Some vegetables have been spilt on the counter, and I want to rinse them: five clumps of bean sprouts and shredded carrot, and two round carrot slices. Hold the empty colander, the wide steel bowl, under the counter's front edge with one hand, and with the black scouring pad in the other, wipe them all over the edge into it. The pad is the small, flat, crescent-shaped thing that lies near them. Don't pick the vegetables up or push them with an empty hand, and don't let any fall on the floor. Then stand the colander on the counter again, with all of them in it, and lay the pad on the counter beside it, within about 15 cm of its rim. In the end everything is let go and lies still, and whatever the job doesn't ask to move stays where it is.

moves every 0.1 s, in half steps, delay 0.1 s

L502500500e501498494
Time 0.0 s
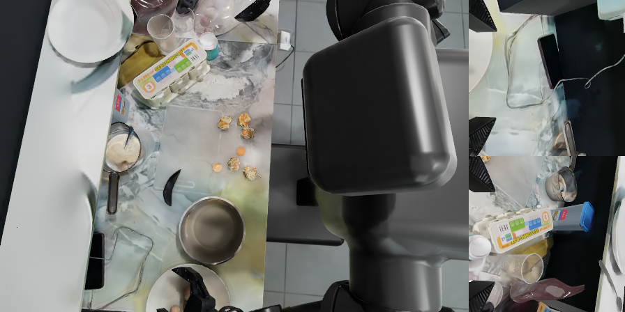C580 R491676380424559475468499595103e600656339 L448711193424558529535499594104e579664193

L506496497502500498500e504492477
L511494496503502493500e505482452
L518494497504504489500e505472430
L526496499504508487500e506462415
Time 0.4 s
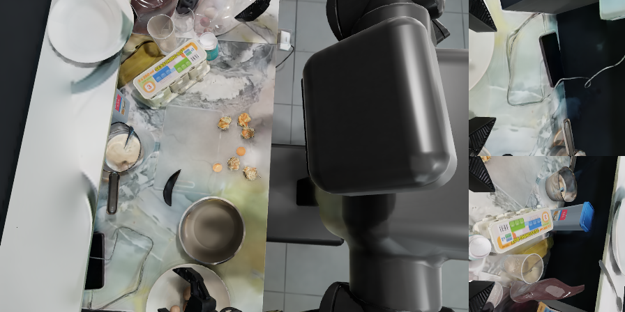C580 R491676380424559475468499595103e600656339 L449710194426559531535495594104e579661187

L538498509503512481500e503452406
L550504519501514475500e496444403
L558506528499516474500e490440404
L569512532499518472500e486438413
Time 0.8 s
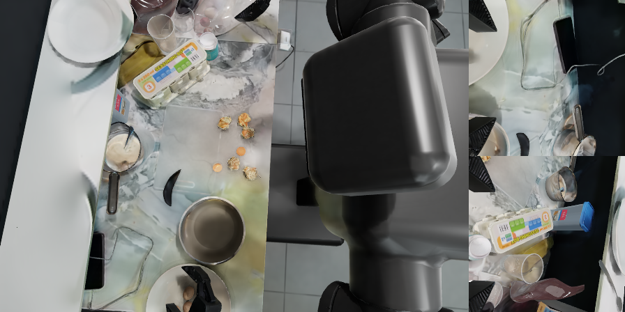C580 R491676380424559475468499595103e600656339 L455710197435566538539486591104e579654172

L573512533497518472500e482440424
L571512529495518474500e480446437
L559508523496516480500e481458453
L537506511498510488500e489474472
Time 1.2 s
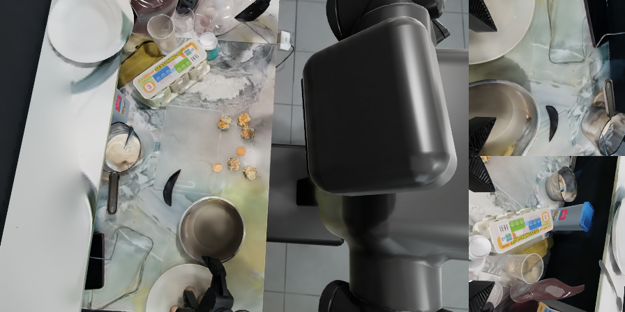C580 R491676380424559475468499595103e600656339 L470712205456578545547478585104e575642156

L515504503499504494500e496488489
L504502499
hold
hold
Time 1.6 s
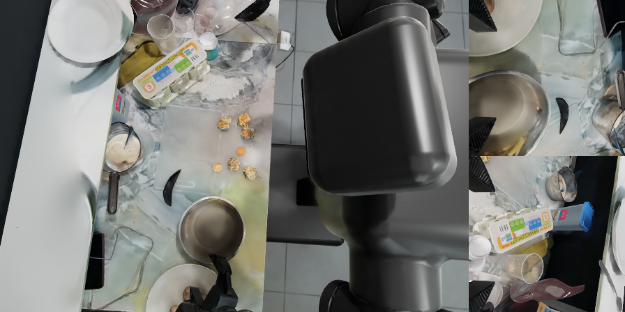C580 R491676380424559475468499595103e600656339 L474713206460580546549476584104e574640153

hold
L490526510498500500460
L480550522498500500460
L478562535502500500460
L482536522502500502466
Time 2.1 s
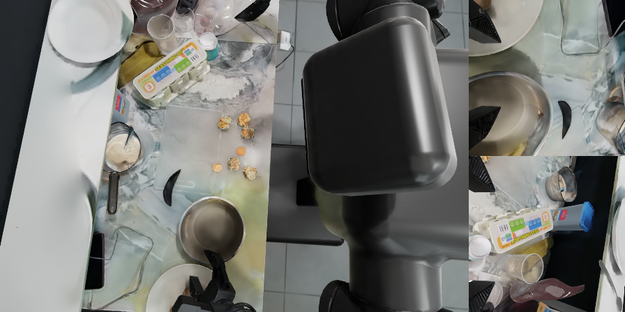C580 R491676380424559475468499595103e600656339 L472718207460580545548477584083e571642154

L487524517500500502460
L485522515500500502460
L490516514502500500460
L493504505500500500469
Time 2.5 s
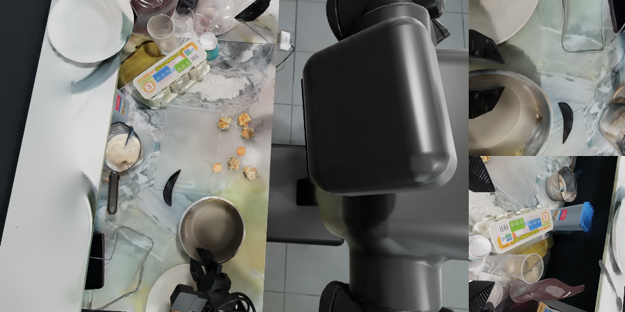C580 R491676380424559475468499595103e600656339 L469725211460580545549477584025e568646156

L496500501500500500482
L500500500500500500494
L500500500500500500494
L500500500500500500494
L500490500
L500480500
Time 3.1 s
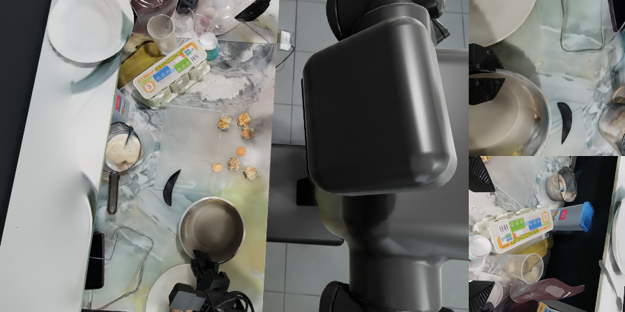C580 R491676380424559475468499595103e600656339 L469725212460580545548476584008e568646156

L528452499
L557426499
L579420497
L582422495
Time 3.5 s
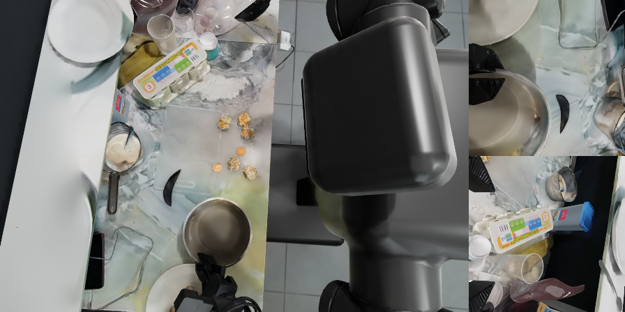C580 R491676380424559475468499595103e600656339 L475715211460580545549477584008e574641155

L583422497
L583422497
L553454498
L524486499
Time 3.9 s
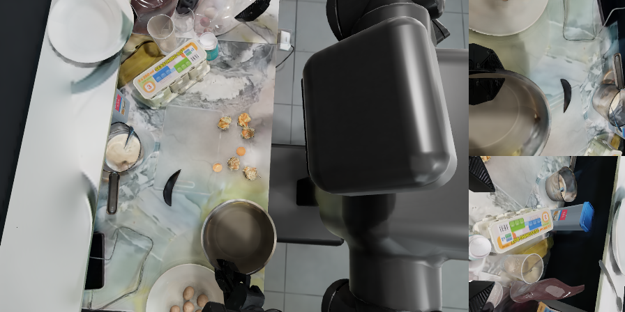C580 R491676380424559475468499595103e600656339 L489700210460580545549477584008e589631157

L505498503
L501496506
L501496506
L501496506
L501496504
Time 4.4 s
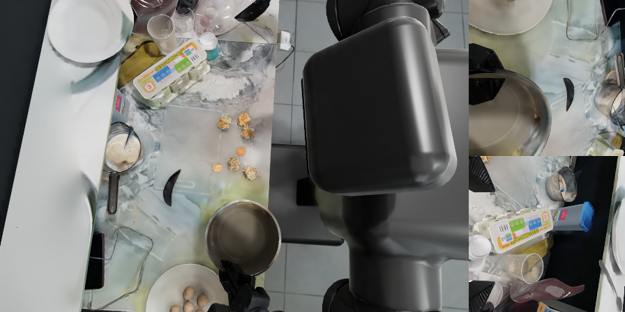C580 R491676380424559475468499595103e600656339 L491699209460580545548477584008e592629158

L500498502
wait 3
L502504502e502498500
L507516505498500500494e506490499
L520536506496498501494e509478496
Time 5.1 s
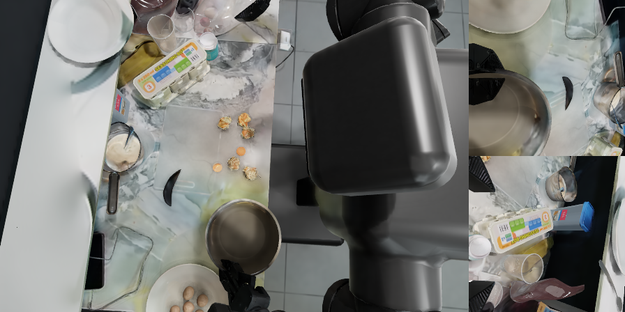C580 R491676380424559475468499595103e600656339 L491699210459580545549477584008e592628158

L537552511494498499494e513464491
L561562519493500497494e514454489
L579564528493502497494e514448487
L598564536495502495494e512442488
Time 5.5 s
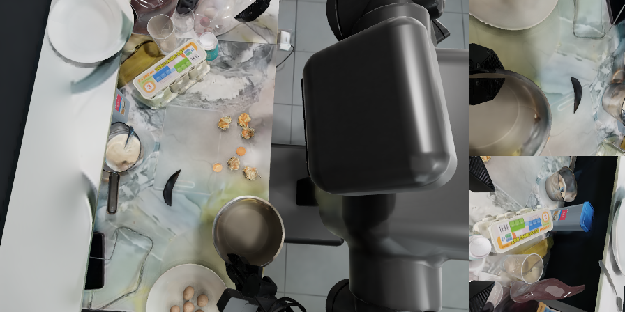C580 R491676380424559475468499595103e600656339 L497708212456580541548483586008e594621157

L619554547499504492494e510438488
L630538555501504494494e508434488
L637520557503502493494e506434489
L639504559507500493494e502436489
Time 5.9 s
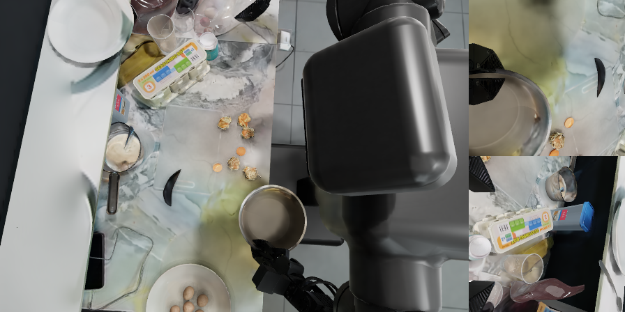C580 R491676380424559475468499595103e600656339 L513716220456581540550485585008e596611155

L629490557509500492494e499442492
L613482550509500492494e497452493
L586478537507500493494e495462495
L555486522503500495494e495476497
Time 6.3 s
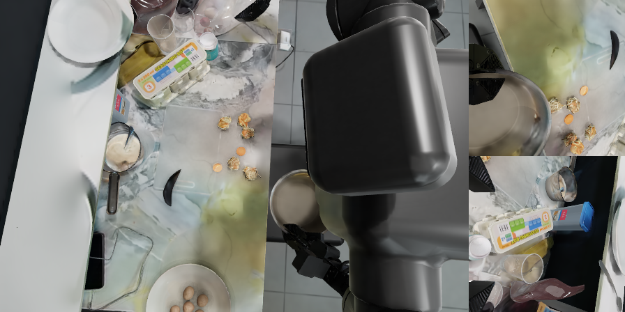C580 R491676380424559475468499595103e600656339 L538713232458579544549478585008e596600153

L526494507e498490498
L509500502
hold
hold
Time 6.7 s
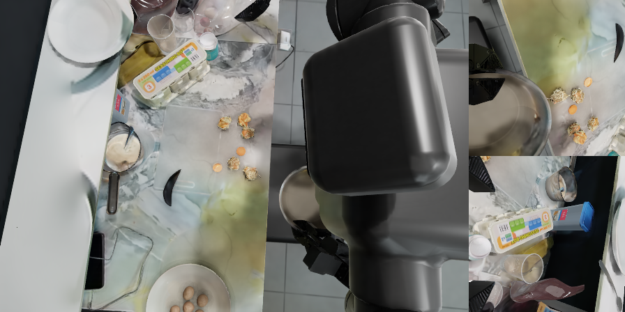C580 R491676380424559475468499595103e600656339 L542712234459580545548477585008e596597153

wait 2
L502506500e500504500
L502516502500496498494e505516503
L503532506500492498494e510534510
L502546512500488498494e513552516
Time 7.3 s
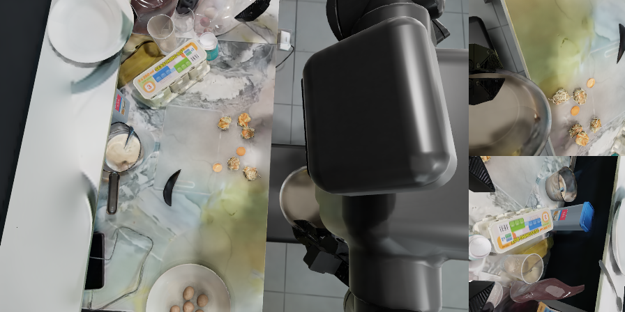C580 R491676380424559475468499595103e600656339 L543714234460580544547477585008e597600154

L502558522502486498494e514568522
L501566538502486498494e509584527
L500572553502488498494e504596532
L499572569506490499494e495604536
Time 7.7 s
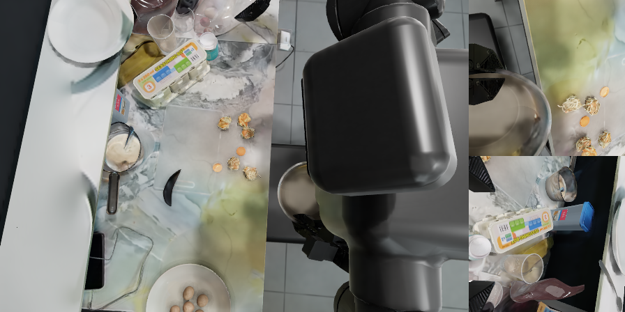C580 R491676380424559475468499595103e600656339 L546725237458582540539476589008e599611157

L495572582506494499494e483610538
L495568593e471612540
L490562600505504503494e461608540
L488556598505510503494e451600540
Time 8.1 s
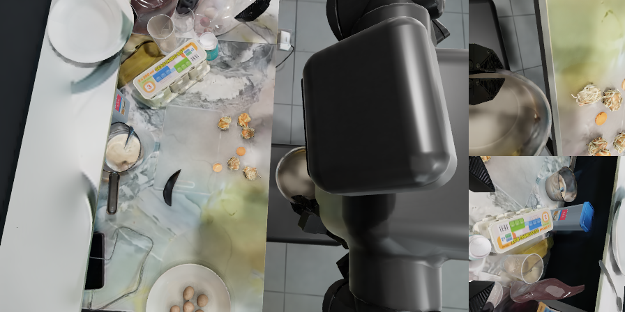C580 R491676380424559475468499595103e600656339 L548739251459582539534474590008e596631164

L484550588501512506494e444590537
L482542579500514508494e442580536
L484536568500514508494e443566531
L483530552500512508494e450552526
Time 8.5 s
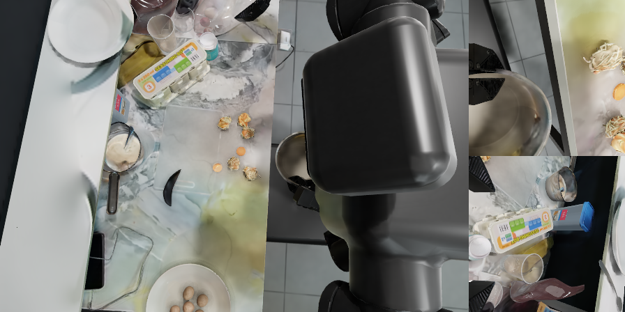C580 R491676380424559475468499595103e600656339 L548751270460581543542474587008e586650172

L482522536500510508494e461538520
L486510523499506506494e474522511
L492502512e489510506
L497498507
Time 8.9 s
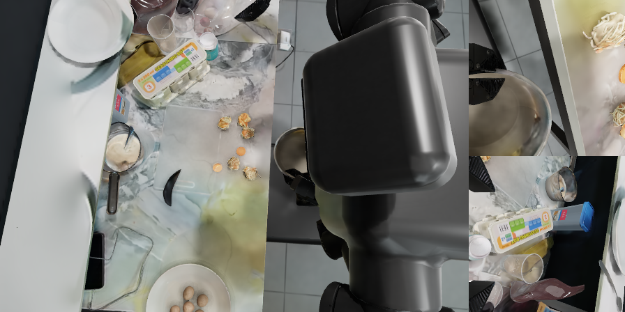C580 R491676380424559475468499595103e600656339 L546755275460580545548477585008e579656175

L499498504
L499498504
L499498504
hold
hold
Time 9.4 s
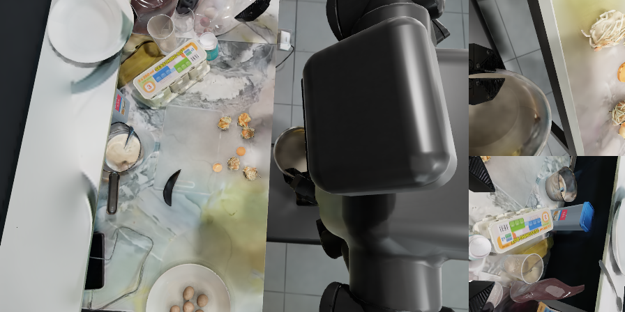C580 R491676380424559475468499595103e600655339 L546755276459580545548477585008e578657175

hold
R496504489500498500500
R492510479502494498500
R491512473502492498500e519482513
R491512473504492497494e522476518
R495514472503492495494
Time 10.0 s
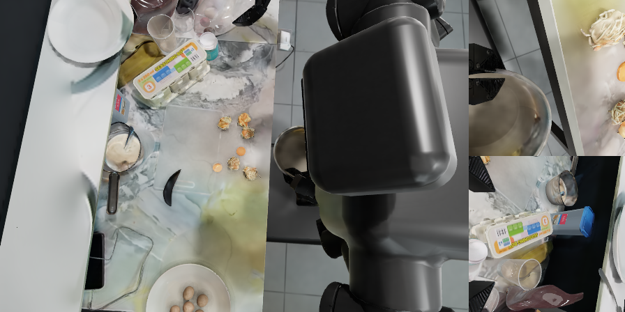C580 R490677377425560473465498594103e601654340 L546755276459580545548477584008e578657175

R490512471502492498495
R489512474502492498500
R491512473502492498500e518478521
R490512471504494497500e521472525
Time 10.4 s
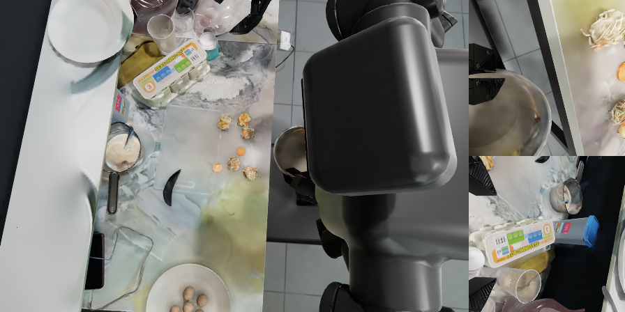C580 R488680372427561470460498592097e603652342 L546755276459580545548477584008e578657175

R494516471504492497500
R495510474500494498500
R494510481502494498495
R492510479504494497495e506482523
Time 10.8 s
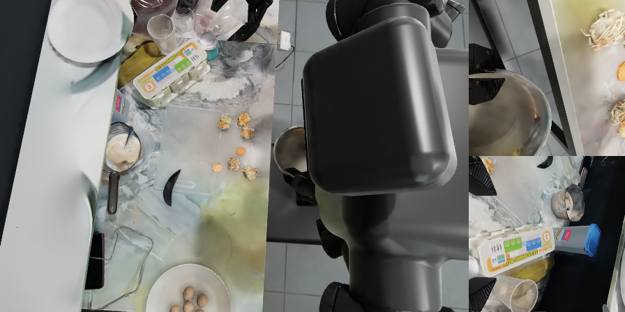C580 R486682367429563468457497590097e605649345 L546755276459580545548477584008e578657175

R490512471502492498500e507480527
R494514469502492498500
R492514471502492498500
R490512471502492498500
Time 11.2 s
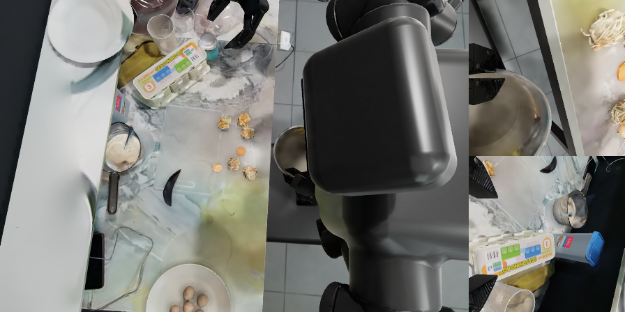C580 R484684362431564466453496588093e605647349 L546755276459580545548477584008e578657175

R489510474504492497500
R489510474504492497500e496490523
R492506481e497490519
R496510478500494498500
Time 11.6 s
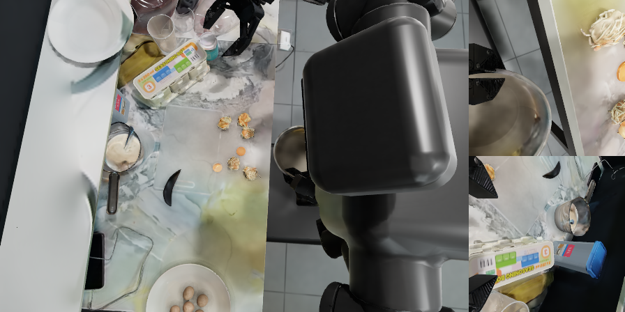C580 R482686358434566464449495586093e604646352 L546755276459580545548477584008e578657175

R493512475500494498500
R489512474502494498500
R489512474504492497500
R489510472504492499500
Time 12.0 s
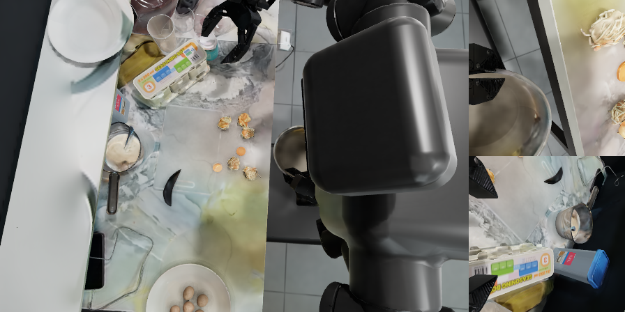C580 R481688353437567462445496583093e603646354 L546755276459580545548477584008e578657175

R489510472502492500500
R489510472502492498500
R489512474502494498500
R492506481
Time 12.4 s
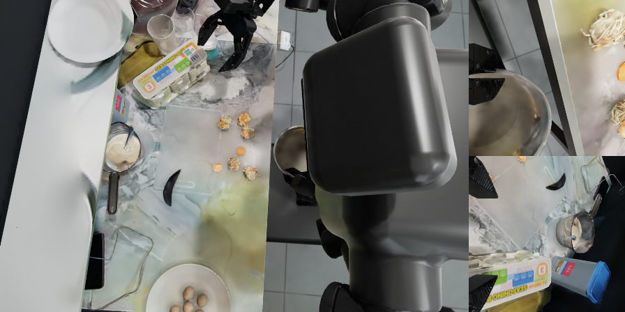C580 R479691347440569459441495580093e601646357 L546755276459580545548477584008e578657175

R492506481502494500494
R490508480504494499494
R489512474502492498492
R489512472502492498495
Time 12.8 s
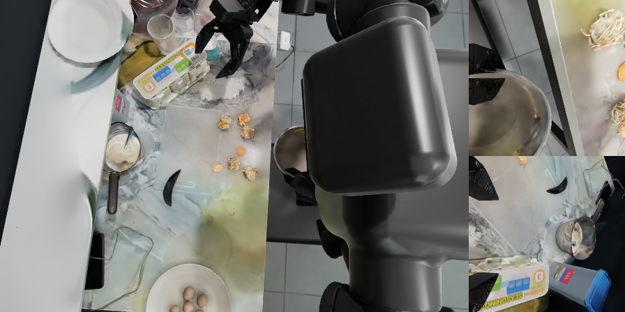C580 R477692343442570458437495578088e598646359 L546755276459580545548477584008e578657175

R487512474502492498500
R489510474502492498500
R489510476504494499500
R489512474504494499500
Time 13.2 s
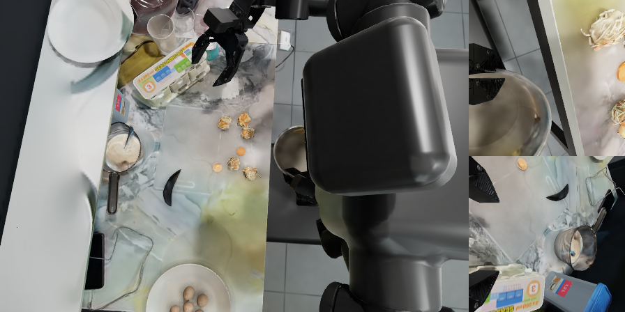C580 R475695338445571456433495574084e595647362 L546755276459580545548477584008e578657175

R492506479
R490506481502494500495
R490510480502494498495
R489512476502494498500
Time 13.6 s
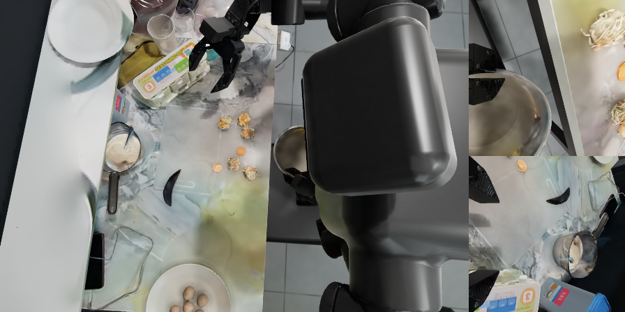C580 R474696334448572455431494572082e591648364 L546755276459580545548477584008e578657175

R487510474502492500500
R489510474502492498500
R489512476504494497500
R487510474504494499500
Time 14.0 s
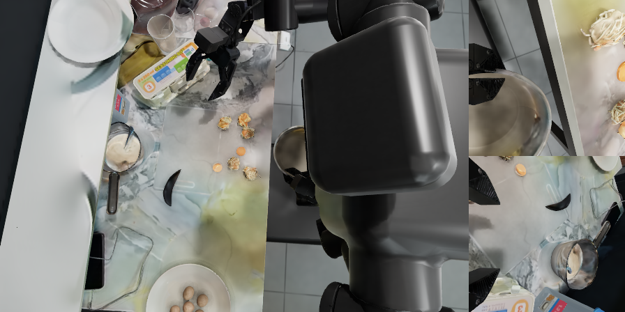C580 R472699329451574453427495568080e587649367 L546755276459580545548477584008e578657175

R489510472502492500500
R491508483
R491508485502496498495
R490510480504494497495
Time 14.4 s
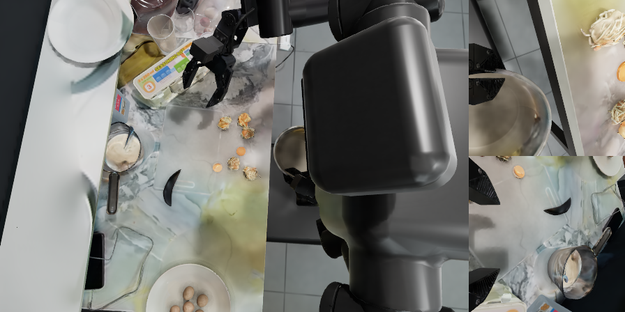C580 R470701324454575452424495565079e582650368 L546755276459580545548477584008e578657175

R487510474504492499500
R489510474502492500500
R489512476502494498500
R487512476502494498500
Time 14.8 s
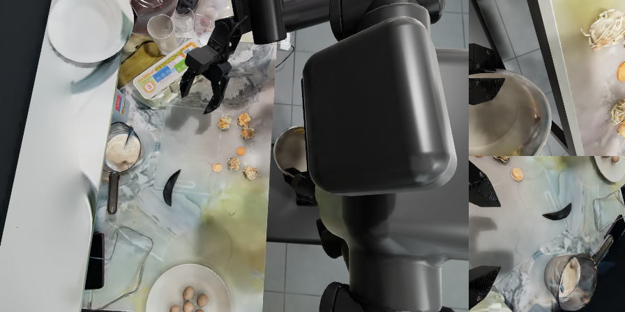C580 R469703319457576451421495561075e577651370 L546755276459580545548477584008e578657175

R487510474502492500500
R487510476504492499500
R491508485
R491506483502496500495
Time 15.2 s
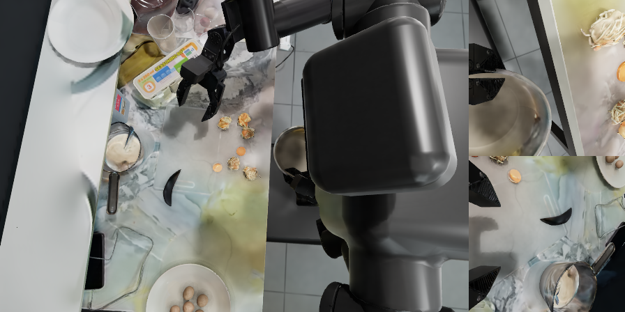C580 R467705314460577450418495558075e571653370 L546755276459580545548477584008e578657175

R490510480502494500495
R487510476502492498500
R487510476504494497500
R487510476504494499500
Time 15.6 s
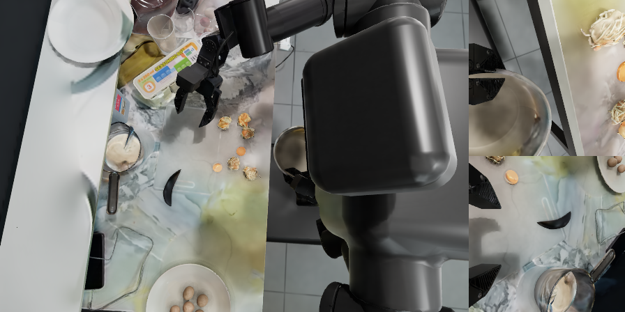C580 R465707310463578450416496554071e566654370 L546755276459580545548477584008e578657175

R489510472502492500500
R489512474502492498500
R489510472502492498500
R490506481
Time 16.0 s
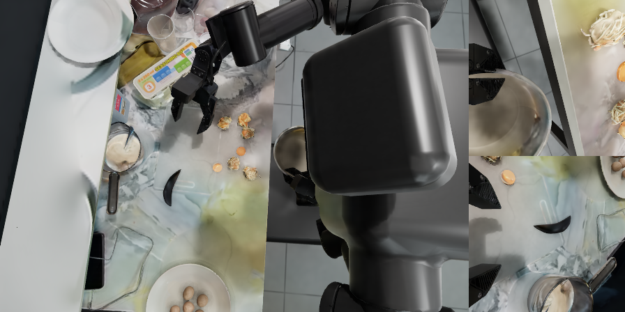C580 R463709305467580449413496550071e560655370 L546755276459580545548477584008e578657175

R490506481502496500495
R490510478502494500495
R490510471502494498500
R489510472502494498500
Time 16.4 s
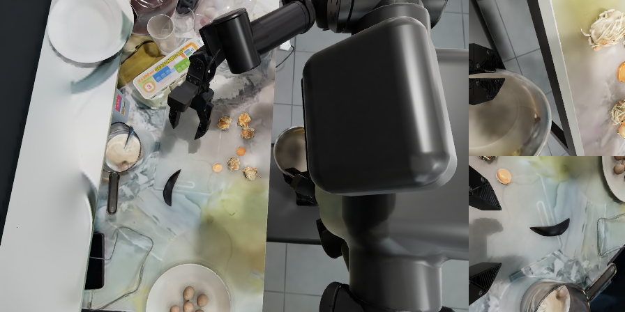C580 R461711301469581449412496547067e555656368 L546755276459580545548477584008e578657175

R489508472502494498500
R489510472502494500500
R489510472502492500500
R491510475500494498500
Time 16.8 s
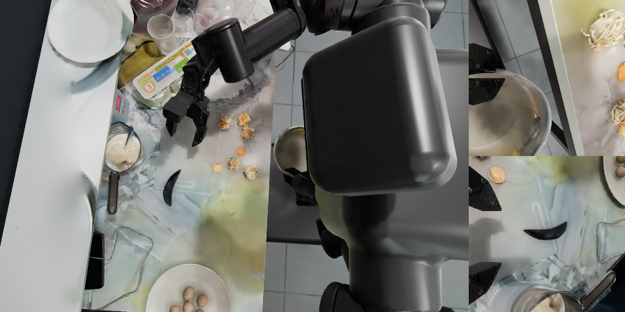C580 R459713296473582449410496543066e550658366 L546755276459580545548477584008e578657175

R490508478500496500500
R489508476502494500500
R489510472502494498500
R487510472502496498500
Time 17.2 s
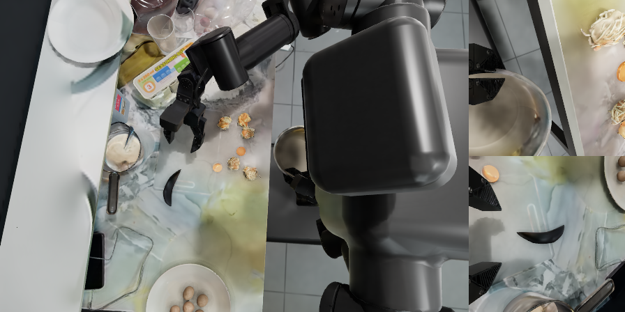C580 R458715291475582449408497540066e545659364 L546755276459580545548477584008e578657175

R489510472502496500500
R490510471500494500500
R491510473500494500500
R489510476502496498495
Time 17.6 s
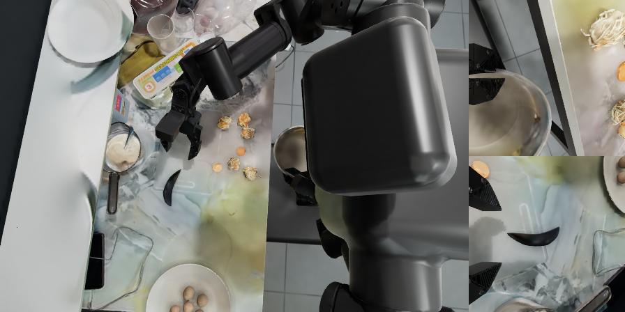C580 R456717286477583449407497537066e541660361 L546755276459580545548477584008e578657175

R489508472502496498495
R489508472502494500500
R489510474
R489510474502496500500
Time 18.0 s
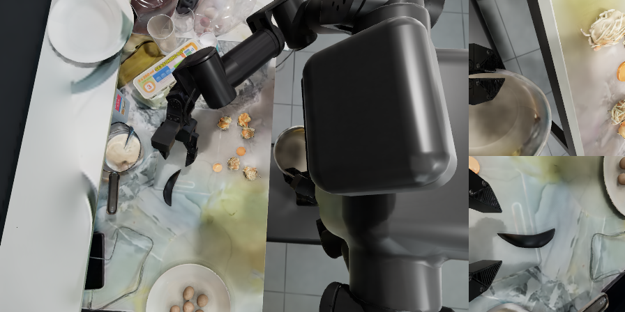C580 R454720281480584449406498534062e536661357 L546755276459580545548477584008e578657175

R489510472502494498500
R491508475
R489508476500496500500
R489510476500496500500
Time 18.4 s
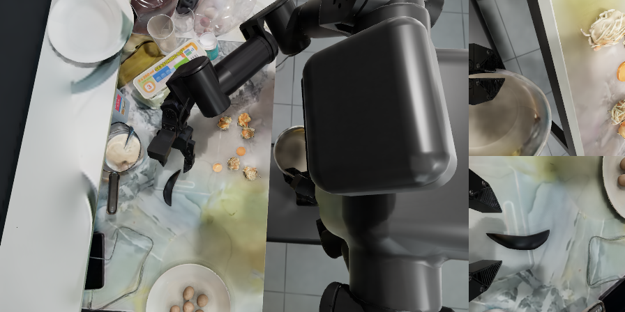C580 R452722277482584449405499531062e532661354 L546755276459580545548477584008e578657175

R489510476502496500500
R490508478
R492506477502496500500
R492508481
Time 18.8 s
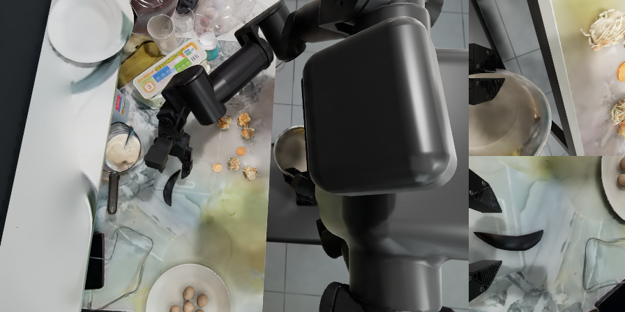C580 R450724272484585449404499529062e528662350 L546755276459580545548477584008e578657175

R493506483500496500500
R493504485
R493504487500496498500
R496502489
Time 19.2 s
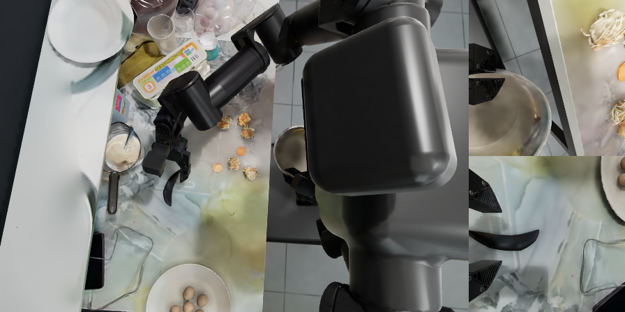C580 R449725269485585449404499527062e526662347 L546755276459580545548477584008e578657175

R496502491
R498504488
R497504486502498500500
R496502489
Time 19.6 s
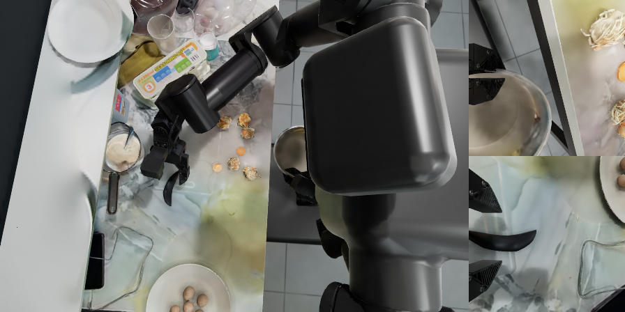C580 R448726267486585449403500526062e525661346 L546755276459580545548477584008e578657175

R496500491
R497504493
R497504493500498500500
R497502493
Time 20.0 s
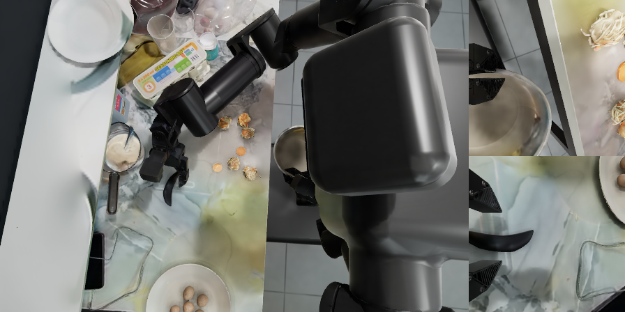C580 R448727265487585450403500525062e523661344 L546755276459580545548477584008e578657175

R497502493
R496502491
R496502491500498500500
R494502491
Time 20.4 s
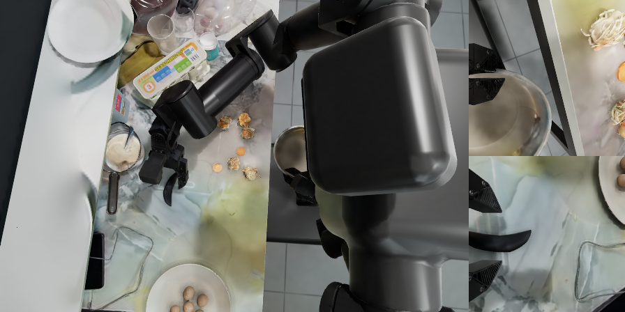C580 R447727264487585450403500524062e522661343 L546755276459580545548477584008e578657175

R497502493502498500500
R497502494e486492503
R499500496e489492504
R496500503
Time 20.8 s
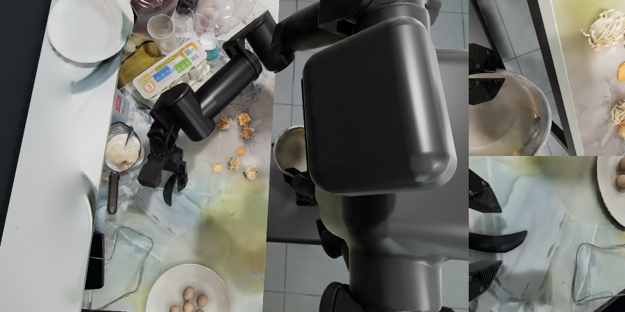C580 R447727262488586450403500523062e521661342 L546755276459580545548477584008e578657175

hold
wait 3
R495510497500500500494 L493500507
R493518493500500500494 L488500514
R494520489498500500488 L485500517
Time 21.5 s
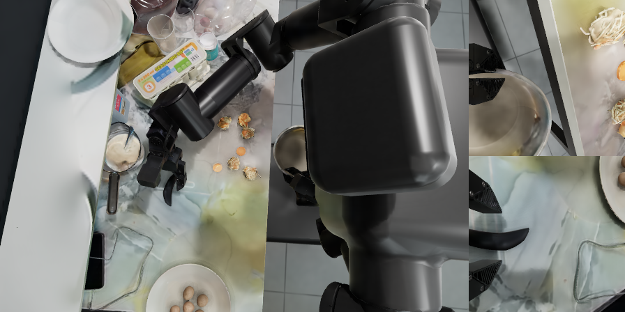C580 R446729263488586450403500524059e520660342 L545755277460580545548477584008e578657176

R494516489498500500488 L485500515
R494516491500500500490 L486500513
R494514491500500500495 L486500511
R494510491 L488500510
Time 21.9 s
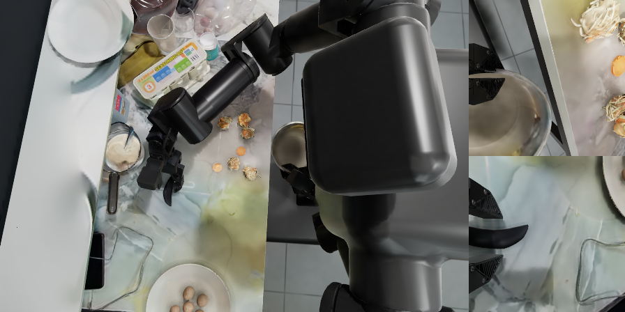C580 R445733261488586450403500524046e519661340 L543755280460580545549477584008e578658178

R497506493 L491500506
R499504494500498500494e489492504 L493500505
R499504494500498500494e489492506 L493502505
R496504501500500502495 L491502508
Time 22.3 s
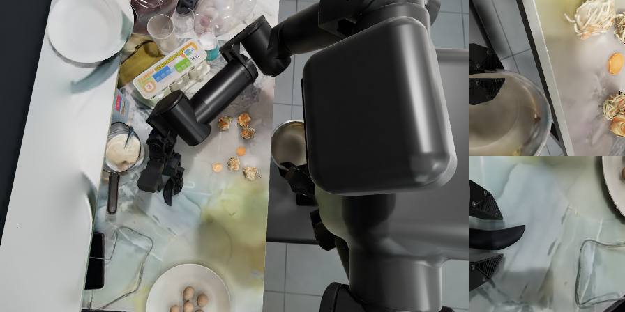C580 R444734260488586450403500523043e518660339 L542755282460579545548477584008e577659179

R498504498 L491502506
R502506498 L493500505
R502506498 L493500505
R501504496 L493500505
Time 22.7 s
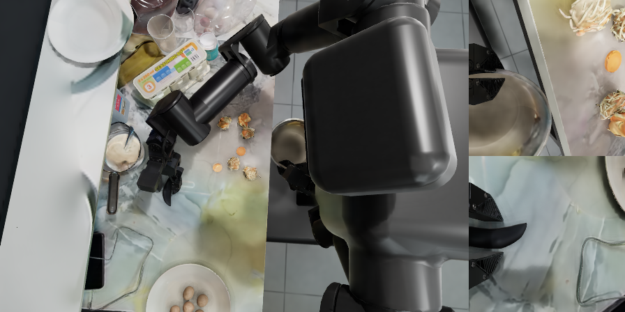C580 R444735260487586450403500524040e518660340 L540755283460580545549477584008e577660180

R501504496e493494503 L491500506
R501504496e491494504 L493502505
R498504500 L493502505
R498506500 L493502505
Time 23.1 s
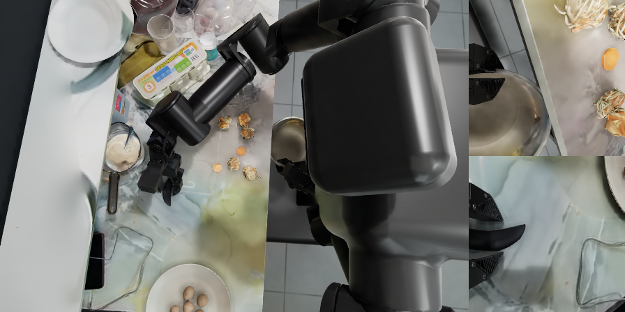C580 R444736259488586450403500524040e517659340 L539755284459579545548477584008e576661181

R500508500 L493500505
R502508500 L493500505
R504510501 L493500505
R504510501 L494500503
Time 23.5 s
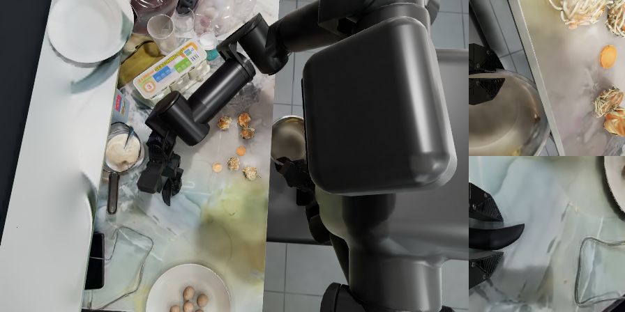C580 R443736259487585449403499523040e517659340 L538755286460579545549477584008e576661182

R504510501502500498494 L496502499
R505510503502500498494e494496503
R505510503502500498494
R505512507502500500488
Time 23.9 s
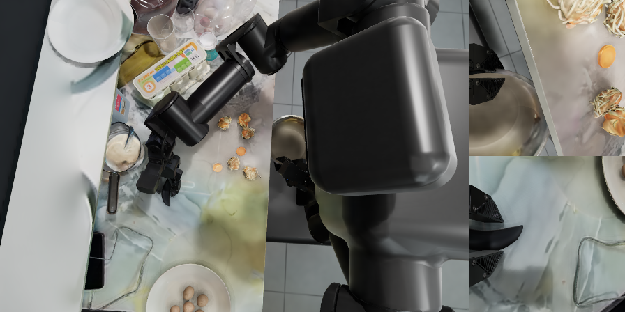C580 R443736258488585449403500523036e516659340 L538755286459579545548477584008e576662183

R505512507502500500488
R506512509504500499488
R506512509504502499488
R506512509504502497494
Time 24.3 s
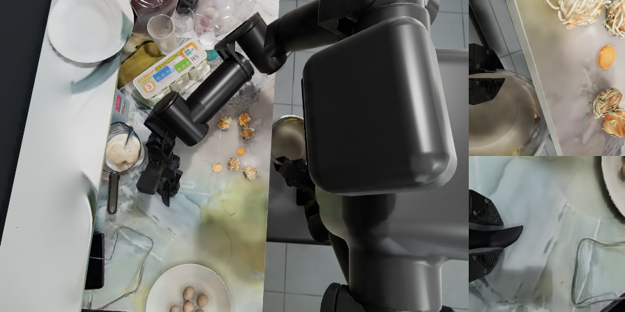C580 R443735258488585449403500523029e516658340 L538755286459579545548477584008e576662183

R506512509502500498494
R506512509502500498494
R506512509502500498504
R506514509
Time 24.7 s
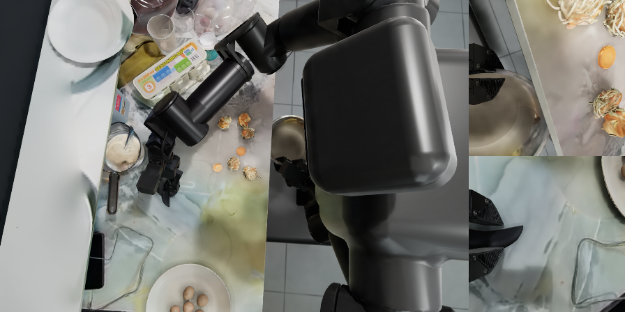C580 R443735258488585449403500523029e516658340 L538755286459580545548477584008e576662183

R506514509
R506512509
R506512509
R506512509
R506512509
R506512509
R506512509
R506512509
R506512509
R506512509
R510504519
R513496526504504499500
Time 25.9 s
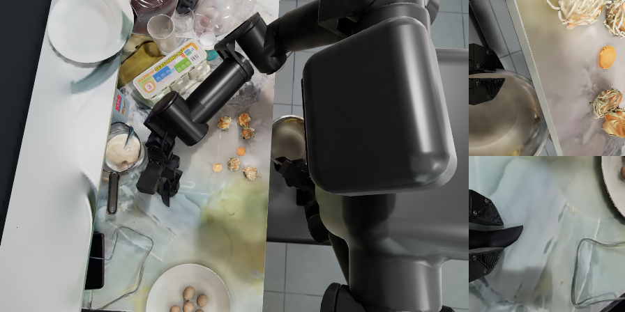C580 R443735258488585449403500523029e516658340 L538755286459580545548477584008e576662183

R513494524
R512492518
R512492522
R515494528
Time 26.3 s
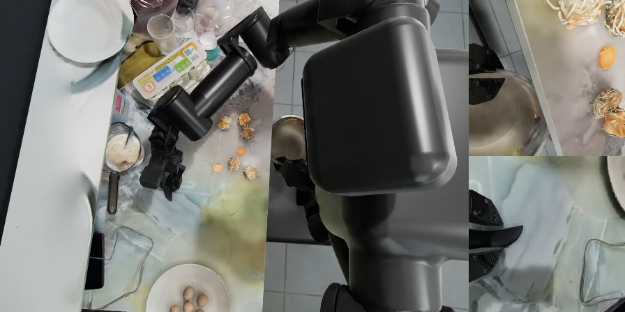C580 R445734263487586450403499524029e518658344 L538755286459580545548477584008e576662183

R515494528500502498500
R515494528
R515494526
R514496520498502500500
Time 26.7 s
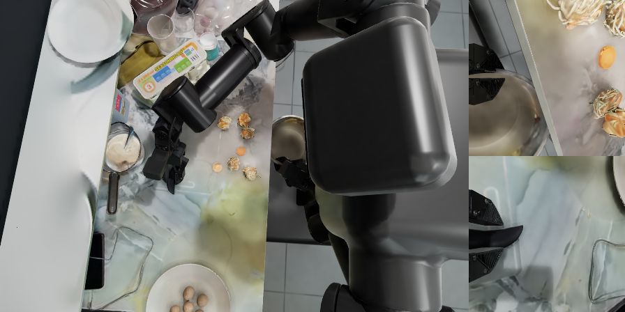C580 R448733268487586451403500525029e521658349 L538755286459580545548477584008e576662183

R514498520
R515500524
R513500528
R513500526500502500500
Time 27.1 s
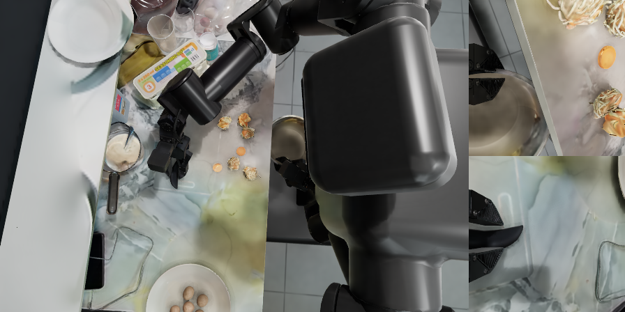C580 R450733273486586450403500526029e524658353 L538755286459580545548477584008e576662183

R515500526
R515500526
R515500528500502500500
R515498526
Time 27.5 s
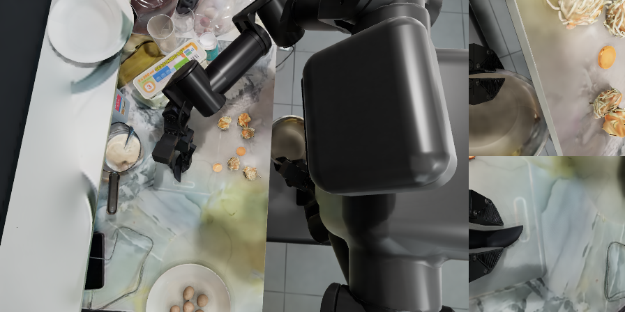C580 R453733278486586451404500527029e527657357 L538755286459580545548477584008e576662183

R515500526498502498500
R513500526
R513500528500502500500
R515498528
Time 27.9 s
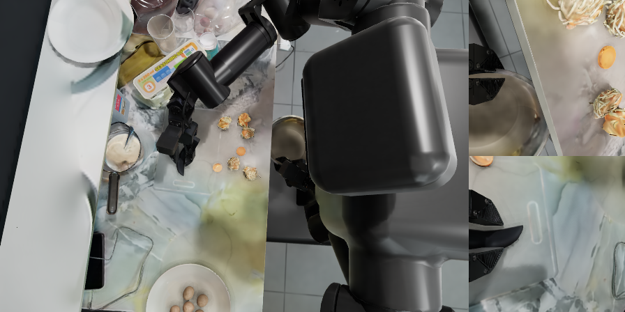C580 R455733283486586450404500528029e531656361 L538755286459580545548477584008e576662183

R515498526
R513500526500502500500
R513500526
R515500526498502500500
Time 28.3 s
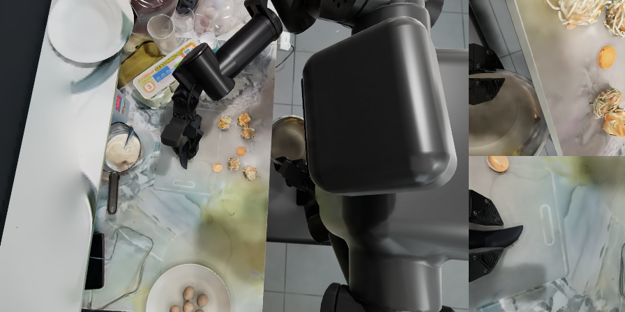C580 R458733289485586451404500529029e535655366 L538755286459580545548477584008e576662183

R509500517
R510500519
R512498520
R513500528500502500500
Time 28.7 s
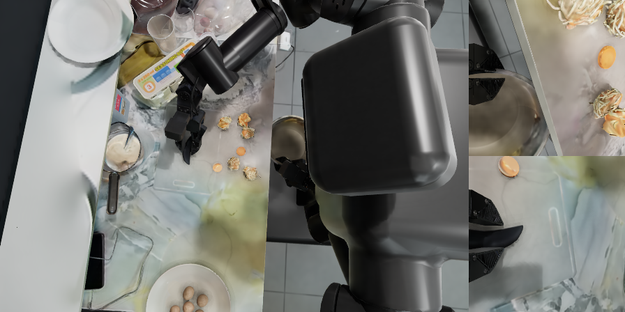C580 R460733293485585450405500530029e538654369 L538755286459580545548477584008e576662183

R515500526e527496511
R515498526500502500500
R515500526
R515500528
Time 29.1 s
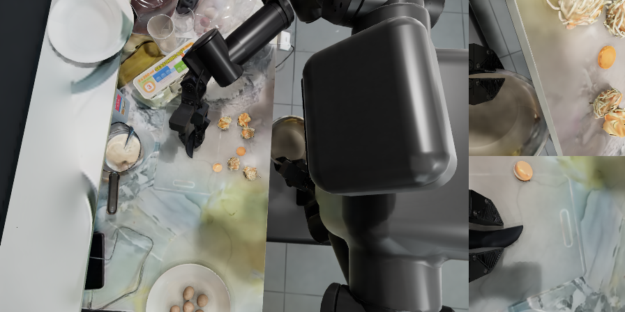C580 R463733299484585451405500531029e542652372 L538755286459580545548477584008e576662183

R513500528500502500500
R509500517
R509498515
R512498520
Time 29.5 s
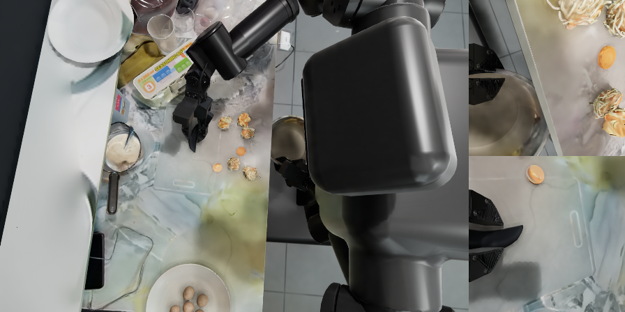C580 R465733303484586451405500532029e545650374 L538755286459580545548477584008e576662183

R513500528500502502500
R515500528
R517500525500502500500
R513500528
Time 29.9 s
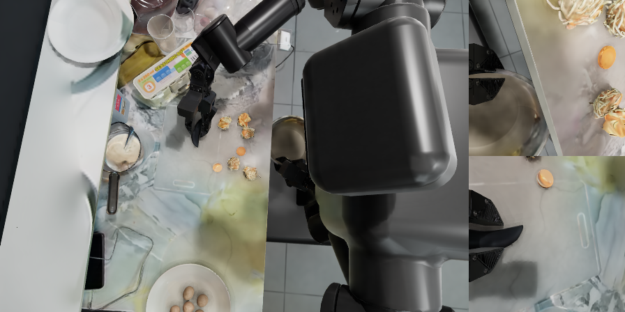C580 R468733308483585451406500533029e548648377 L538755286459580545548477584008e576662183

R513500526
R513500528500502500500
R515504528
R515506526
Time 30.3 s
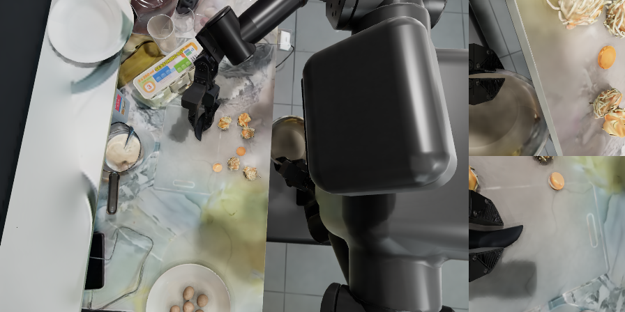C580 R470733313482586451406500534029e551645380 L538755286459580545548477584008e576662183

R515510526
R513510528
R513510528500502500500
R510508520e517498503
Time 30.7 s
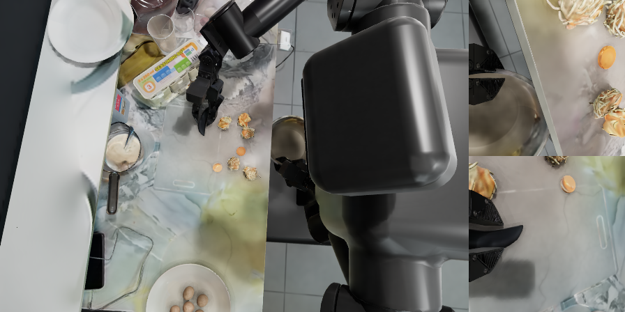C580 R472734317482585451406500534029e554642382 L538755286459580545548477584008e576662183

R509508513e514502497
R507508507
R511506502500500498514
R515506501500500498506
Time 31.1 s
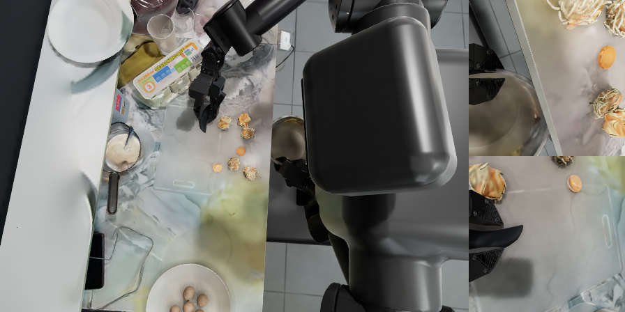C580 R473735320481585451406499535030e556642383 L538755286459580545548477584008e576662183

R524504497500500498488
R531504494500500498488
R527504493500500498488
R529506492500500498488
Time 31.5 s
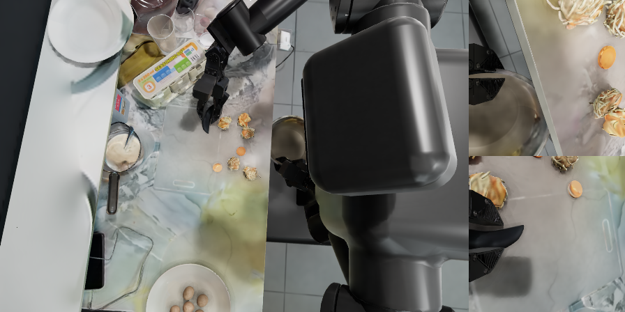C580 R476735320481585451406499535029e558641384 L538755286459580545548477584008e576662183

R533504494500500498494
R539504493502500498494
R539504493502500498494
R535504491500500498504
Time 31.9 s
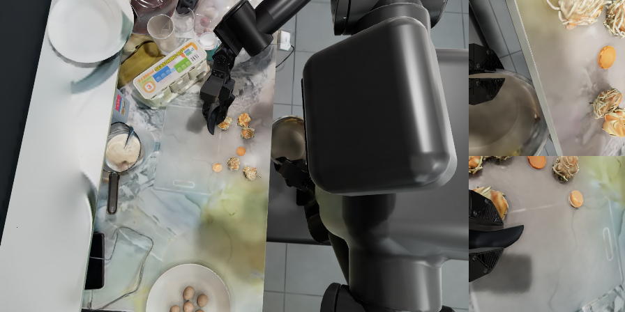C580 R481735318480585451407499536029e560639385 L538755286459580545548477584008e576662183

R533504492
R537504491
R539504491
R539504493
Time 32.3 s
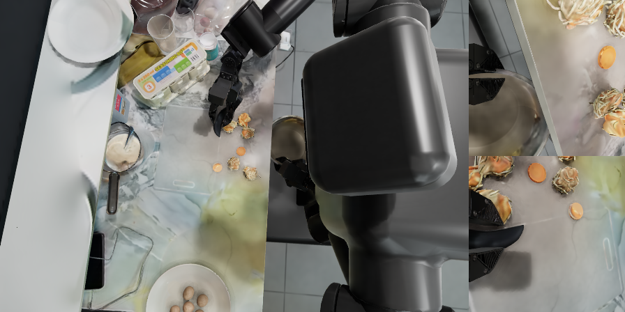C580 R486735317480585451407499536029e563637386 L538755286459580545548477584008e576662183

R533504494
R533506492
R535504491
R541506490
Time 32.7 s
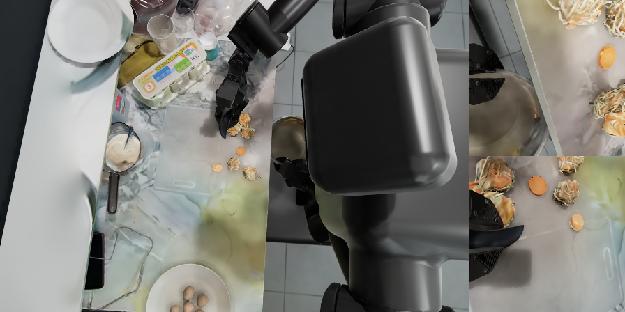C580 R492735315480585451407499536029e565635387 L538755286459580545548477584008e576662183

R541506492e520494500
R537506493
R537506493
R537506493
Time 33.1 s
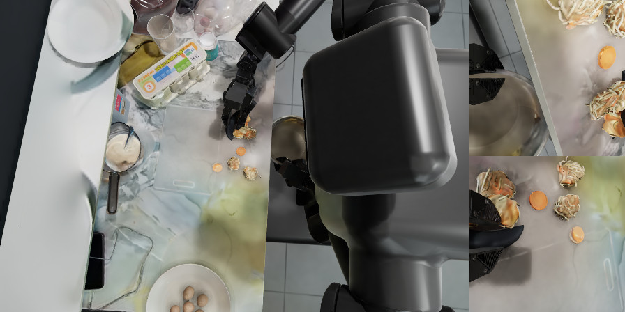C580 R497735313480585451407499536029e568633387 L538755286459580545548477584008e576662183

R541506492
R541506492
R500500500500500500500
R500500500
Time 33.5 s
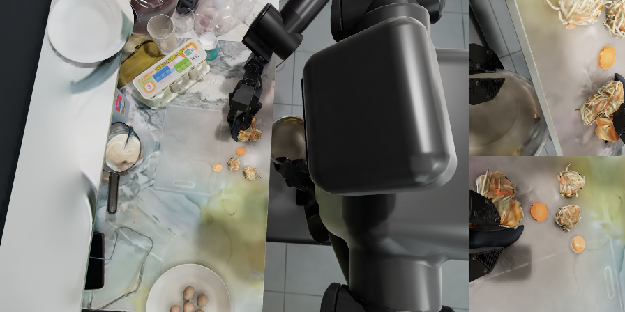C580 R501735312480585451407498536029e569631388 L538755286459580545548477584008e576662183

R491504504
R494502501
R494500501
hold
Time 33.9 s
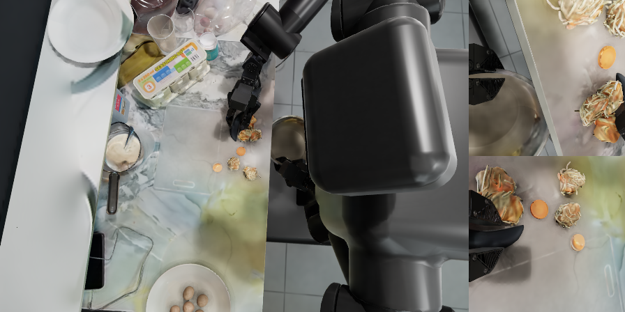C580 R500735313480585451407499536029e569632388 L538755286459580545548477584008e576662183

hold
R489500504500492498500
R480500510502484498500
R476500513502488500500
R483502517500486502500
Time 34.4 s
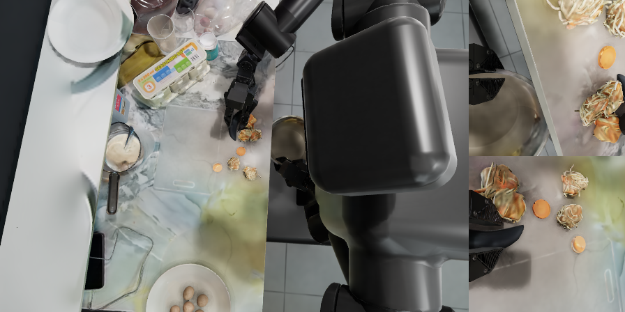C580 R498735314484585450405500530029e567633388 L538755286459580545548477584008e576662183

R494504523500478500500
R496504523502482500500
R499504516502494502514
R510506508502500500506
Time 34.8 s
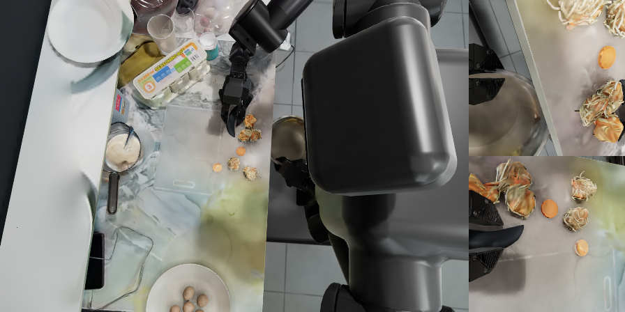C580 R497735317490585448402500519030e564632388 L538755286459580545548477584008e576662183

R523506502502500498488
R534504498500500498488
R530504498500500498488
R534506498501498496488
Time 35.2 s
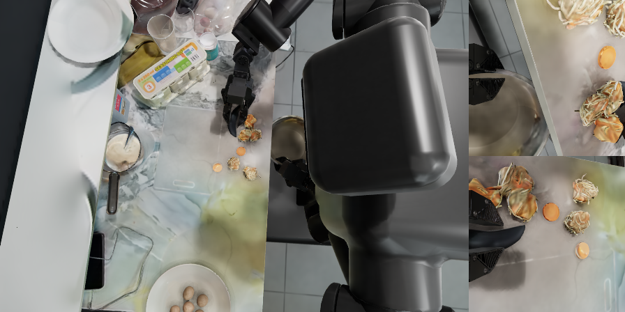C580 R499735317489585449402498519028e565630389 L538755286459580545548477584008e576662183

R536504497502500498494
R540504495500500498494
R544502494499500496494
R530502498502500498504
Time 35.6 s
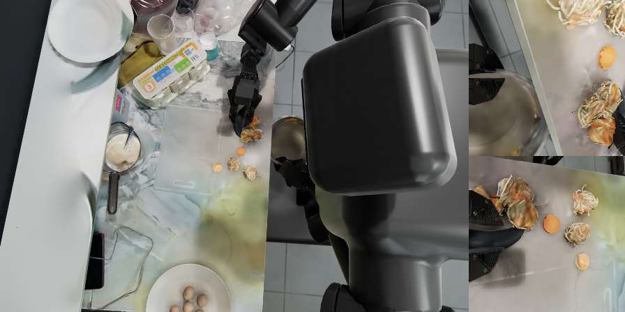C580 R504735316489585449402498519028e566628390 L538755286459580545548477584008e576662183

R530504498
R530502496
R538502495
R540504495
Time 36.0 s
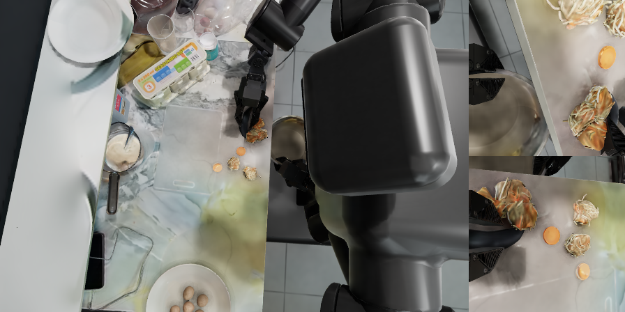C580 R509735315488585449402498519028e567625391 L538755286459580545548477584008e576662183

R530504496e512496500
R532504496
R534504496
R540504495
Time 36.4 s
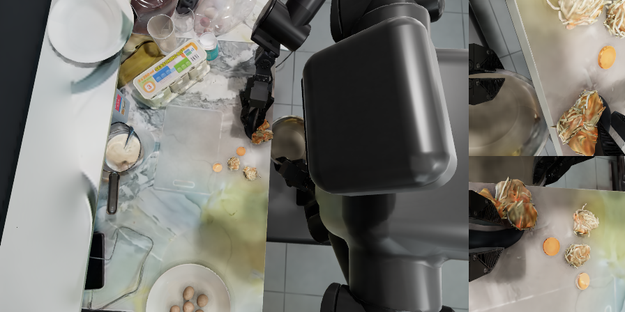C580 R513735314488585449402498519028e568623392 L538755286459580545548477584008e576662183

R540504495
R532504496
R532504498
R536504497
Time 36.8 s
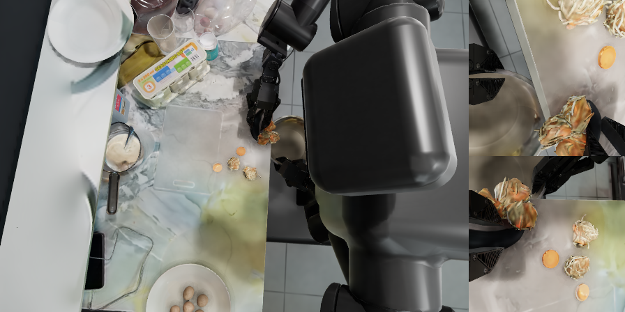C580 R518735313488585449402498519028e569621392 L538755286459580545548477584008e576662183

R542504496
R544504494
R532504498
R534504498
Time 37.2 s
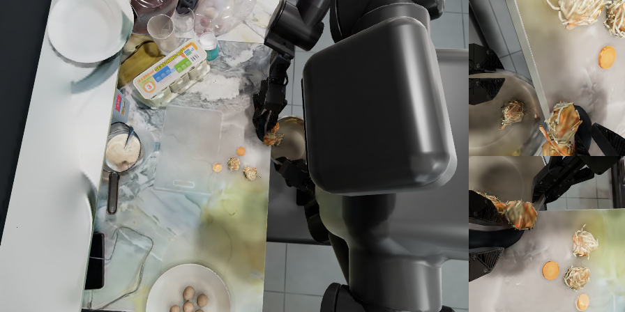C580 R523735312488585449402498519028e569619393 L538755286459580545548477584008e576662183

R534504498
R532504498
R516494501
R500500500500500500500
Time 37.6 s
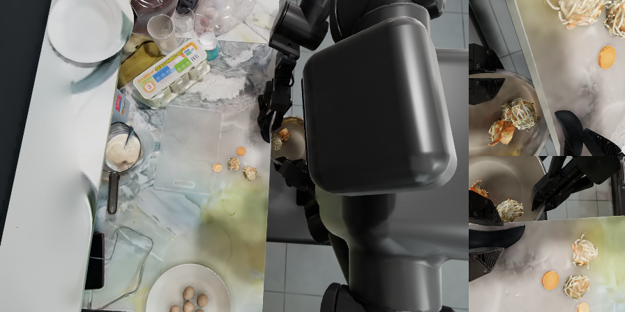C580 R527735312489585449402498519028e569618394 L538755286459580545548477584008e576662183

R500500500
hold
hold
hold
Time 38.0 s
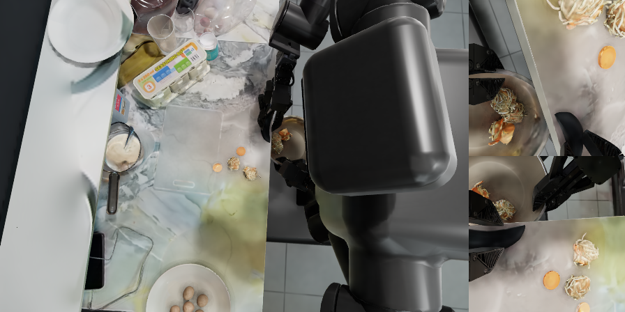C580 R527735312488585449402498520028e568617394 L538755286459580545548477584008e576662182

hold
L500498488e489498484
L497498452502504502494e466490447
L492500406502504502494e440476410
L486504364e426460390
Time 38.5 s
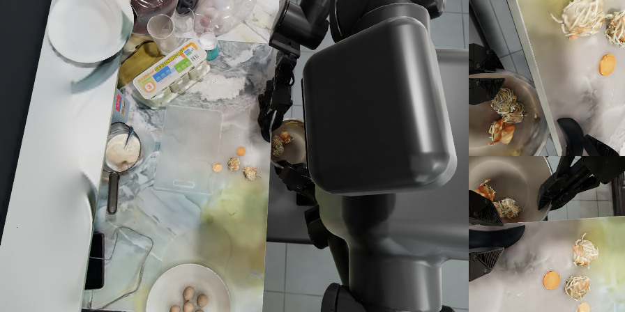C580 R527734312488585449402498520028e568617394 L538755280460579547548475584008e572660176

L481504357496502501494e428452400
L482502394494500501494e449460432
L489500451e476482470
L497496493
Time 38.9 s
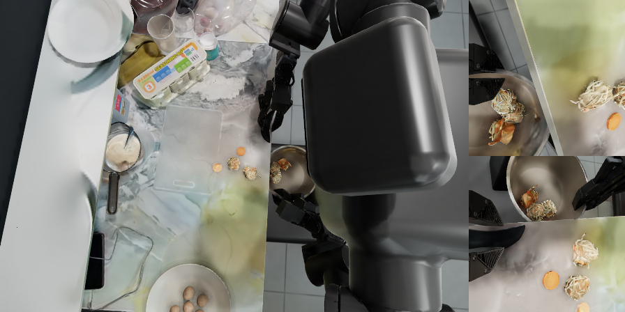C580 R527734312488585449402498520028e568617394 L535756257460580545548477585008e561653160

L501496504
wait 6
R491492498
R483484495
R481482497502502500500
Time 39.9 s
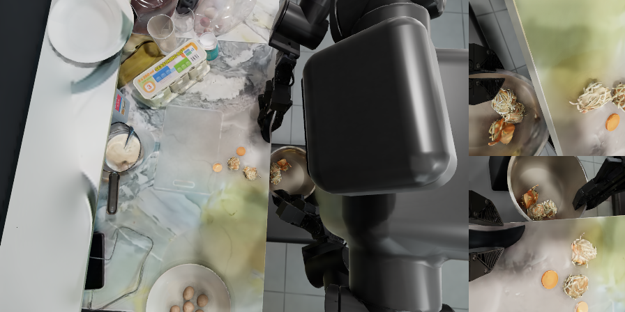C580 R526733311488585449402499520028e568617394 L535755257460580545548477584008e560653160

R477488496
R472494493500502500500
R468494490498504500500
R466494492
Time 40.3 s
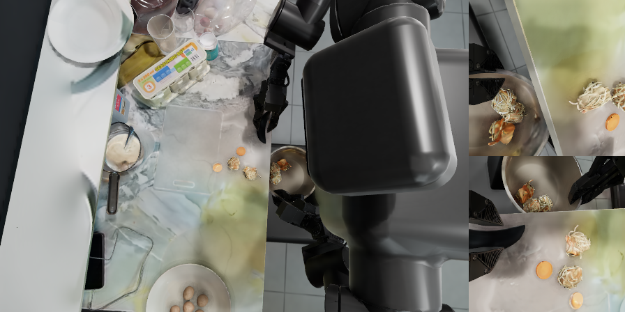C580 R522731310488585449402499521028e568618394 L535755257460580545548477584008e560653160

R466494492500504500500
R466494492500506502500
R474494493
R476498492
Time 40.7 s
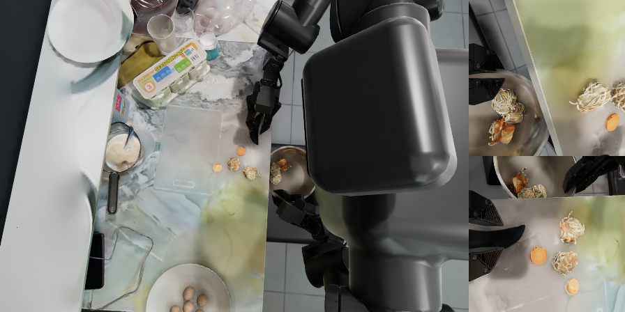C580 R516730309487585450403499524028e569622392 L535755257460580545548477584008e560653160

R472500491500504500500
R468502492
R468502492500504500500
R468504492
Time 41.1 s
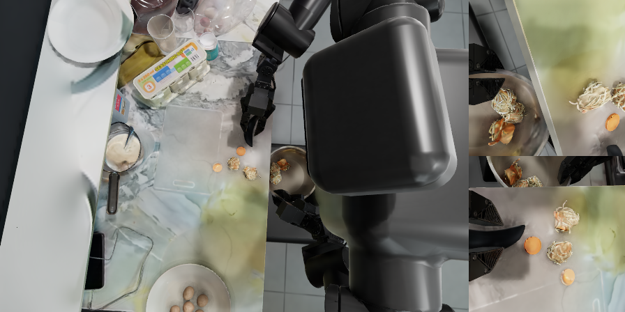C580 R511730307486585450404499526028e569626390 L535755257460580545548477584008e560653160

R468502490500504500500
R468502492500506500500
R468502492
R470506491500504500500
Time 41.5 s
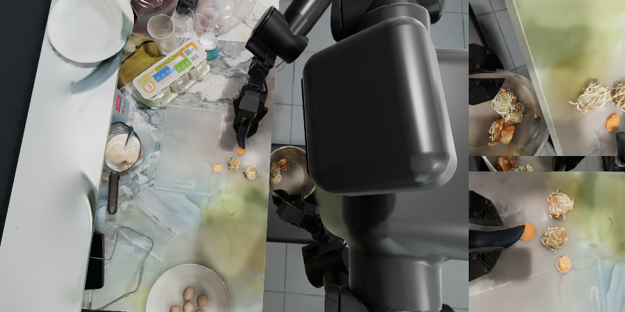C580 R505731306484585450404500529028e569632388 L535755257460580545548477584008e560653160

R468506492
R468508492500504500500
R468508492e496534478
R470508491500502498500
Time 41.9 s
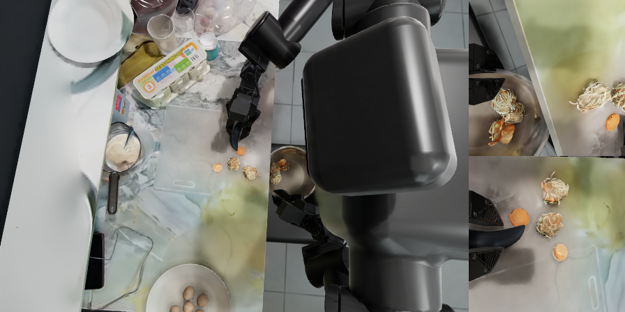C580 R500732304483585451405500531028e568637385 L535755257460580545548477584008e560653160

R470506491500504498500
R470506493
R478510492
R478516494
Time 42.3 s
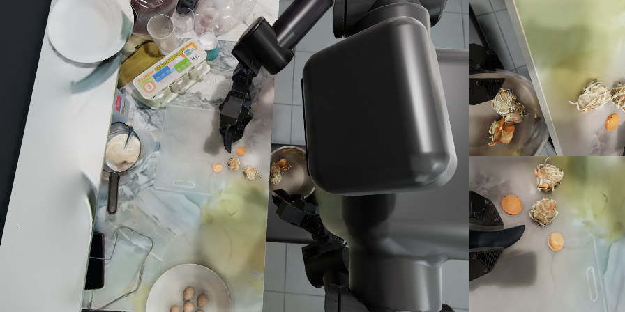C580 R494733303483586451406500533028e566642381 L535755257460580545548477584008e560653160

R491512496500502500514
R503504493500500500507
R519502492500500500488
R529500490500500500488
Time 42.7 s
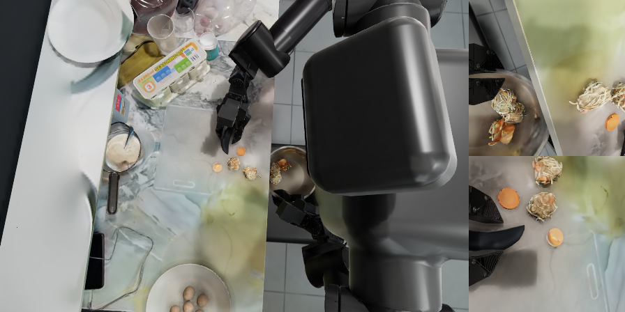C580 R493735302483585451406500534033e566644380 L535755257460580545548477584008e560653160

R526502495500500500488
R522502496500500500488
R524500496500500500494
R531500492500500498494
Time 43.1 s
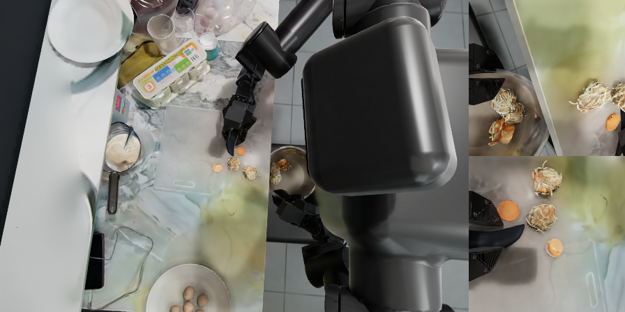C580 R498735300482585451406500534027e568643380 L535755257460580545548477584008e560653160

R531500492502500500494
R529500492502500500504
R531500492
R531502492
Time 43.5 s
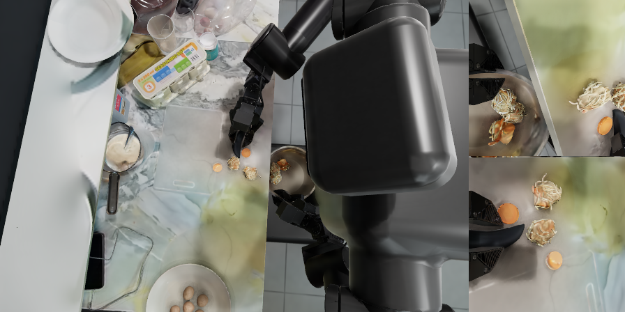C580 R503734299482585451406500534027e571642381 L535755257460580545548477584008e560653160

R533502492
R535502491
R531502494
R531502494
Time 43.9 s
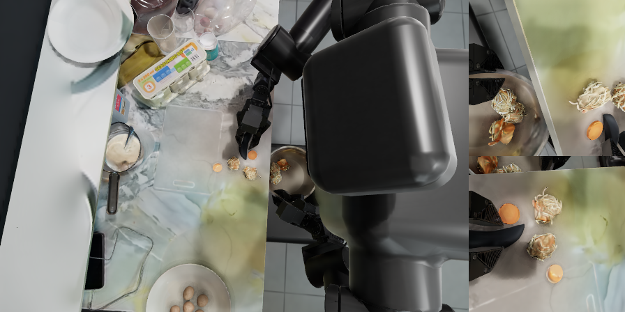C580 R508734297482585451406500534027e573640381 L535755257460580545548477584008e560653160

R531502492
R533502490e522496496
R533502490e522496496
R531500490
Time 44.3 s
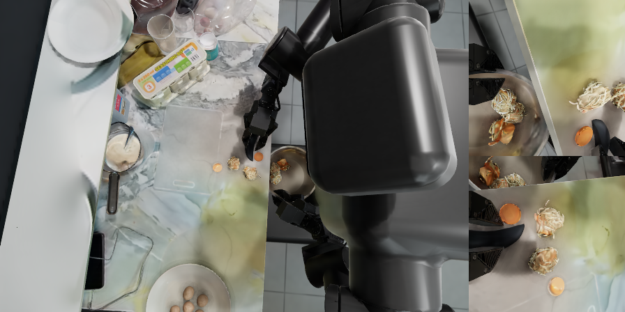C580 R513734296482586452406499534027e575639382 L535755257460580545548477584008e560653160

R529500492
R531502492
R535502489
R535500489
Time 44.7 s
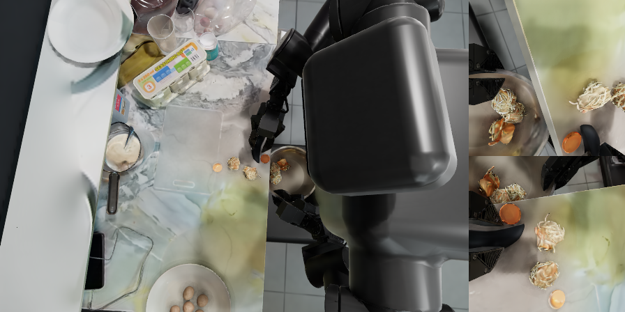C580 R519734294482586451406500534027e578637381 L535755257460580545548477584008e560653160

R531500490
R531500492
R529500492
R521502494
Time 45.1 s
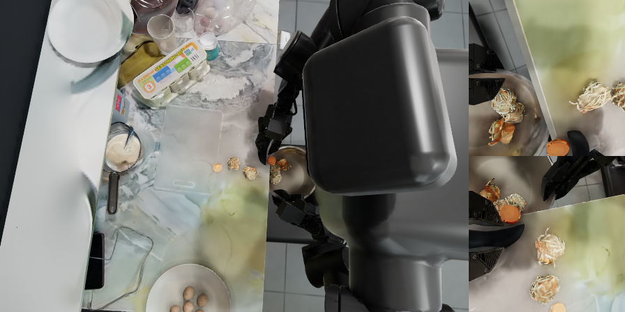C580 R525734292482586451406500534027e580636382 L535755257460580545548477584008e560653160

R506490497
R494478499
R488472500
R490474502
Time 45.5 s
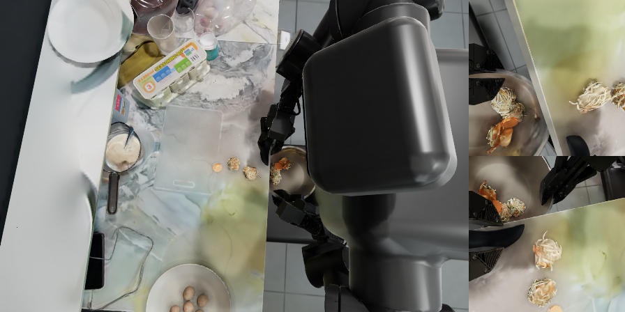C580 R526732292482585451406500534027e581635382 L535755257460580545548477584008e560653160

R490474502
R490474502
R488472500
R488472502
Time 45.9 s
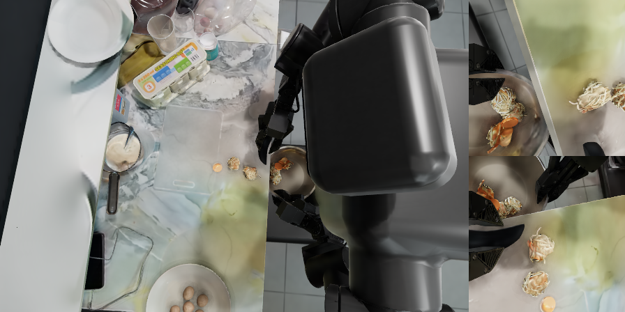C580 R523726292482586451406500534027e580634384 L535755257460580545548477584008e560653160

R492482501
R496494501e507500497
Re509502494
hold
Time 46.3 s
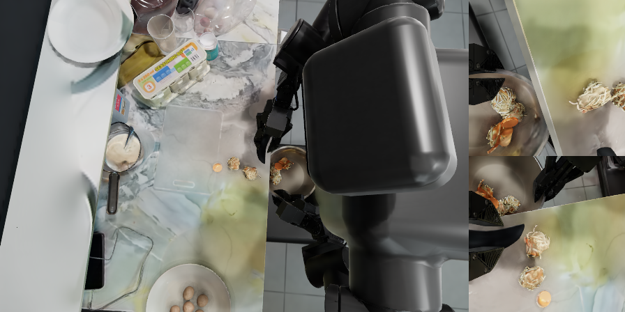C580 R522723292482586451406500534027e579633384 L535755257460580545548477584008e560653160

hold
hold
R493508507
R486514513
R481518518
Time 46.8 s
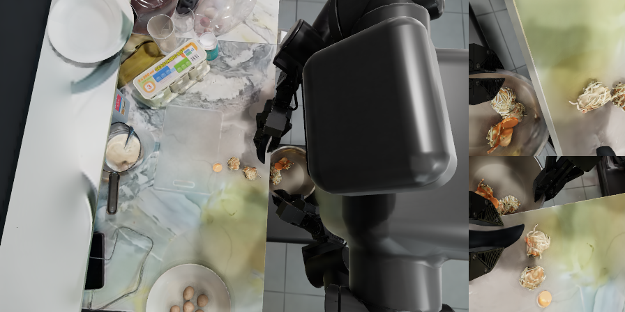C580 R521724293483586451406500534027e580633384 L535755257460580545548477584008e560653160

R479518518
R479520518
R479520518
R479518516
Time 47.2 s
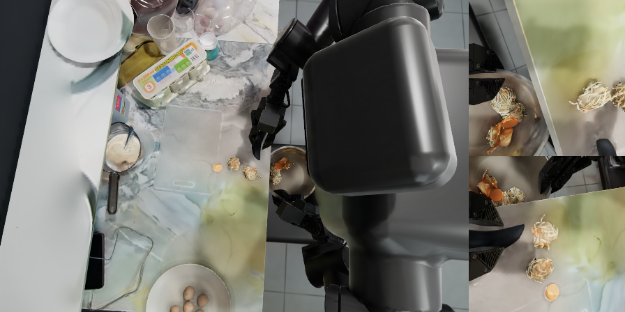C580 R518728296483586451406500534027e578634384 L535755257460580545548477584008e560653160

R482514514
R480514512
R480516510
R476518511
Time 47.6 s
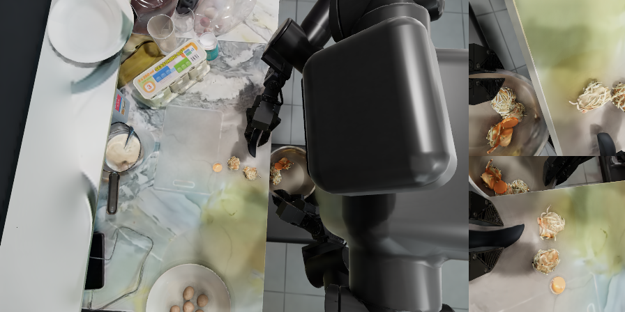C580 R514731299483586451406500534027e577635383 L535755257460580545548477584008e560653160

R478518510
R478518512
R485512507
R488508502500500500514
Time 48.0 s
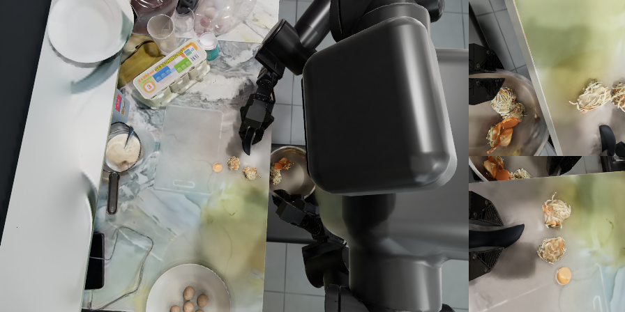C580 R511734301482586451406500534027e576637383 L535755257460580545548477584008e560653160

R486508501498500500507
R478506504498500500488
R475502507500500500488
R471496506502500500488
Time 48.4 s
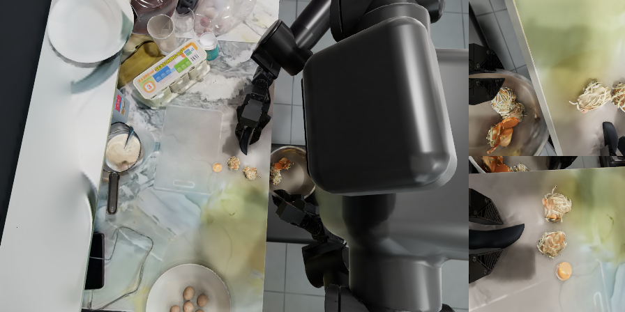C580 R507735301483585451406500534030e574639382 L535755257460580545548477584008e560653160

R470492504500498500488
R467490500500498502494
R467490500500500502494
R469490498500498500494
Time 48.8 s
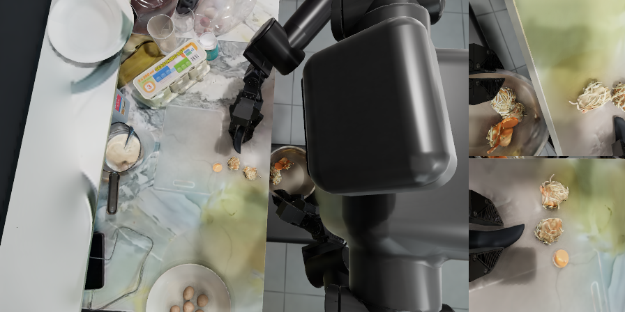C580 R502734302483586451406500533029e572641381 L535755257460580545548477584008e560653160

R469490500500498500504
R468490502
R478494500
R478496494500498500500
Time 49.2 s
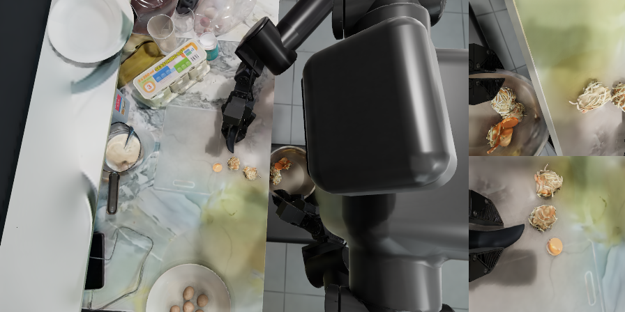C580 R496732302483586451405500532029e568643381 L535755257460580545548477584008e560653160

R478500490500496500500
R469498488500494500500
R471498487
R467498486500496502500e483524483
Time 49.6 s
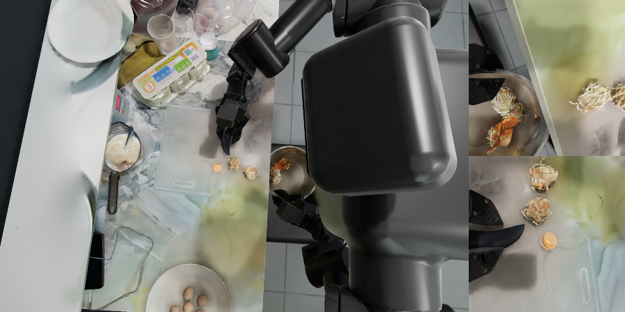C580 R492731300486586451404501529029e565646379 L535755257460580545548477584008e560653160

R469498486498494502500e483522483
R471498485
R469498488500496500500
R482500491
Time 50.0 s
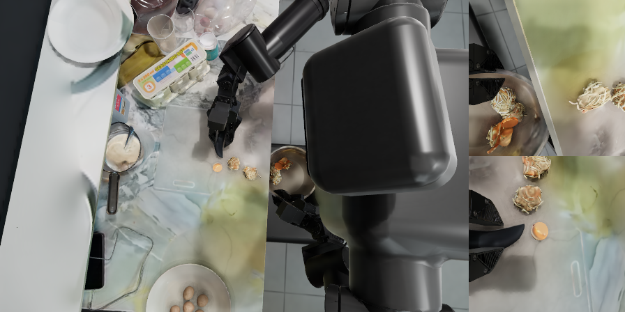C580 R487731298487585450404500526029e561649376 L535755257460580545548477584008e560653160

R482500489500496502500
R483502483
R477500476500494500500
R477500476
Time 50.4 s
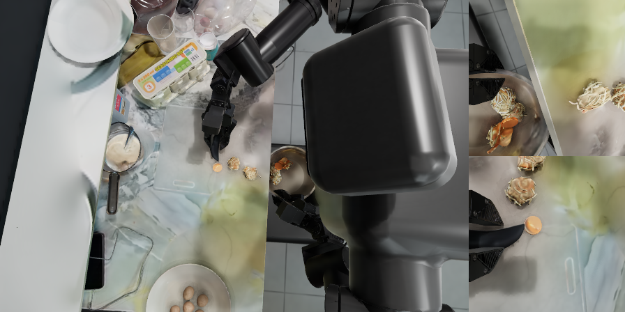C580 R483731295488585449403500524029e557652374 L535755257460580545548477584008e560653160

R474498479500496500500
R477498478500494500500
R476500478
R477500478500494502500
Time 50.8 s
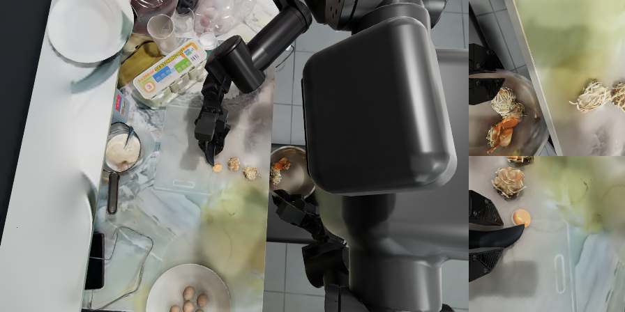C580 R479731291490586449402501520029e551654371 L535755257460580545548477584008e560653160

R479500475500494500500
R481502475500494500500
R481502473
R483502475500494500500
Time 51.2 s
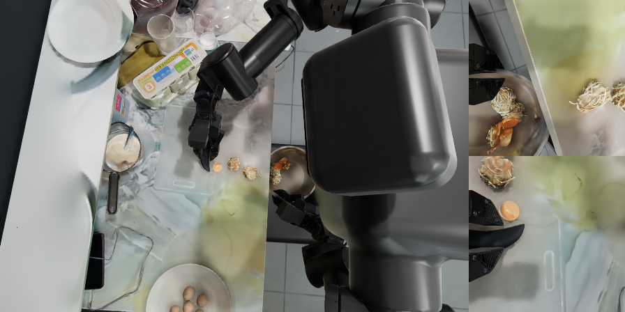C580 R475731286492586449401500517029e546657367 L535755257460580545548477584008e560653160

R483502475500494500500
R481502475500494502500
R483502473
R483502475500494500500
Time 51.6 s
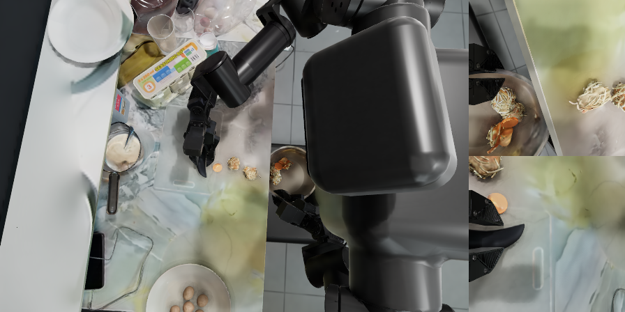C580 R472732281493586449401500513028e542658364 L535755257460580545548477584008e560653160

R487508476
R489512476500494500500
R495516472
R493516475500494500500
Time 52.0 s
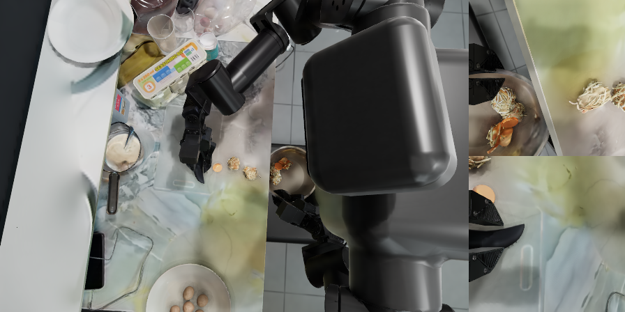C580 R470734276495586448401501510028e538660360 L535755257460580545548477584008e560653160

R495510483
R500504492500498502514
R510504498500500500506
R522502498500500500488
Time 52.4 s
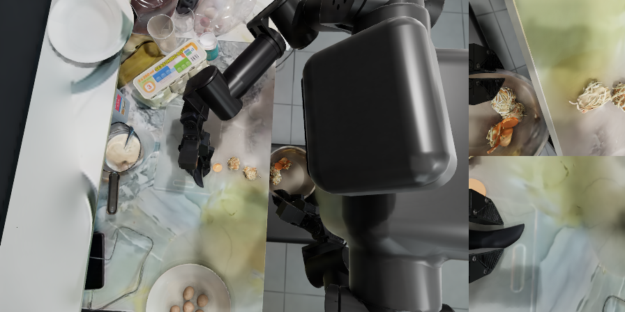C580 R469735273496585448400500508033e536660358 L535755257460580545548477584008e560653160

R529502501500500500488
R523502502500500500488
R523502502502500500488
R527500501502500500494
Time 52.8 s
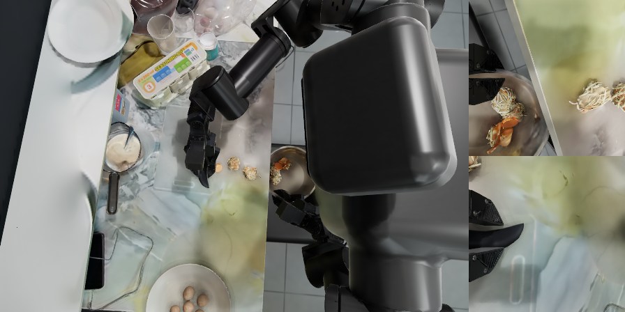C580 R473735273496585448400500508029e539661359 L535755257460580545548477584008e560653160

R534502498500500500494e529504503
R533504500500500500494e531504502
R535502500500500498504
R527500501
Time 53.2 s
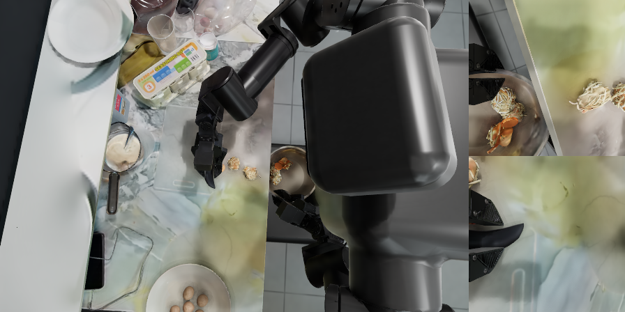C580 R479735273496585448400500508029e544661360 L535755257460580545548477584008e560653160

R525500501
R527502503
R533502502
R535502502
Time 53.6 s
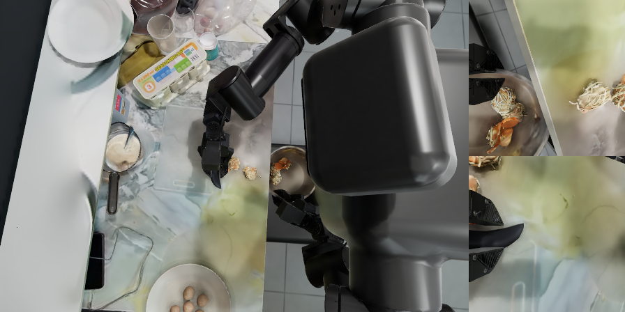C580 R484735273496585448400500508029e547661361 L535755257460580545548477584008e560653160

R535502500
R528504499
R526504499
R529502501
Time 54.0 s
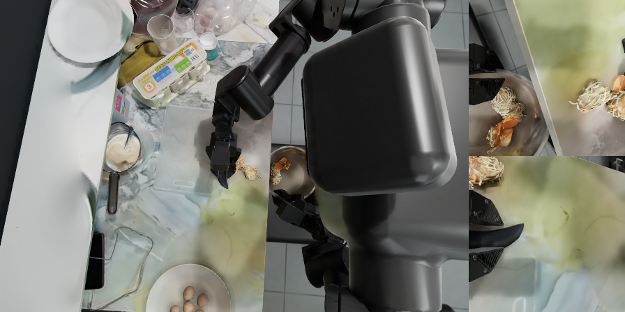C580 R489735272496585448400500508029e550660362 L535755257460580545548477584008e560653160

R535502502
R535502500
R535502500
R527502501
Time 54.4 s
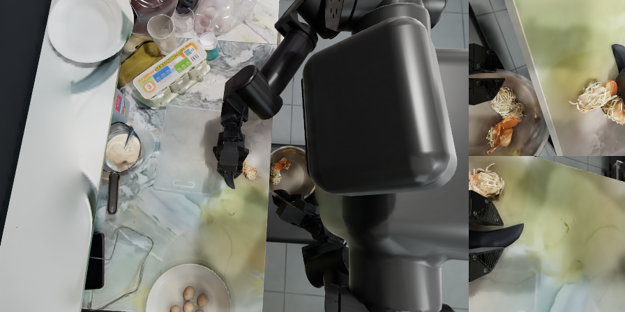C580 R495735272496585448400500508029e554660364 L535755257460580545548477584008e560653160

R529502501
R531502500
R535502500
R535502500
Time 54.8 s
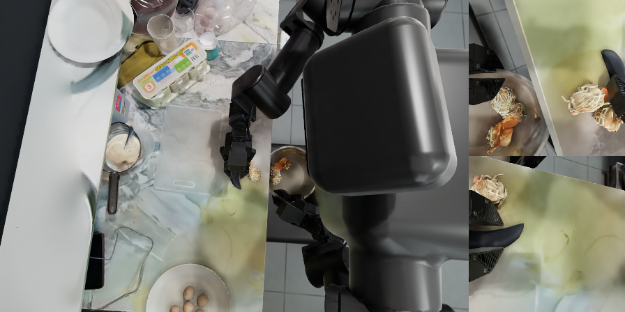C580 R500735272496585448400500508029e557659365 L535755257460580545548477584008e560653160

R535502500
R529502501
R529502501
R531502500e527496501
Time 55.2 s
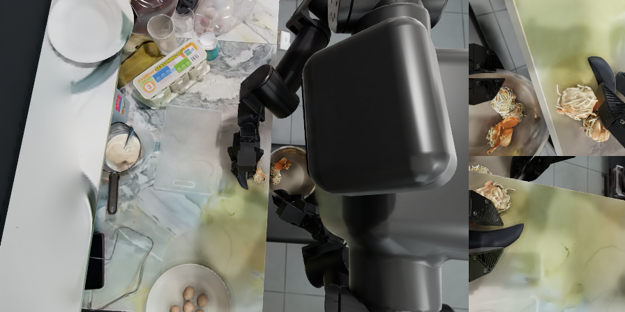C580 R506735272496585448400500508028e561658366 L535755257460580545548477584008e560653160

R535502500e529496501
R536502497
R532500498
R528500499
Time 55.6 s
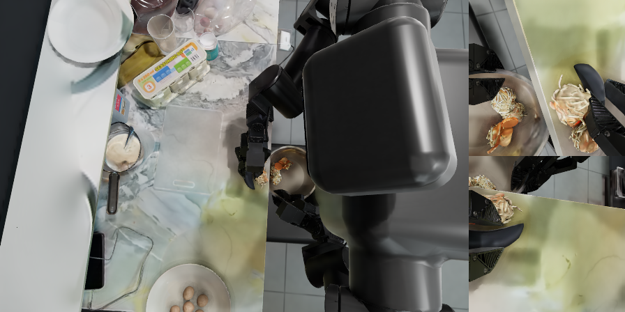C580 R512735271496585448400500508028e565657367 L535755257460580545548477584008e560653160

R528500499
R531502500
R535502500
R536502499
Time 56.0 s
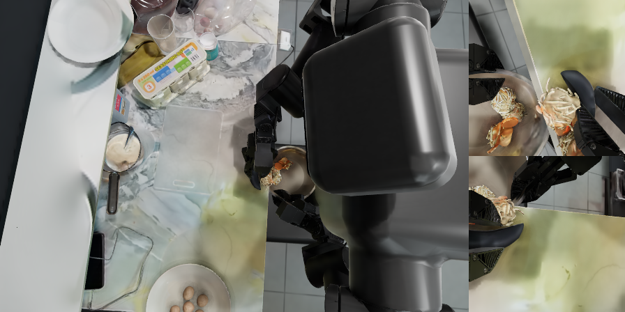C580 R517734271496585448400500508028e568656368 L535755257460580545548477584008e560653160

R535500500
R529502501
R525502501
R524500499
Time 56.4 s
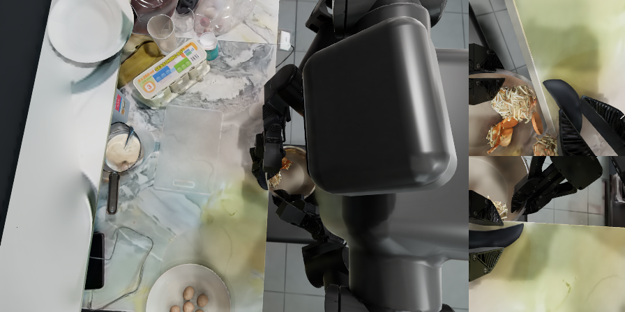C580 R522735271496585448400500508028e571654369 L535755257460580545548477584008e560653160

R524500499
R509492502
R493482505
R481476508
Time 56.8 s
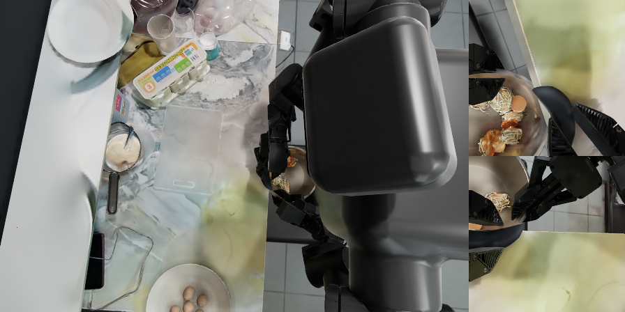C580 R525734271496585448400501508028e573653369 L535755257460580545548477584008e560653160

R477476508
R479476508
R483478505
R489488504
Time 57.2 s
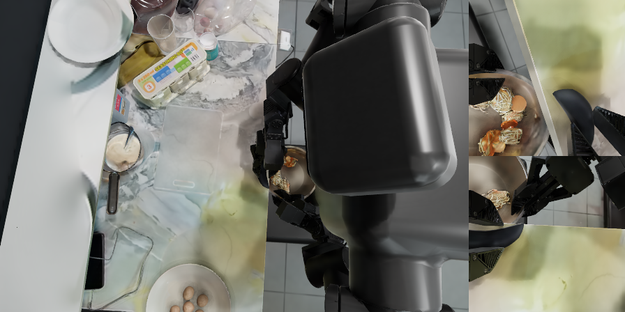C580 R522729272496585448400501508028e571653370 L535755257460580545548477584008e560653160

R494498503
hold
hold
R489502508500504500500
R478506514500508500500
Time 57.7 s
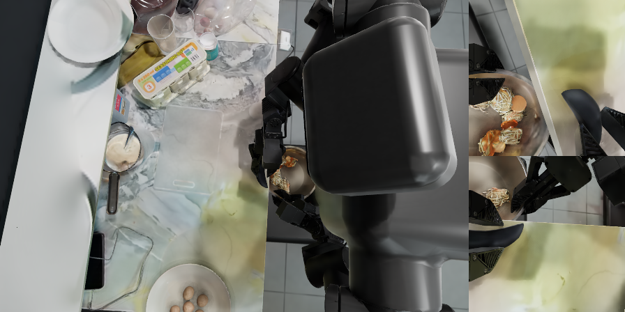C580 R521728272496585448400500509028e571653370 L535755257460580545548477584008e560653160

R473508517500512500500
R474508515500512500500
R474506513500512500500
R474506515500510500500
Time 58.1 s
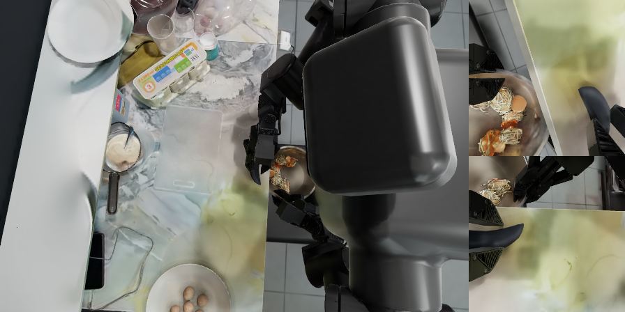C580 R516729275492585448401500516028e571653370 L535755257460580545548477584008e560653160

R474506515500510500500
R481504510500508500500
R481506510500510500500
R480510512500512500500
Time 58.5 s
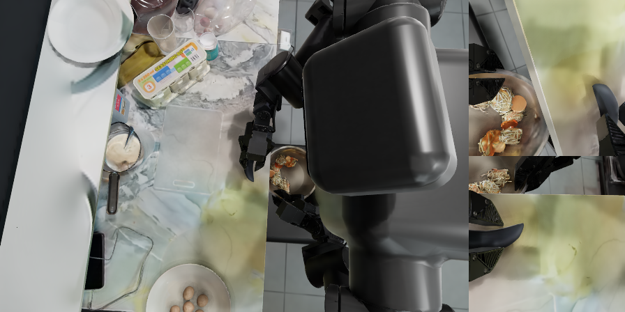C580 R511730278489585449402500522028e572653370 L535755257460580545548477584008e560653160

R476512515500512500500
R476510515500512500500
R474510515500512500500
R476510515500512500500
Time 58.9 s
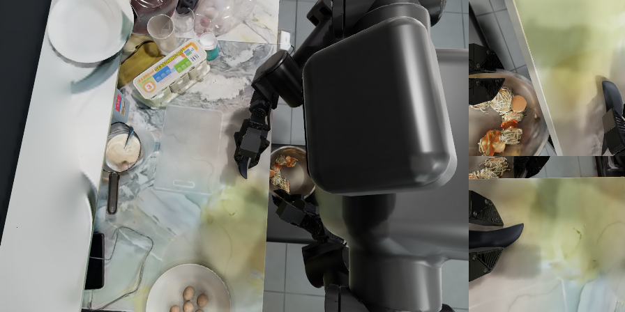C580 R506732281485585450404500530028e573654368 L535755257460580545548477584008e560653160

R476510515500512500500
R480514512500506500500
R482518512
R487510509500500500520
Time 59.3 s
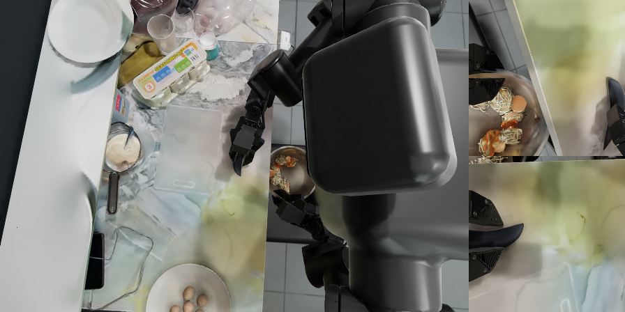C580 R502734284482585451406500535028e574655367 L535755257460580545548477584008e560653160

R493502503500502500520
R498500498500500500516
R500500498500500500506
hold
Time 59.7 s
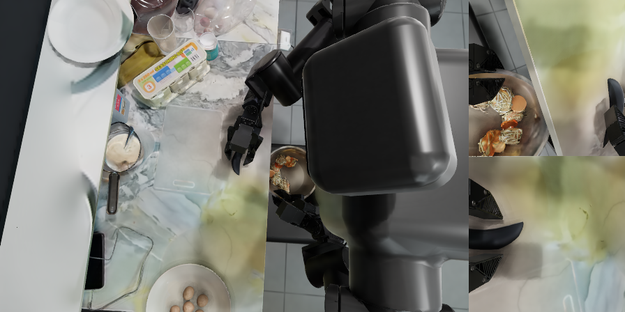C580 R501735284482585451406500535046e573655367 L535755257460580545548477584008e560653160

hold
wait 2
R501490504
R501478508
R500470510
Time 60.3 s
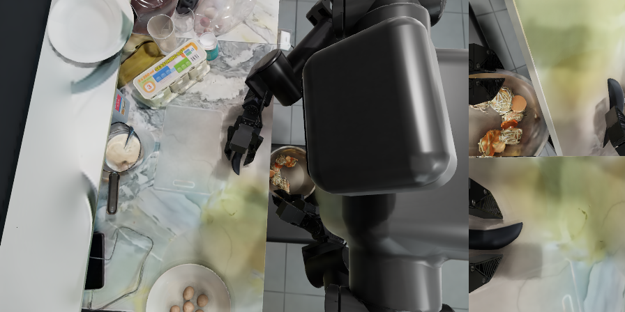C580 R501733284482585451406500535047e573655367 L535755257460580545548477584008e560653160

R502472510
R502472510
R502472512
R502478510
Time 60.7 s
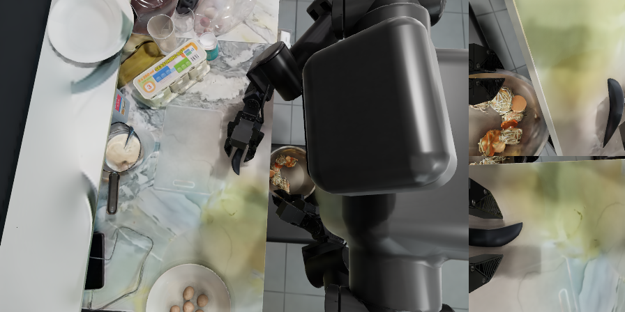C580 R501728286482585451406500535047e573653369 L535755257460580545548477584008e560653160

R501482514
R501480518
R498478523
R500478522
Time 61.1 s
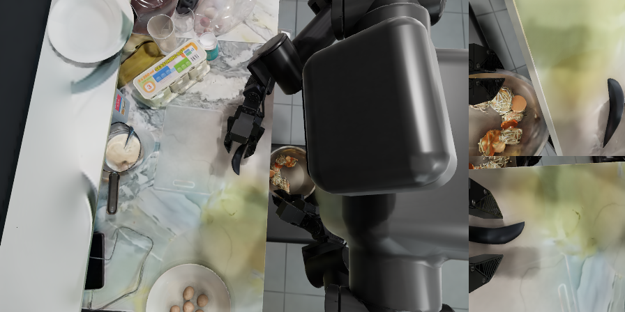C580 R501724289482585451406500535047e574651372 L535755257460580545548477584008e560653160

R501480524
R501480524
R501478524e514486510
R500478522e514486508
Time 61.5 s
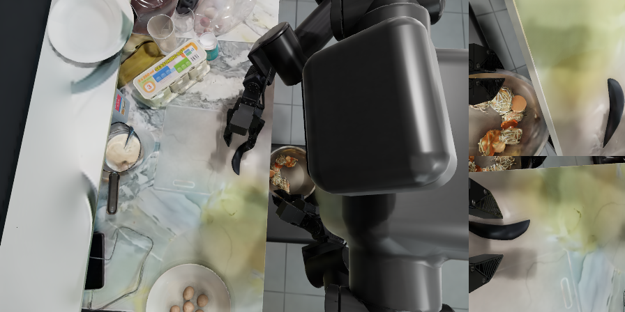C580 R501720293482585451406500535047e575647374 L535755257460580545548477584008e560653160

R501488514
R501496506
hold
hold
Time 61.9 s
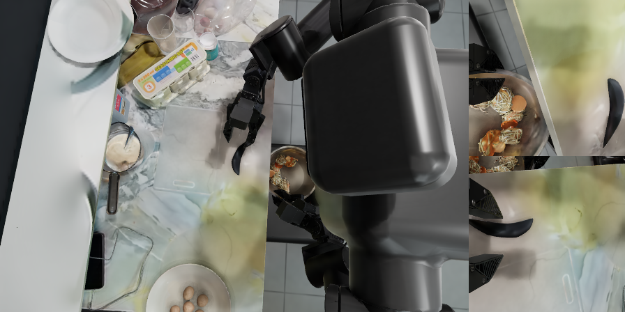C580 R501718296482585451406500535047e577646375 L535755257460580545548477584008e561652160

hold
L517500495e516494499
L550502484e544484498
L569502479e555480498
L554504484e534486498
L521502494
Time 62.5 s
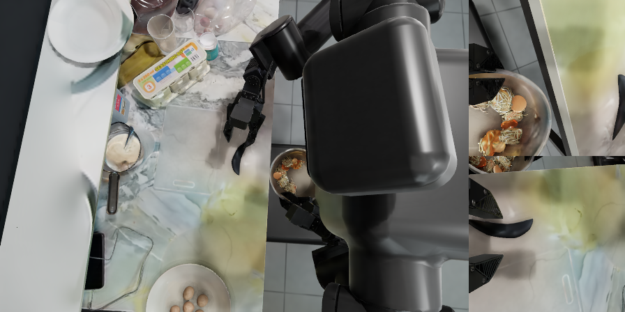C580 R501717296482585451406500535047e577646375 L543755255459580545549477584008e566650159

hold
hold
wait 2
L502498500e502498500
L504490501502498498494e512492498
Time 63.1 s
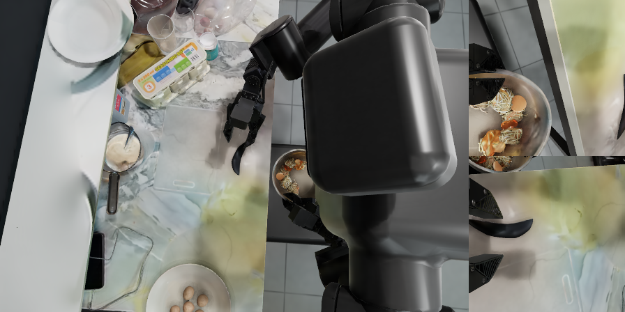C580 R501717296482585451406500535047e577646375 L544755254460580545548477584008e568649159

L509478502506494497494e523484494
L512466500506492497494e533474492
L515460493505492495494e542464488
L516452487505490493494e550454484
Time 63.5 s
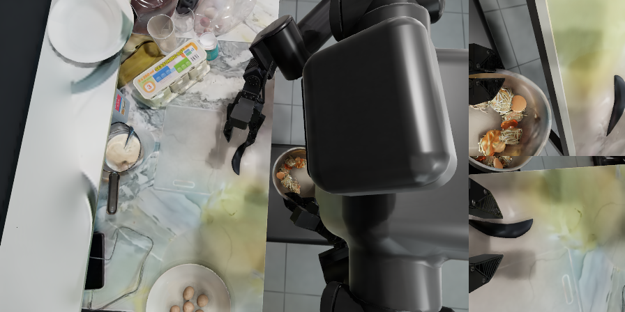C580 R501717296482585451406500535047e577646375 L544750255459579546545474585008e573646158

L514446479503490493494e554444484
L515442471503490495494e554434482
L511438463501492496494e551426480
L510436455499494496494e545418479
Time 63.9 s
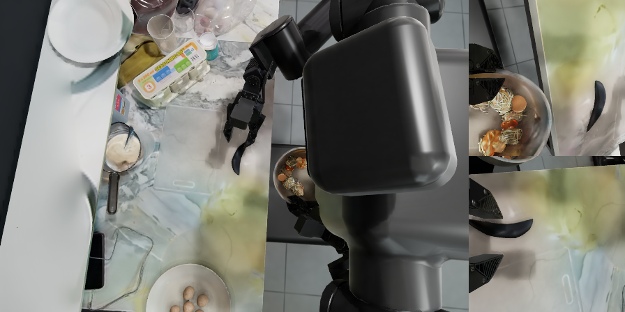C580 R501717296482585451406500535047e577646375 L545739251457578545539470587008e582635155

L505434452498496498494e539414480
L505434450e531410480
L505434452496502499494e521408480
L504434456494506499494e513410481
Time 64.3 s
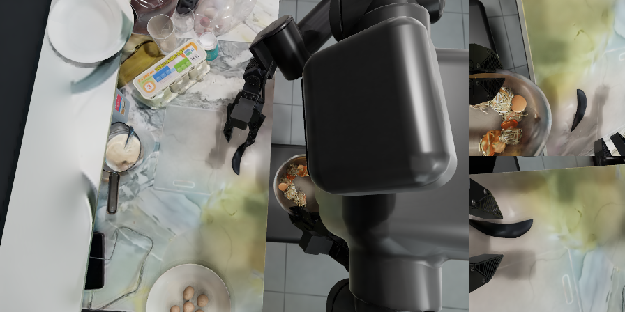C580 R501717296482585451406500535047e577646375 L543726242456578544537471588008e589619151

L505436462494508499494e505414483
L505440471496510501494e497420484
L506446478496512501494e491430485
L505454485496510499494e488440488
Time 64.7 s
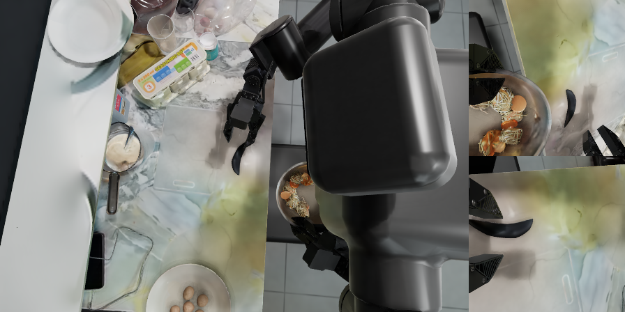C580 R501717296482585451406500535047e577646375 L542713235457579544543475587008e590603148

L504462491498510498494e488452490
L503470495500508500494e489464494
L504482497e493478495
L504492501e495492497
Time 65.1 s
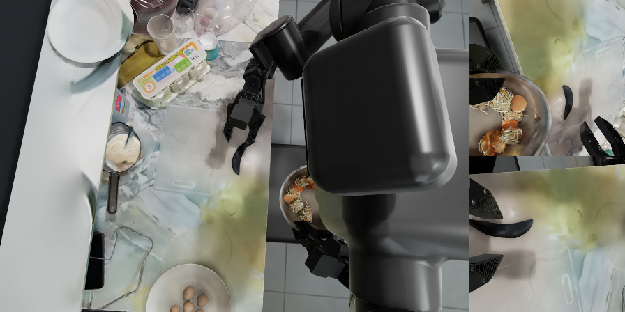C580 R501717296482585451406500535047e577646375 L542706233459579545548477585008e588595147

hold
hold
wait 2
L496504499e495506497
L481516495e493520493
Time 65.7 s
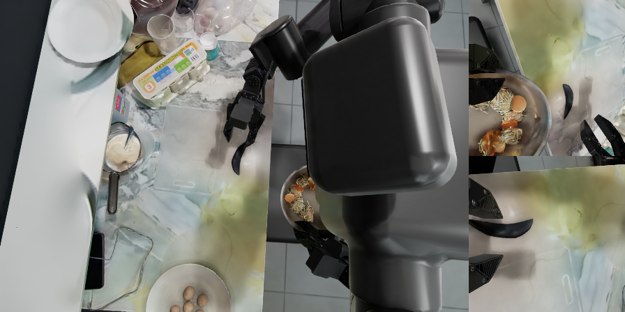C580 R501717296482585451406500535047e577646375 L542706234460579545548476585008e587595146

L460532491498500500494e486540490
L436542486e479556488
L413546484e469568486
L393546484e456574484
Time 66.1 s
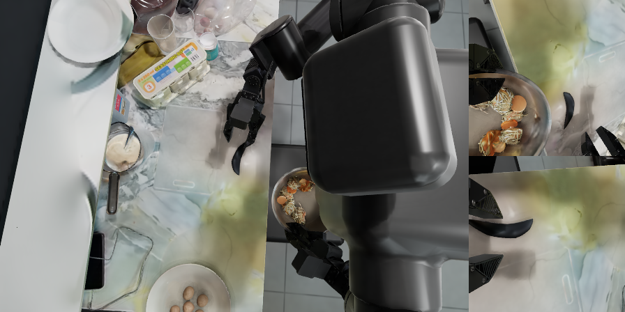C580 R501717296482585451406500535047e577646375 L535713232461581544547476585008e584602145

L375538483499502504494e444576484
L359526484497502507494e434572484
L351510486498502509494e428562485
L351494486500502508494e424550488
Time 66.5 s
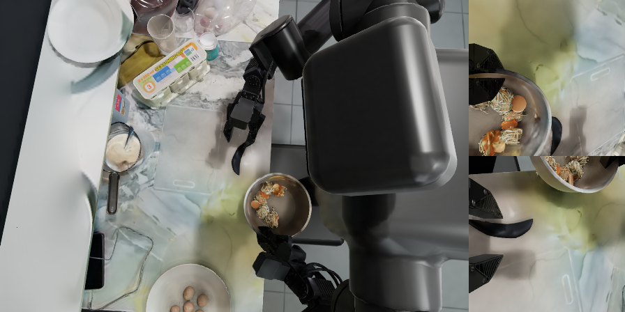C580 R501717296482585451406500535047e577646375 L518720229462581544546475585008e575614142

L355480487499502506494e427538489
L368470488499502506494e431526491
L386464491500502508494e442516493
L413468492500502508494e456508494
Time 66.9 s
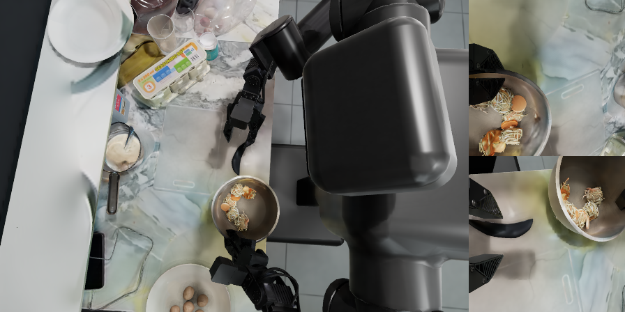C580 R501717296482585451406500535047e577646375 L491718227462581545547475585008e561622140

L444478494e473504497
L471488497e487502498
L487494498
L496498499
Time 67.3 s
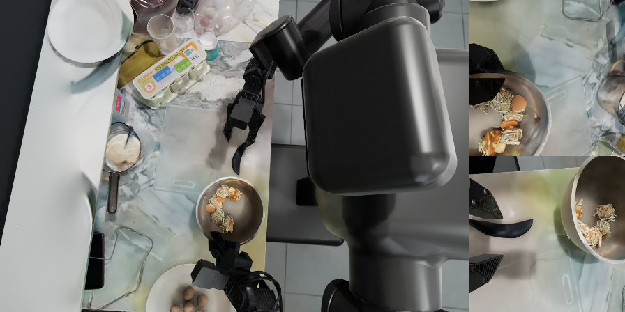C580 R501717296482585451406500535047e577646375 L483714226460580545549477584008e556623139

L496498499
L496498499
L496498499
L496498499
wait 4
L500518502
L499532504
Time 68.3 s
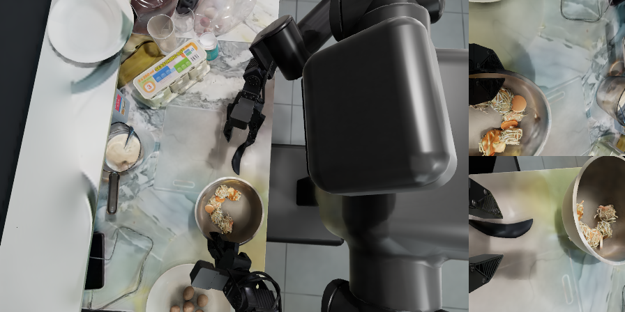C580 R501717296482585451406500535047e577646375 L482715226460580545549477584008e555623139

L499532506
L495522507
L497520507
L497518505
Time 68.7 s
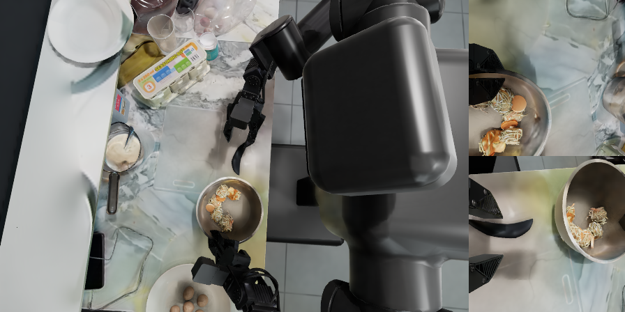C580 R501717296482585451406500535047e577646375 L482720227460580545549477584008e556627141

L499512504
L498510502
L500512502
L500516502
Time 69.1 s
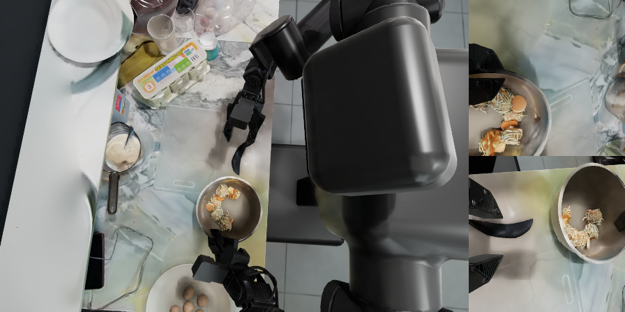C580 R501717296482585451406500535047e577646375 L482723227460580545549477584008e556630142

L500512502
L500504502
hold
hold
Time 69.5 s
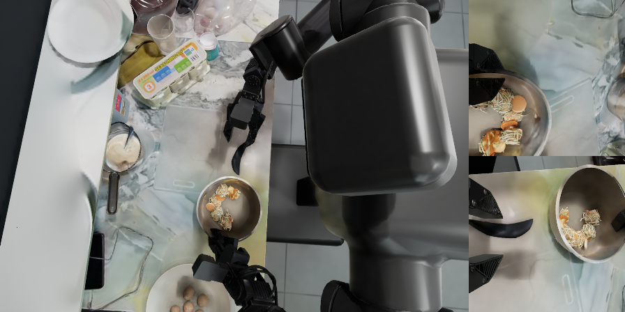C580 R501717296482585451406500535047e577646375 L482725227460580545549477584008e556631143

hold
L500502500500498500539
L500502500500498500539
L502502498500500500533
L502502498500500500514
L504504497
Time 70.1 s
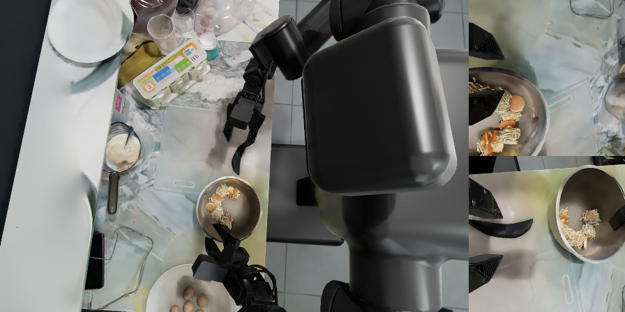C580 R501717296482585451406500535047e577646375 L481724228459579545548477584044e557632143

L504504497
hold
hold
L499462496
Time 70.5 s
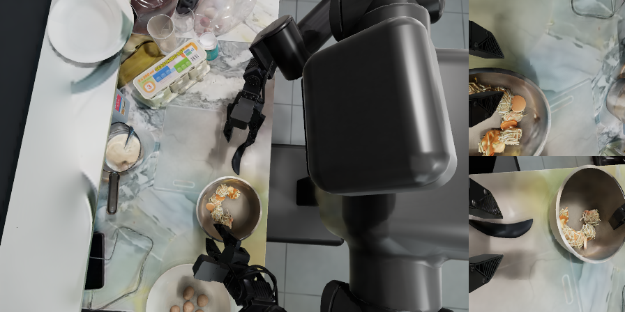C580 R501717296482585451406500535047e577646375 L482725227460580545548477584045e557630142

L499424492
L503396483
L514394477
L520440486
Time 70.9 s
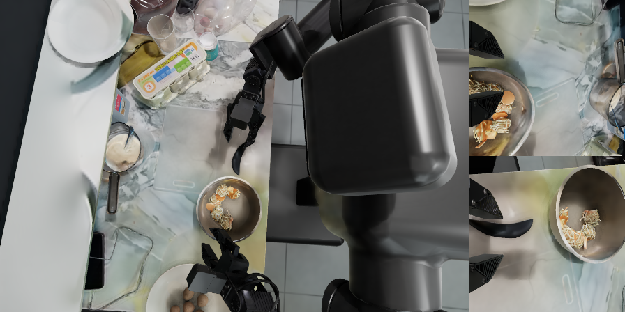C580 R501717296482585451406500535047e577646375 L480708225458579545548477585045e555620138

L515486493
L508504499
hold
hold
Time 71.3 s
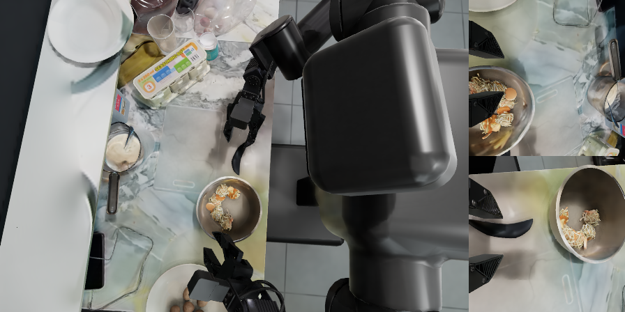C580 R501717296482585451406500535047e577646375 L482704224459580545548477584045e559616137

hold
hold
hold
hold
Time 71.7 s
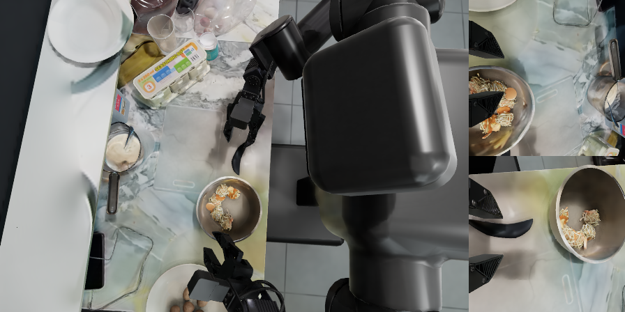C580 R501717296482585451406500535047e577646375 L482704224459579545548477584045e559616137

hold
hold
hold
hold
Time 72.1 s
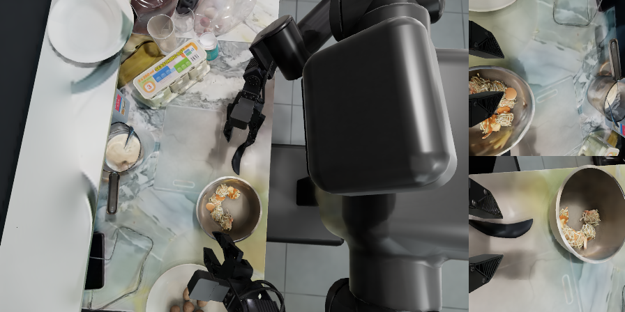C580 R501717296482585451406500535047e577646375 L482704224460579545548477584045e558616137

hold
hold
hold
hold
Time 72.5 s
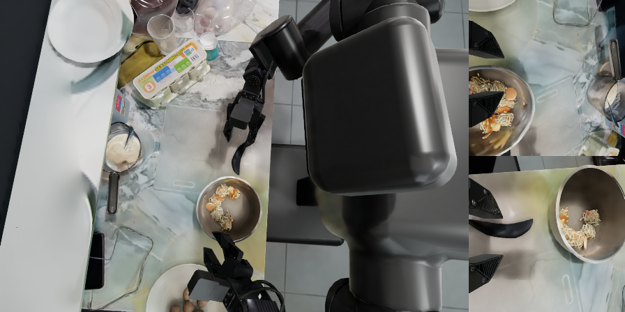C580 R501717296482585451406500535047e577646375 L482704224460579545548477584045e558616137

done
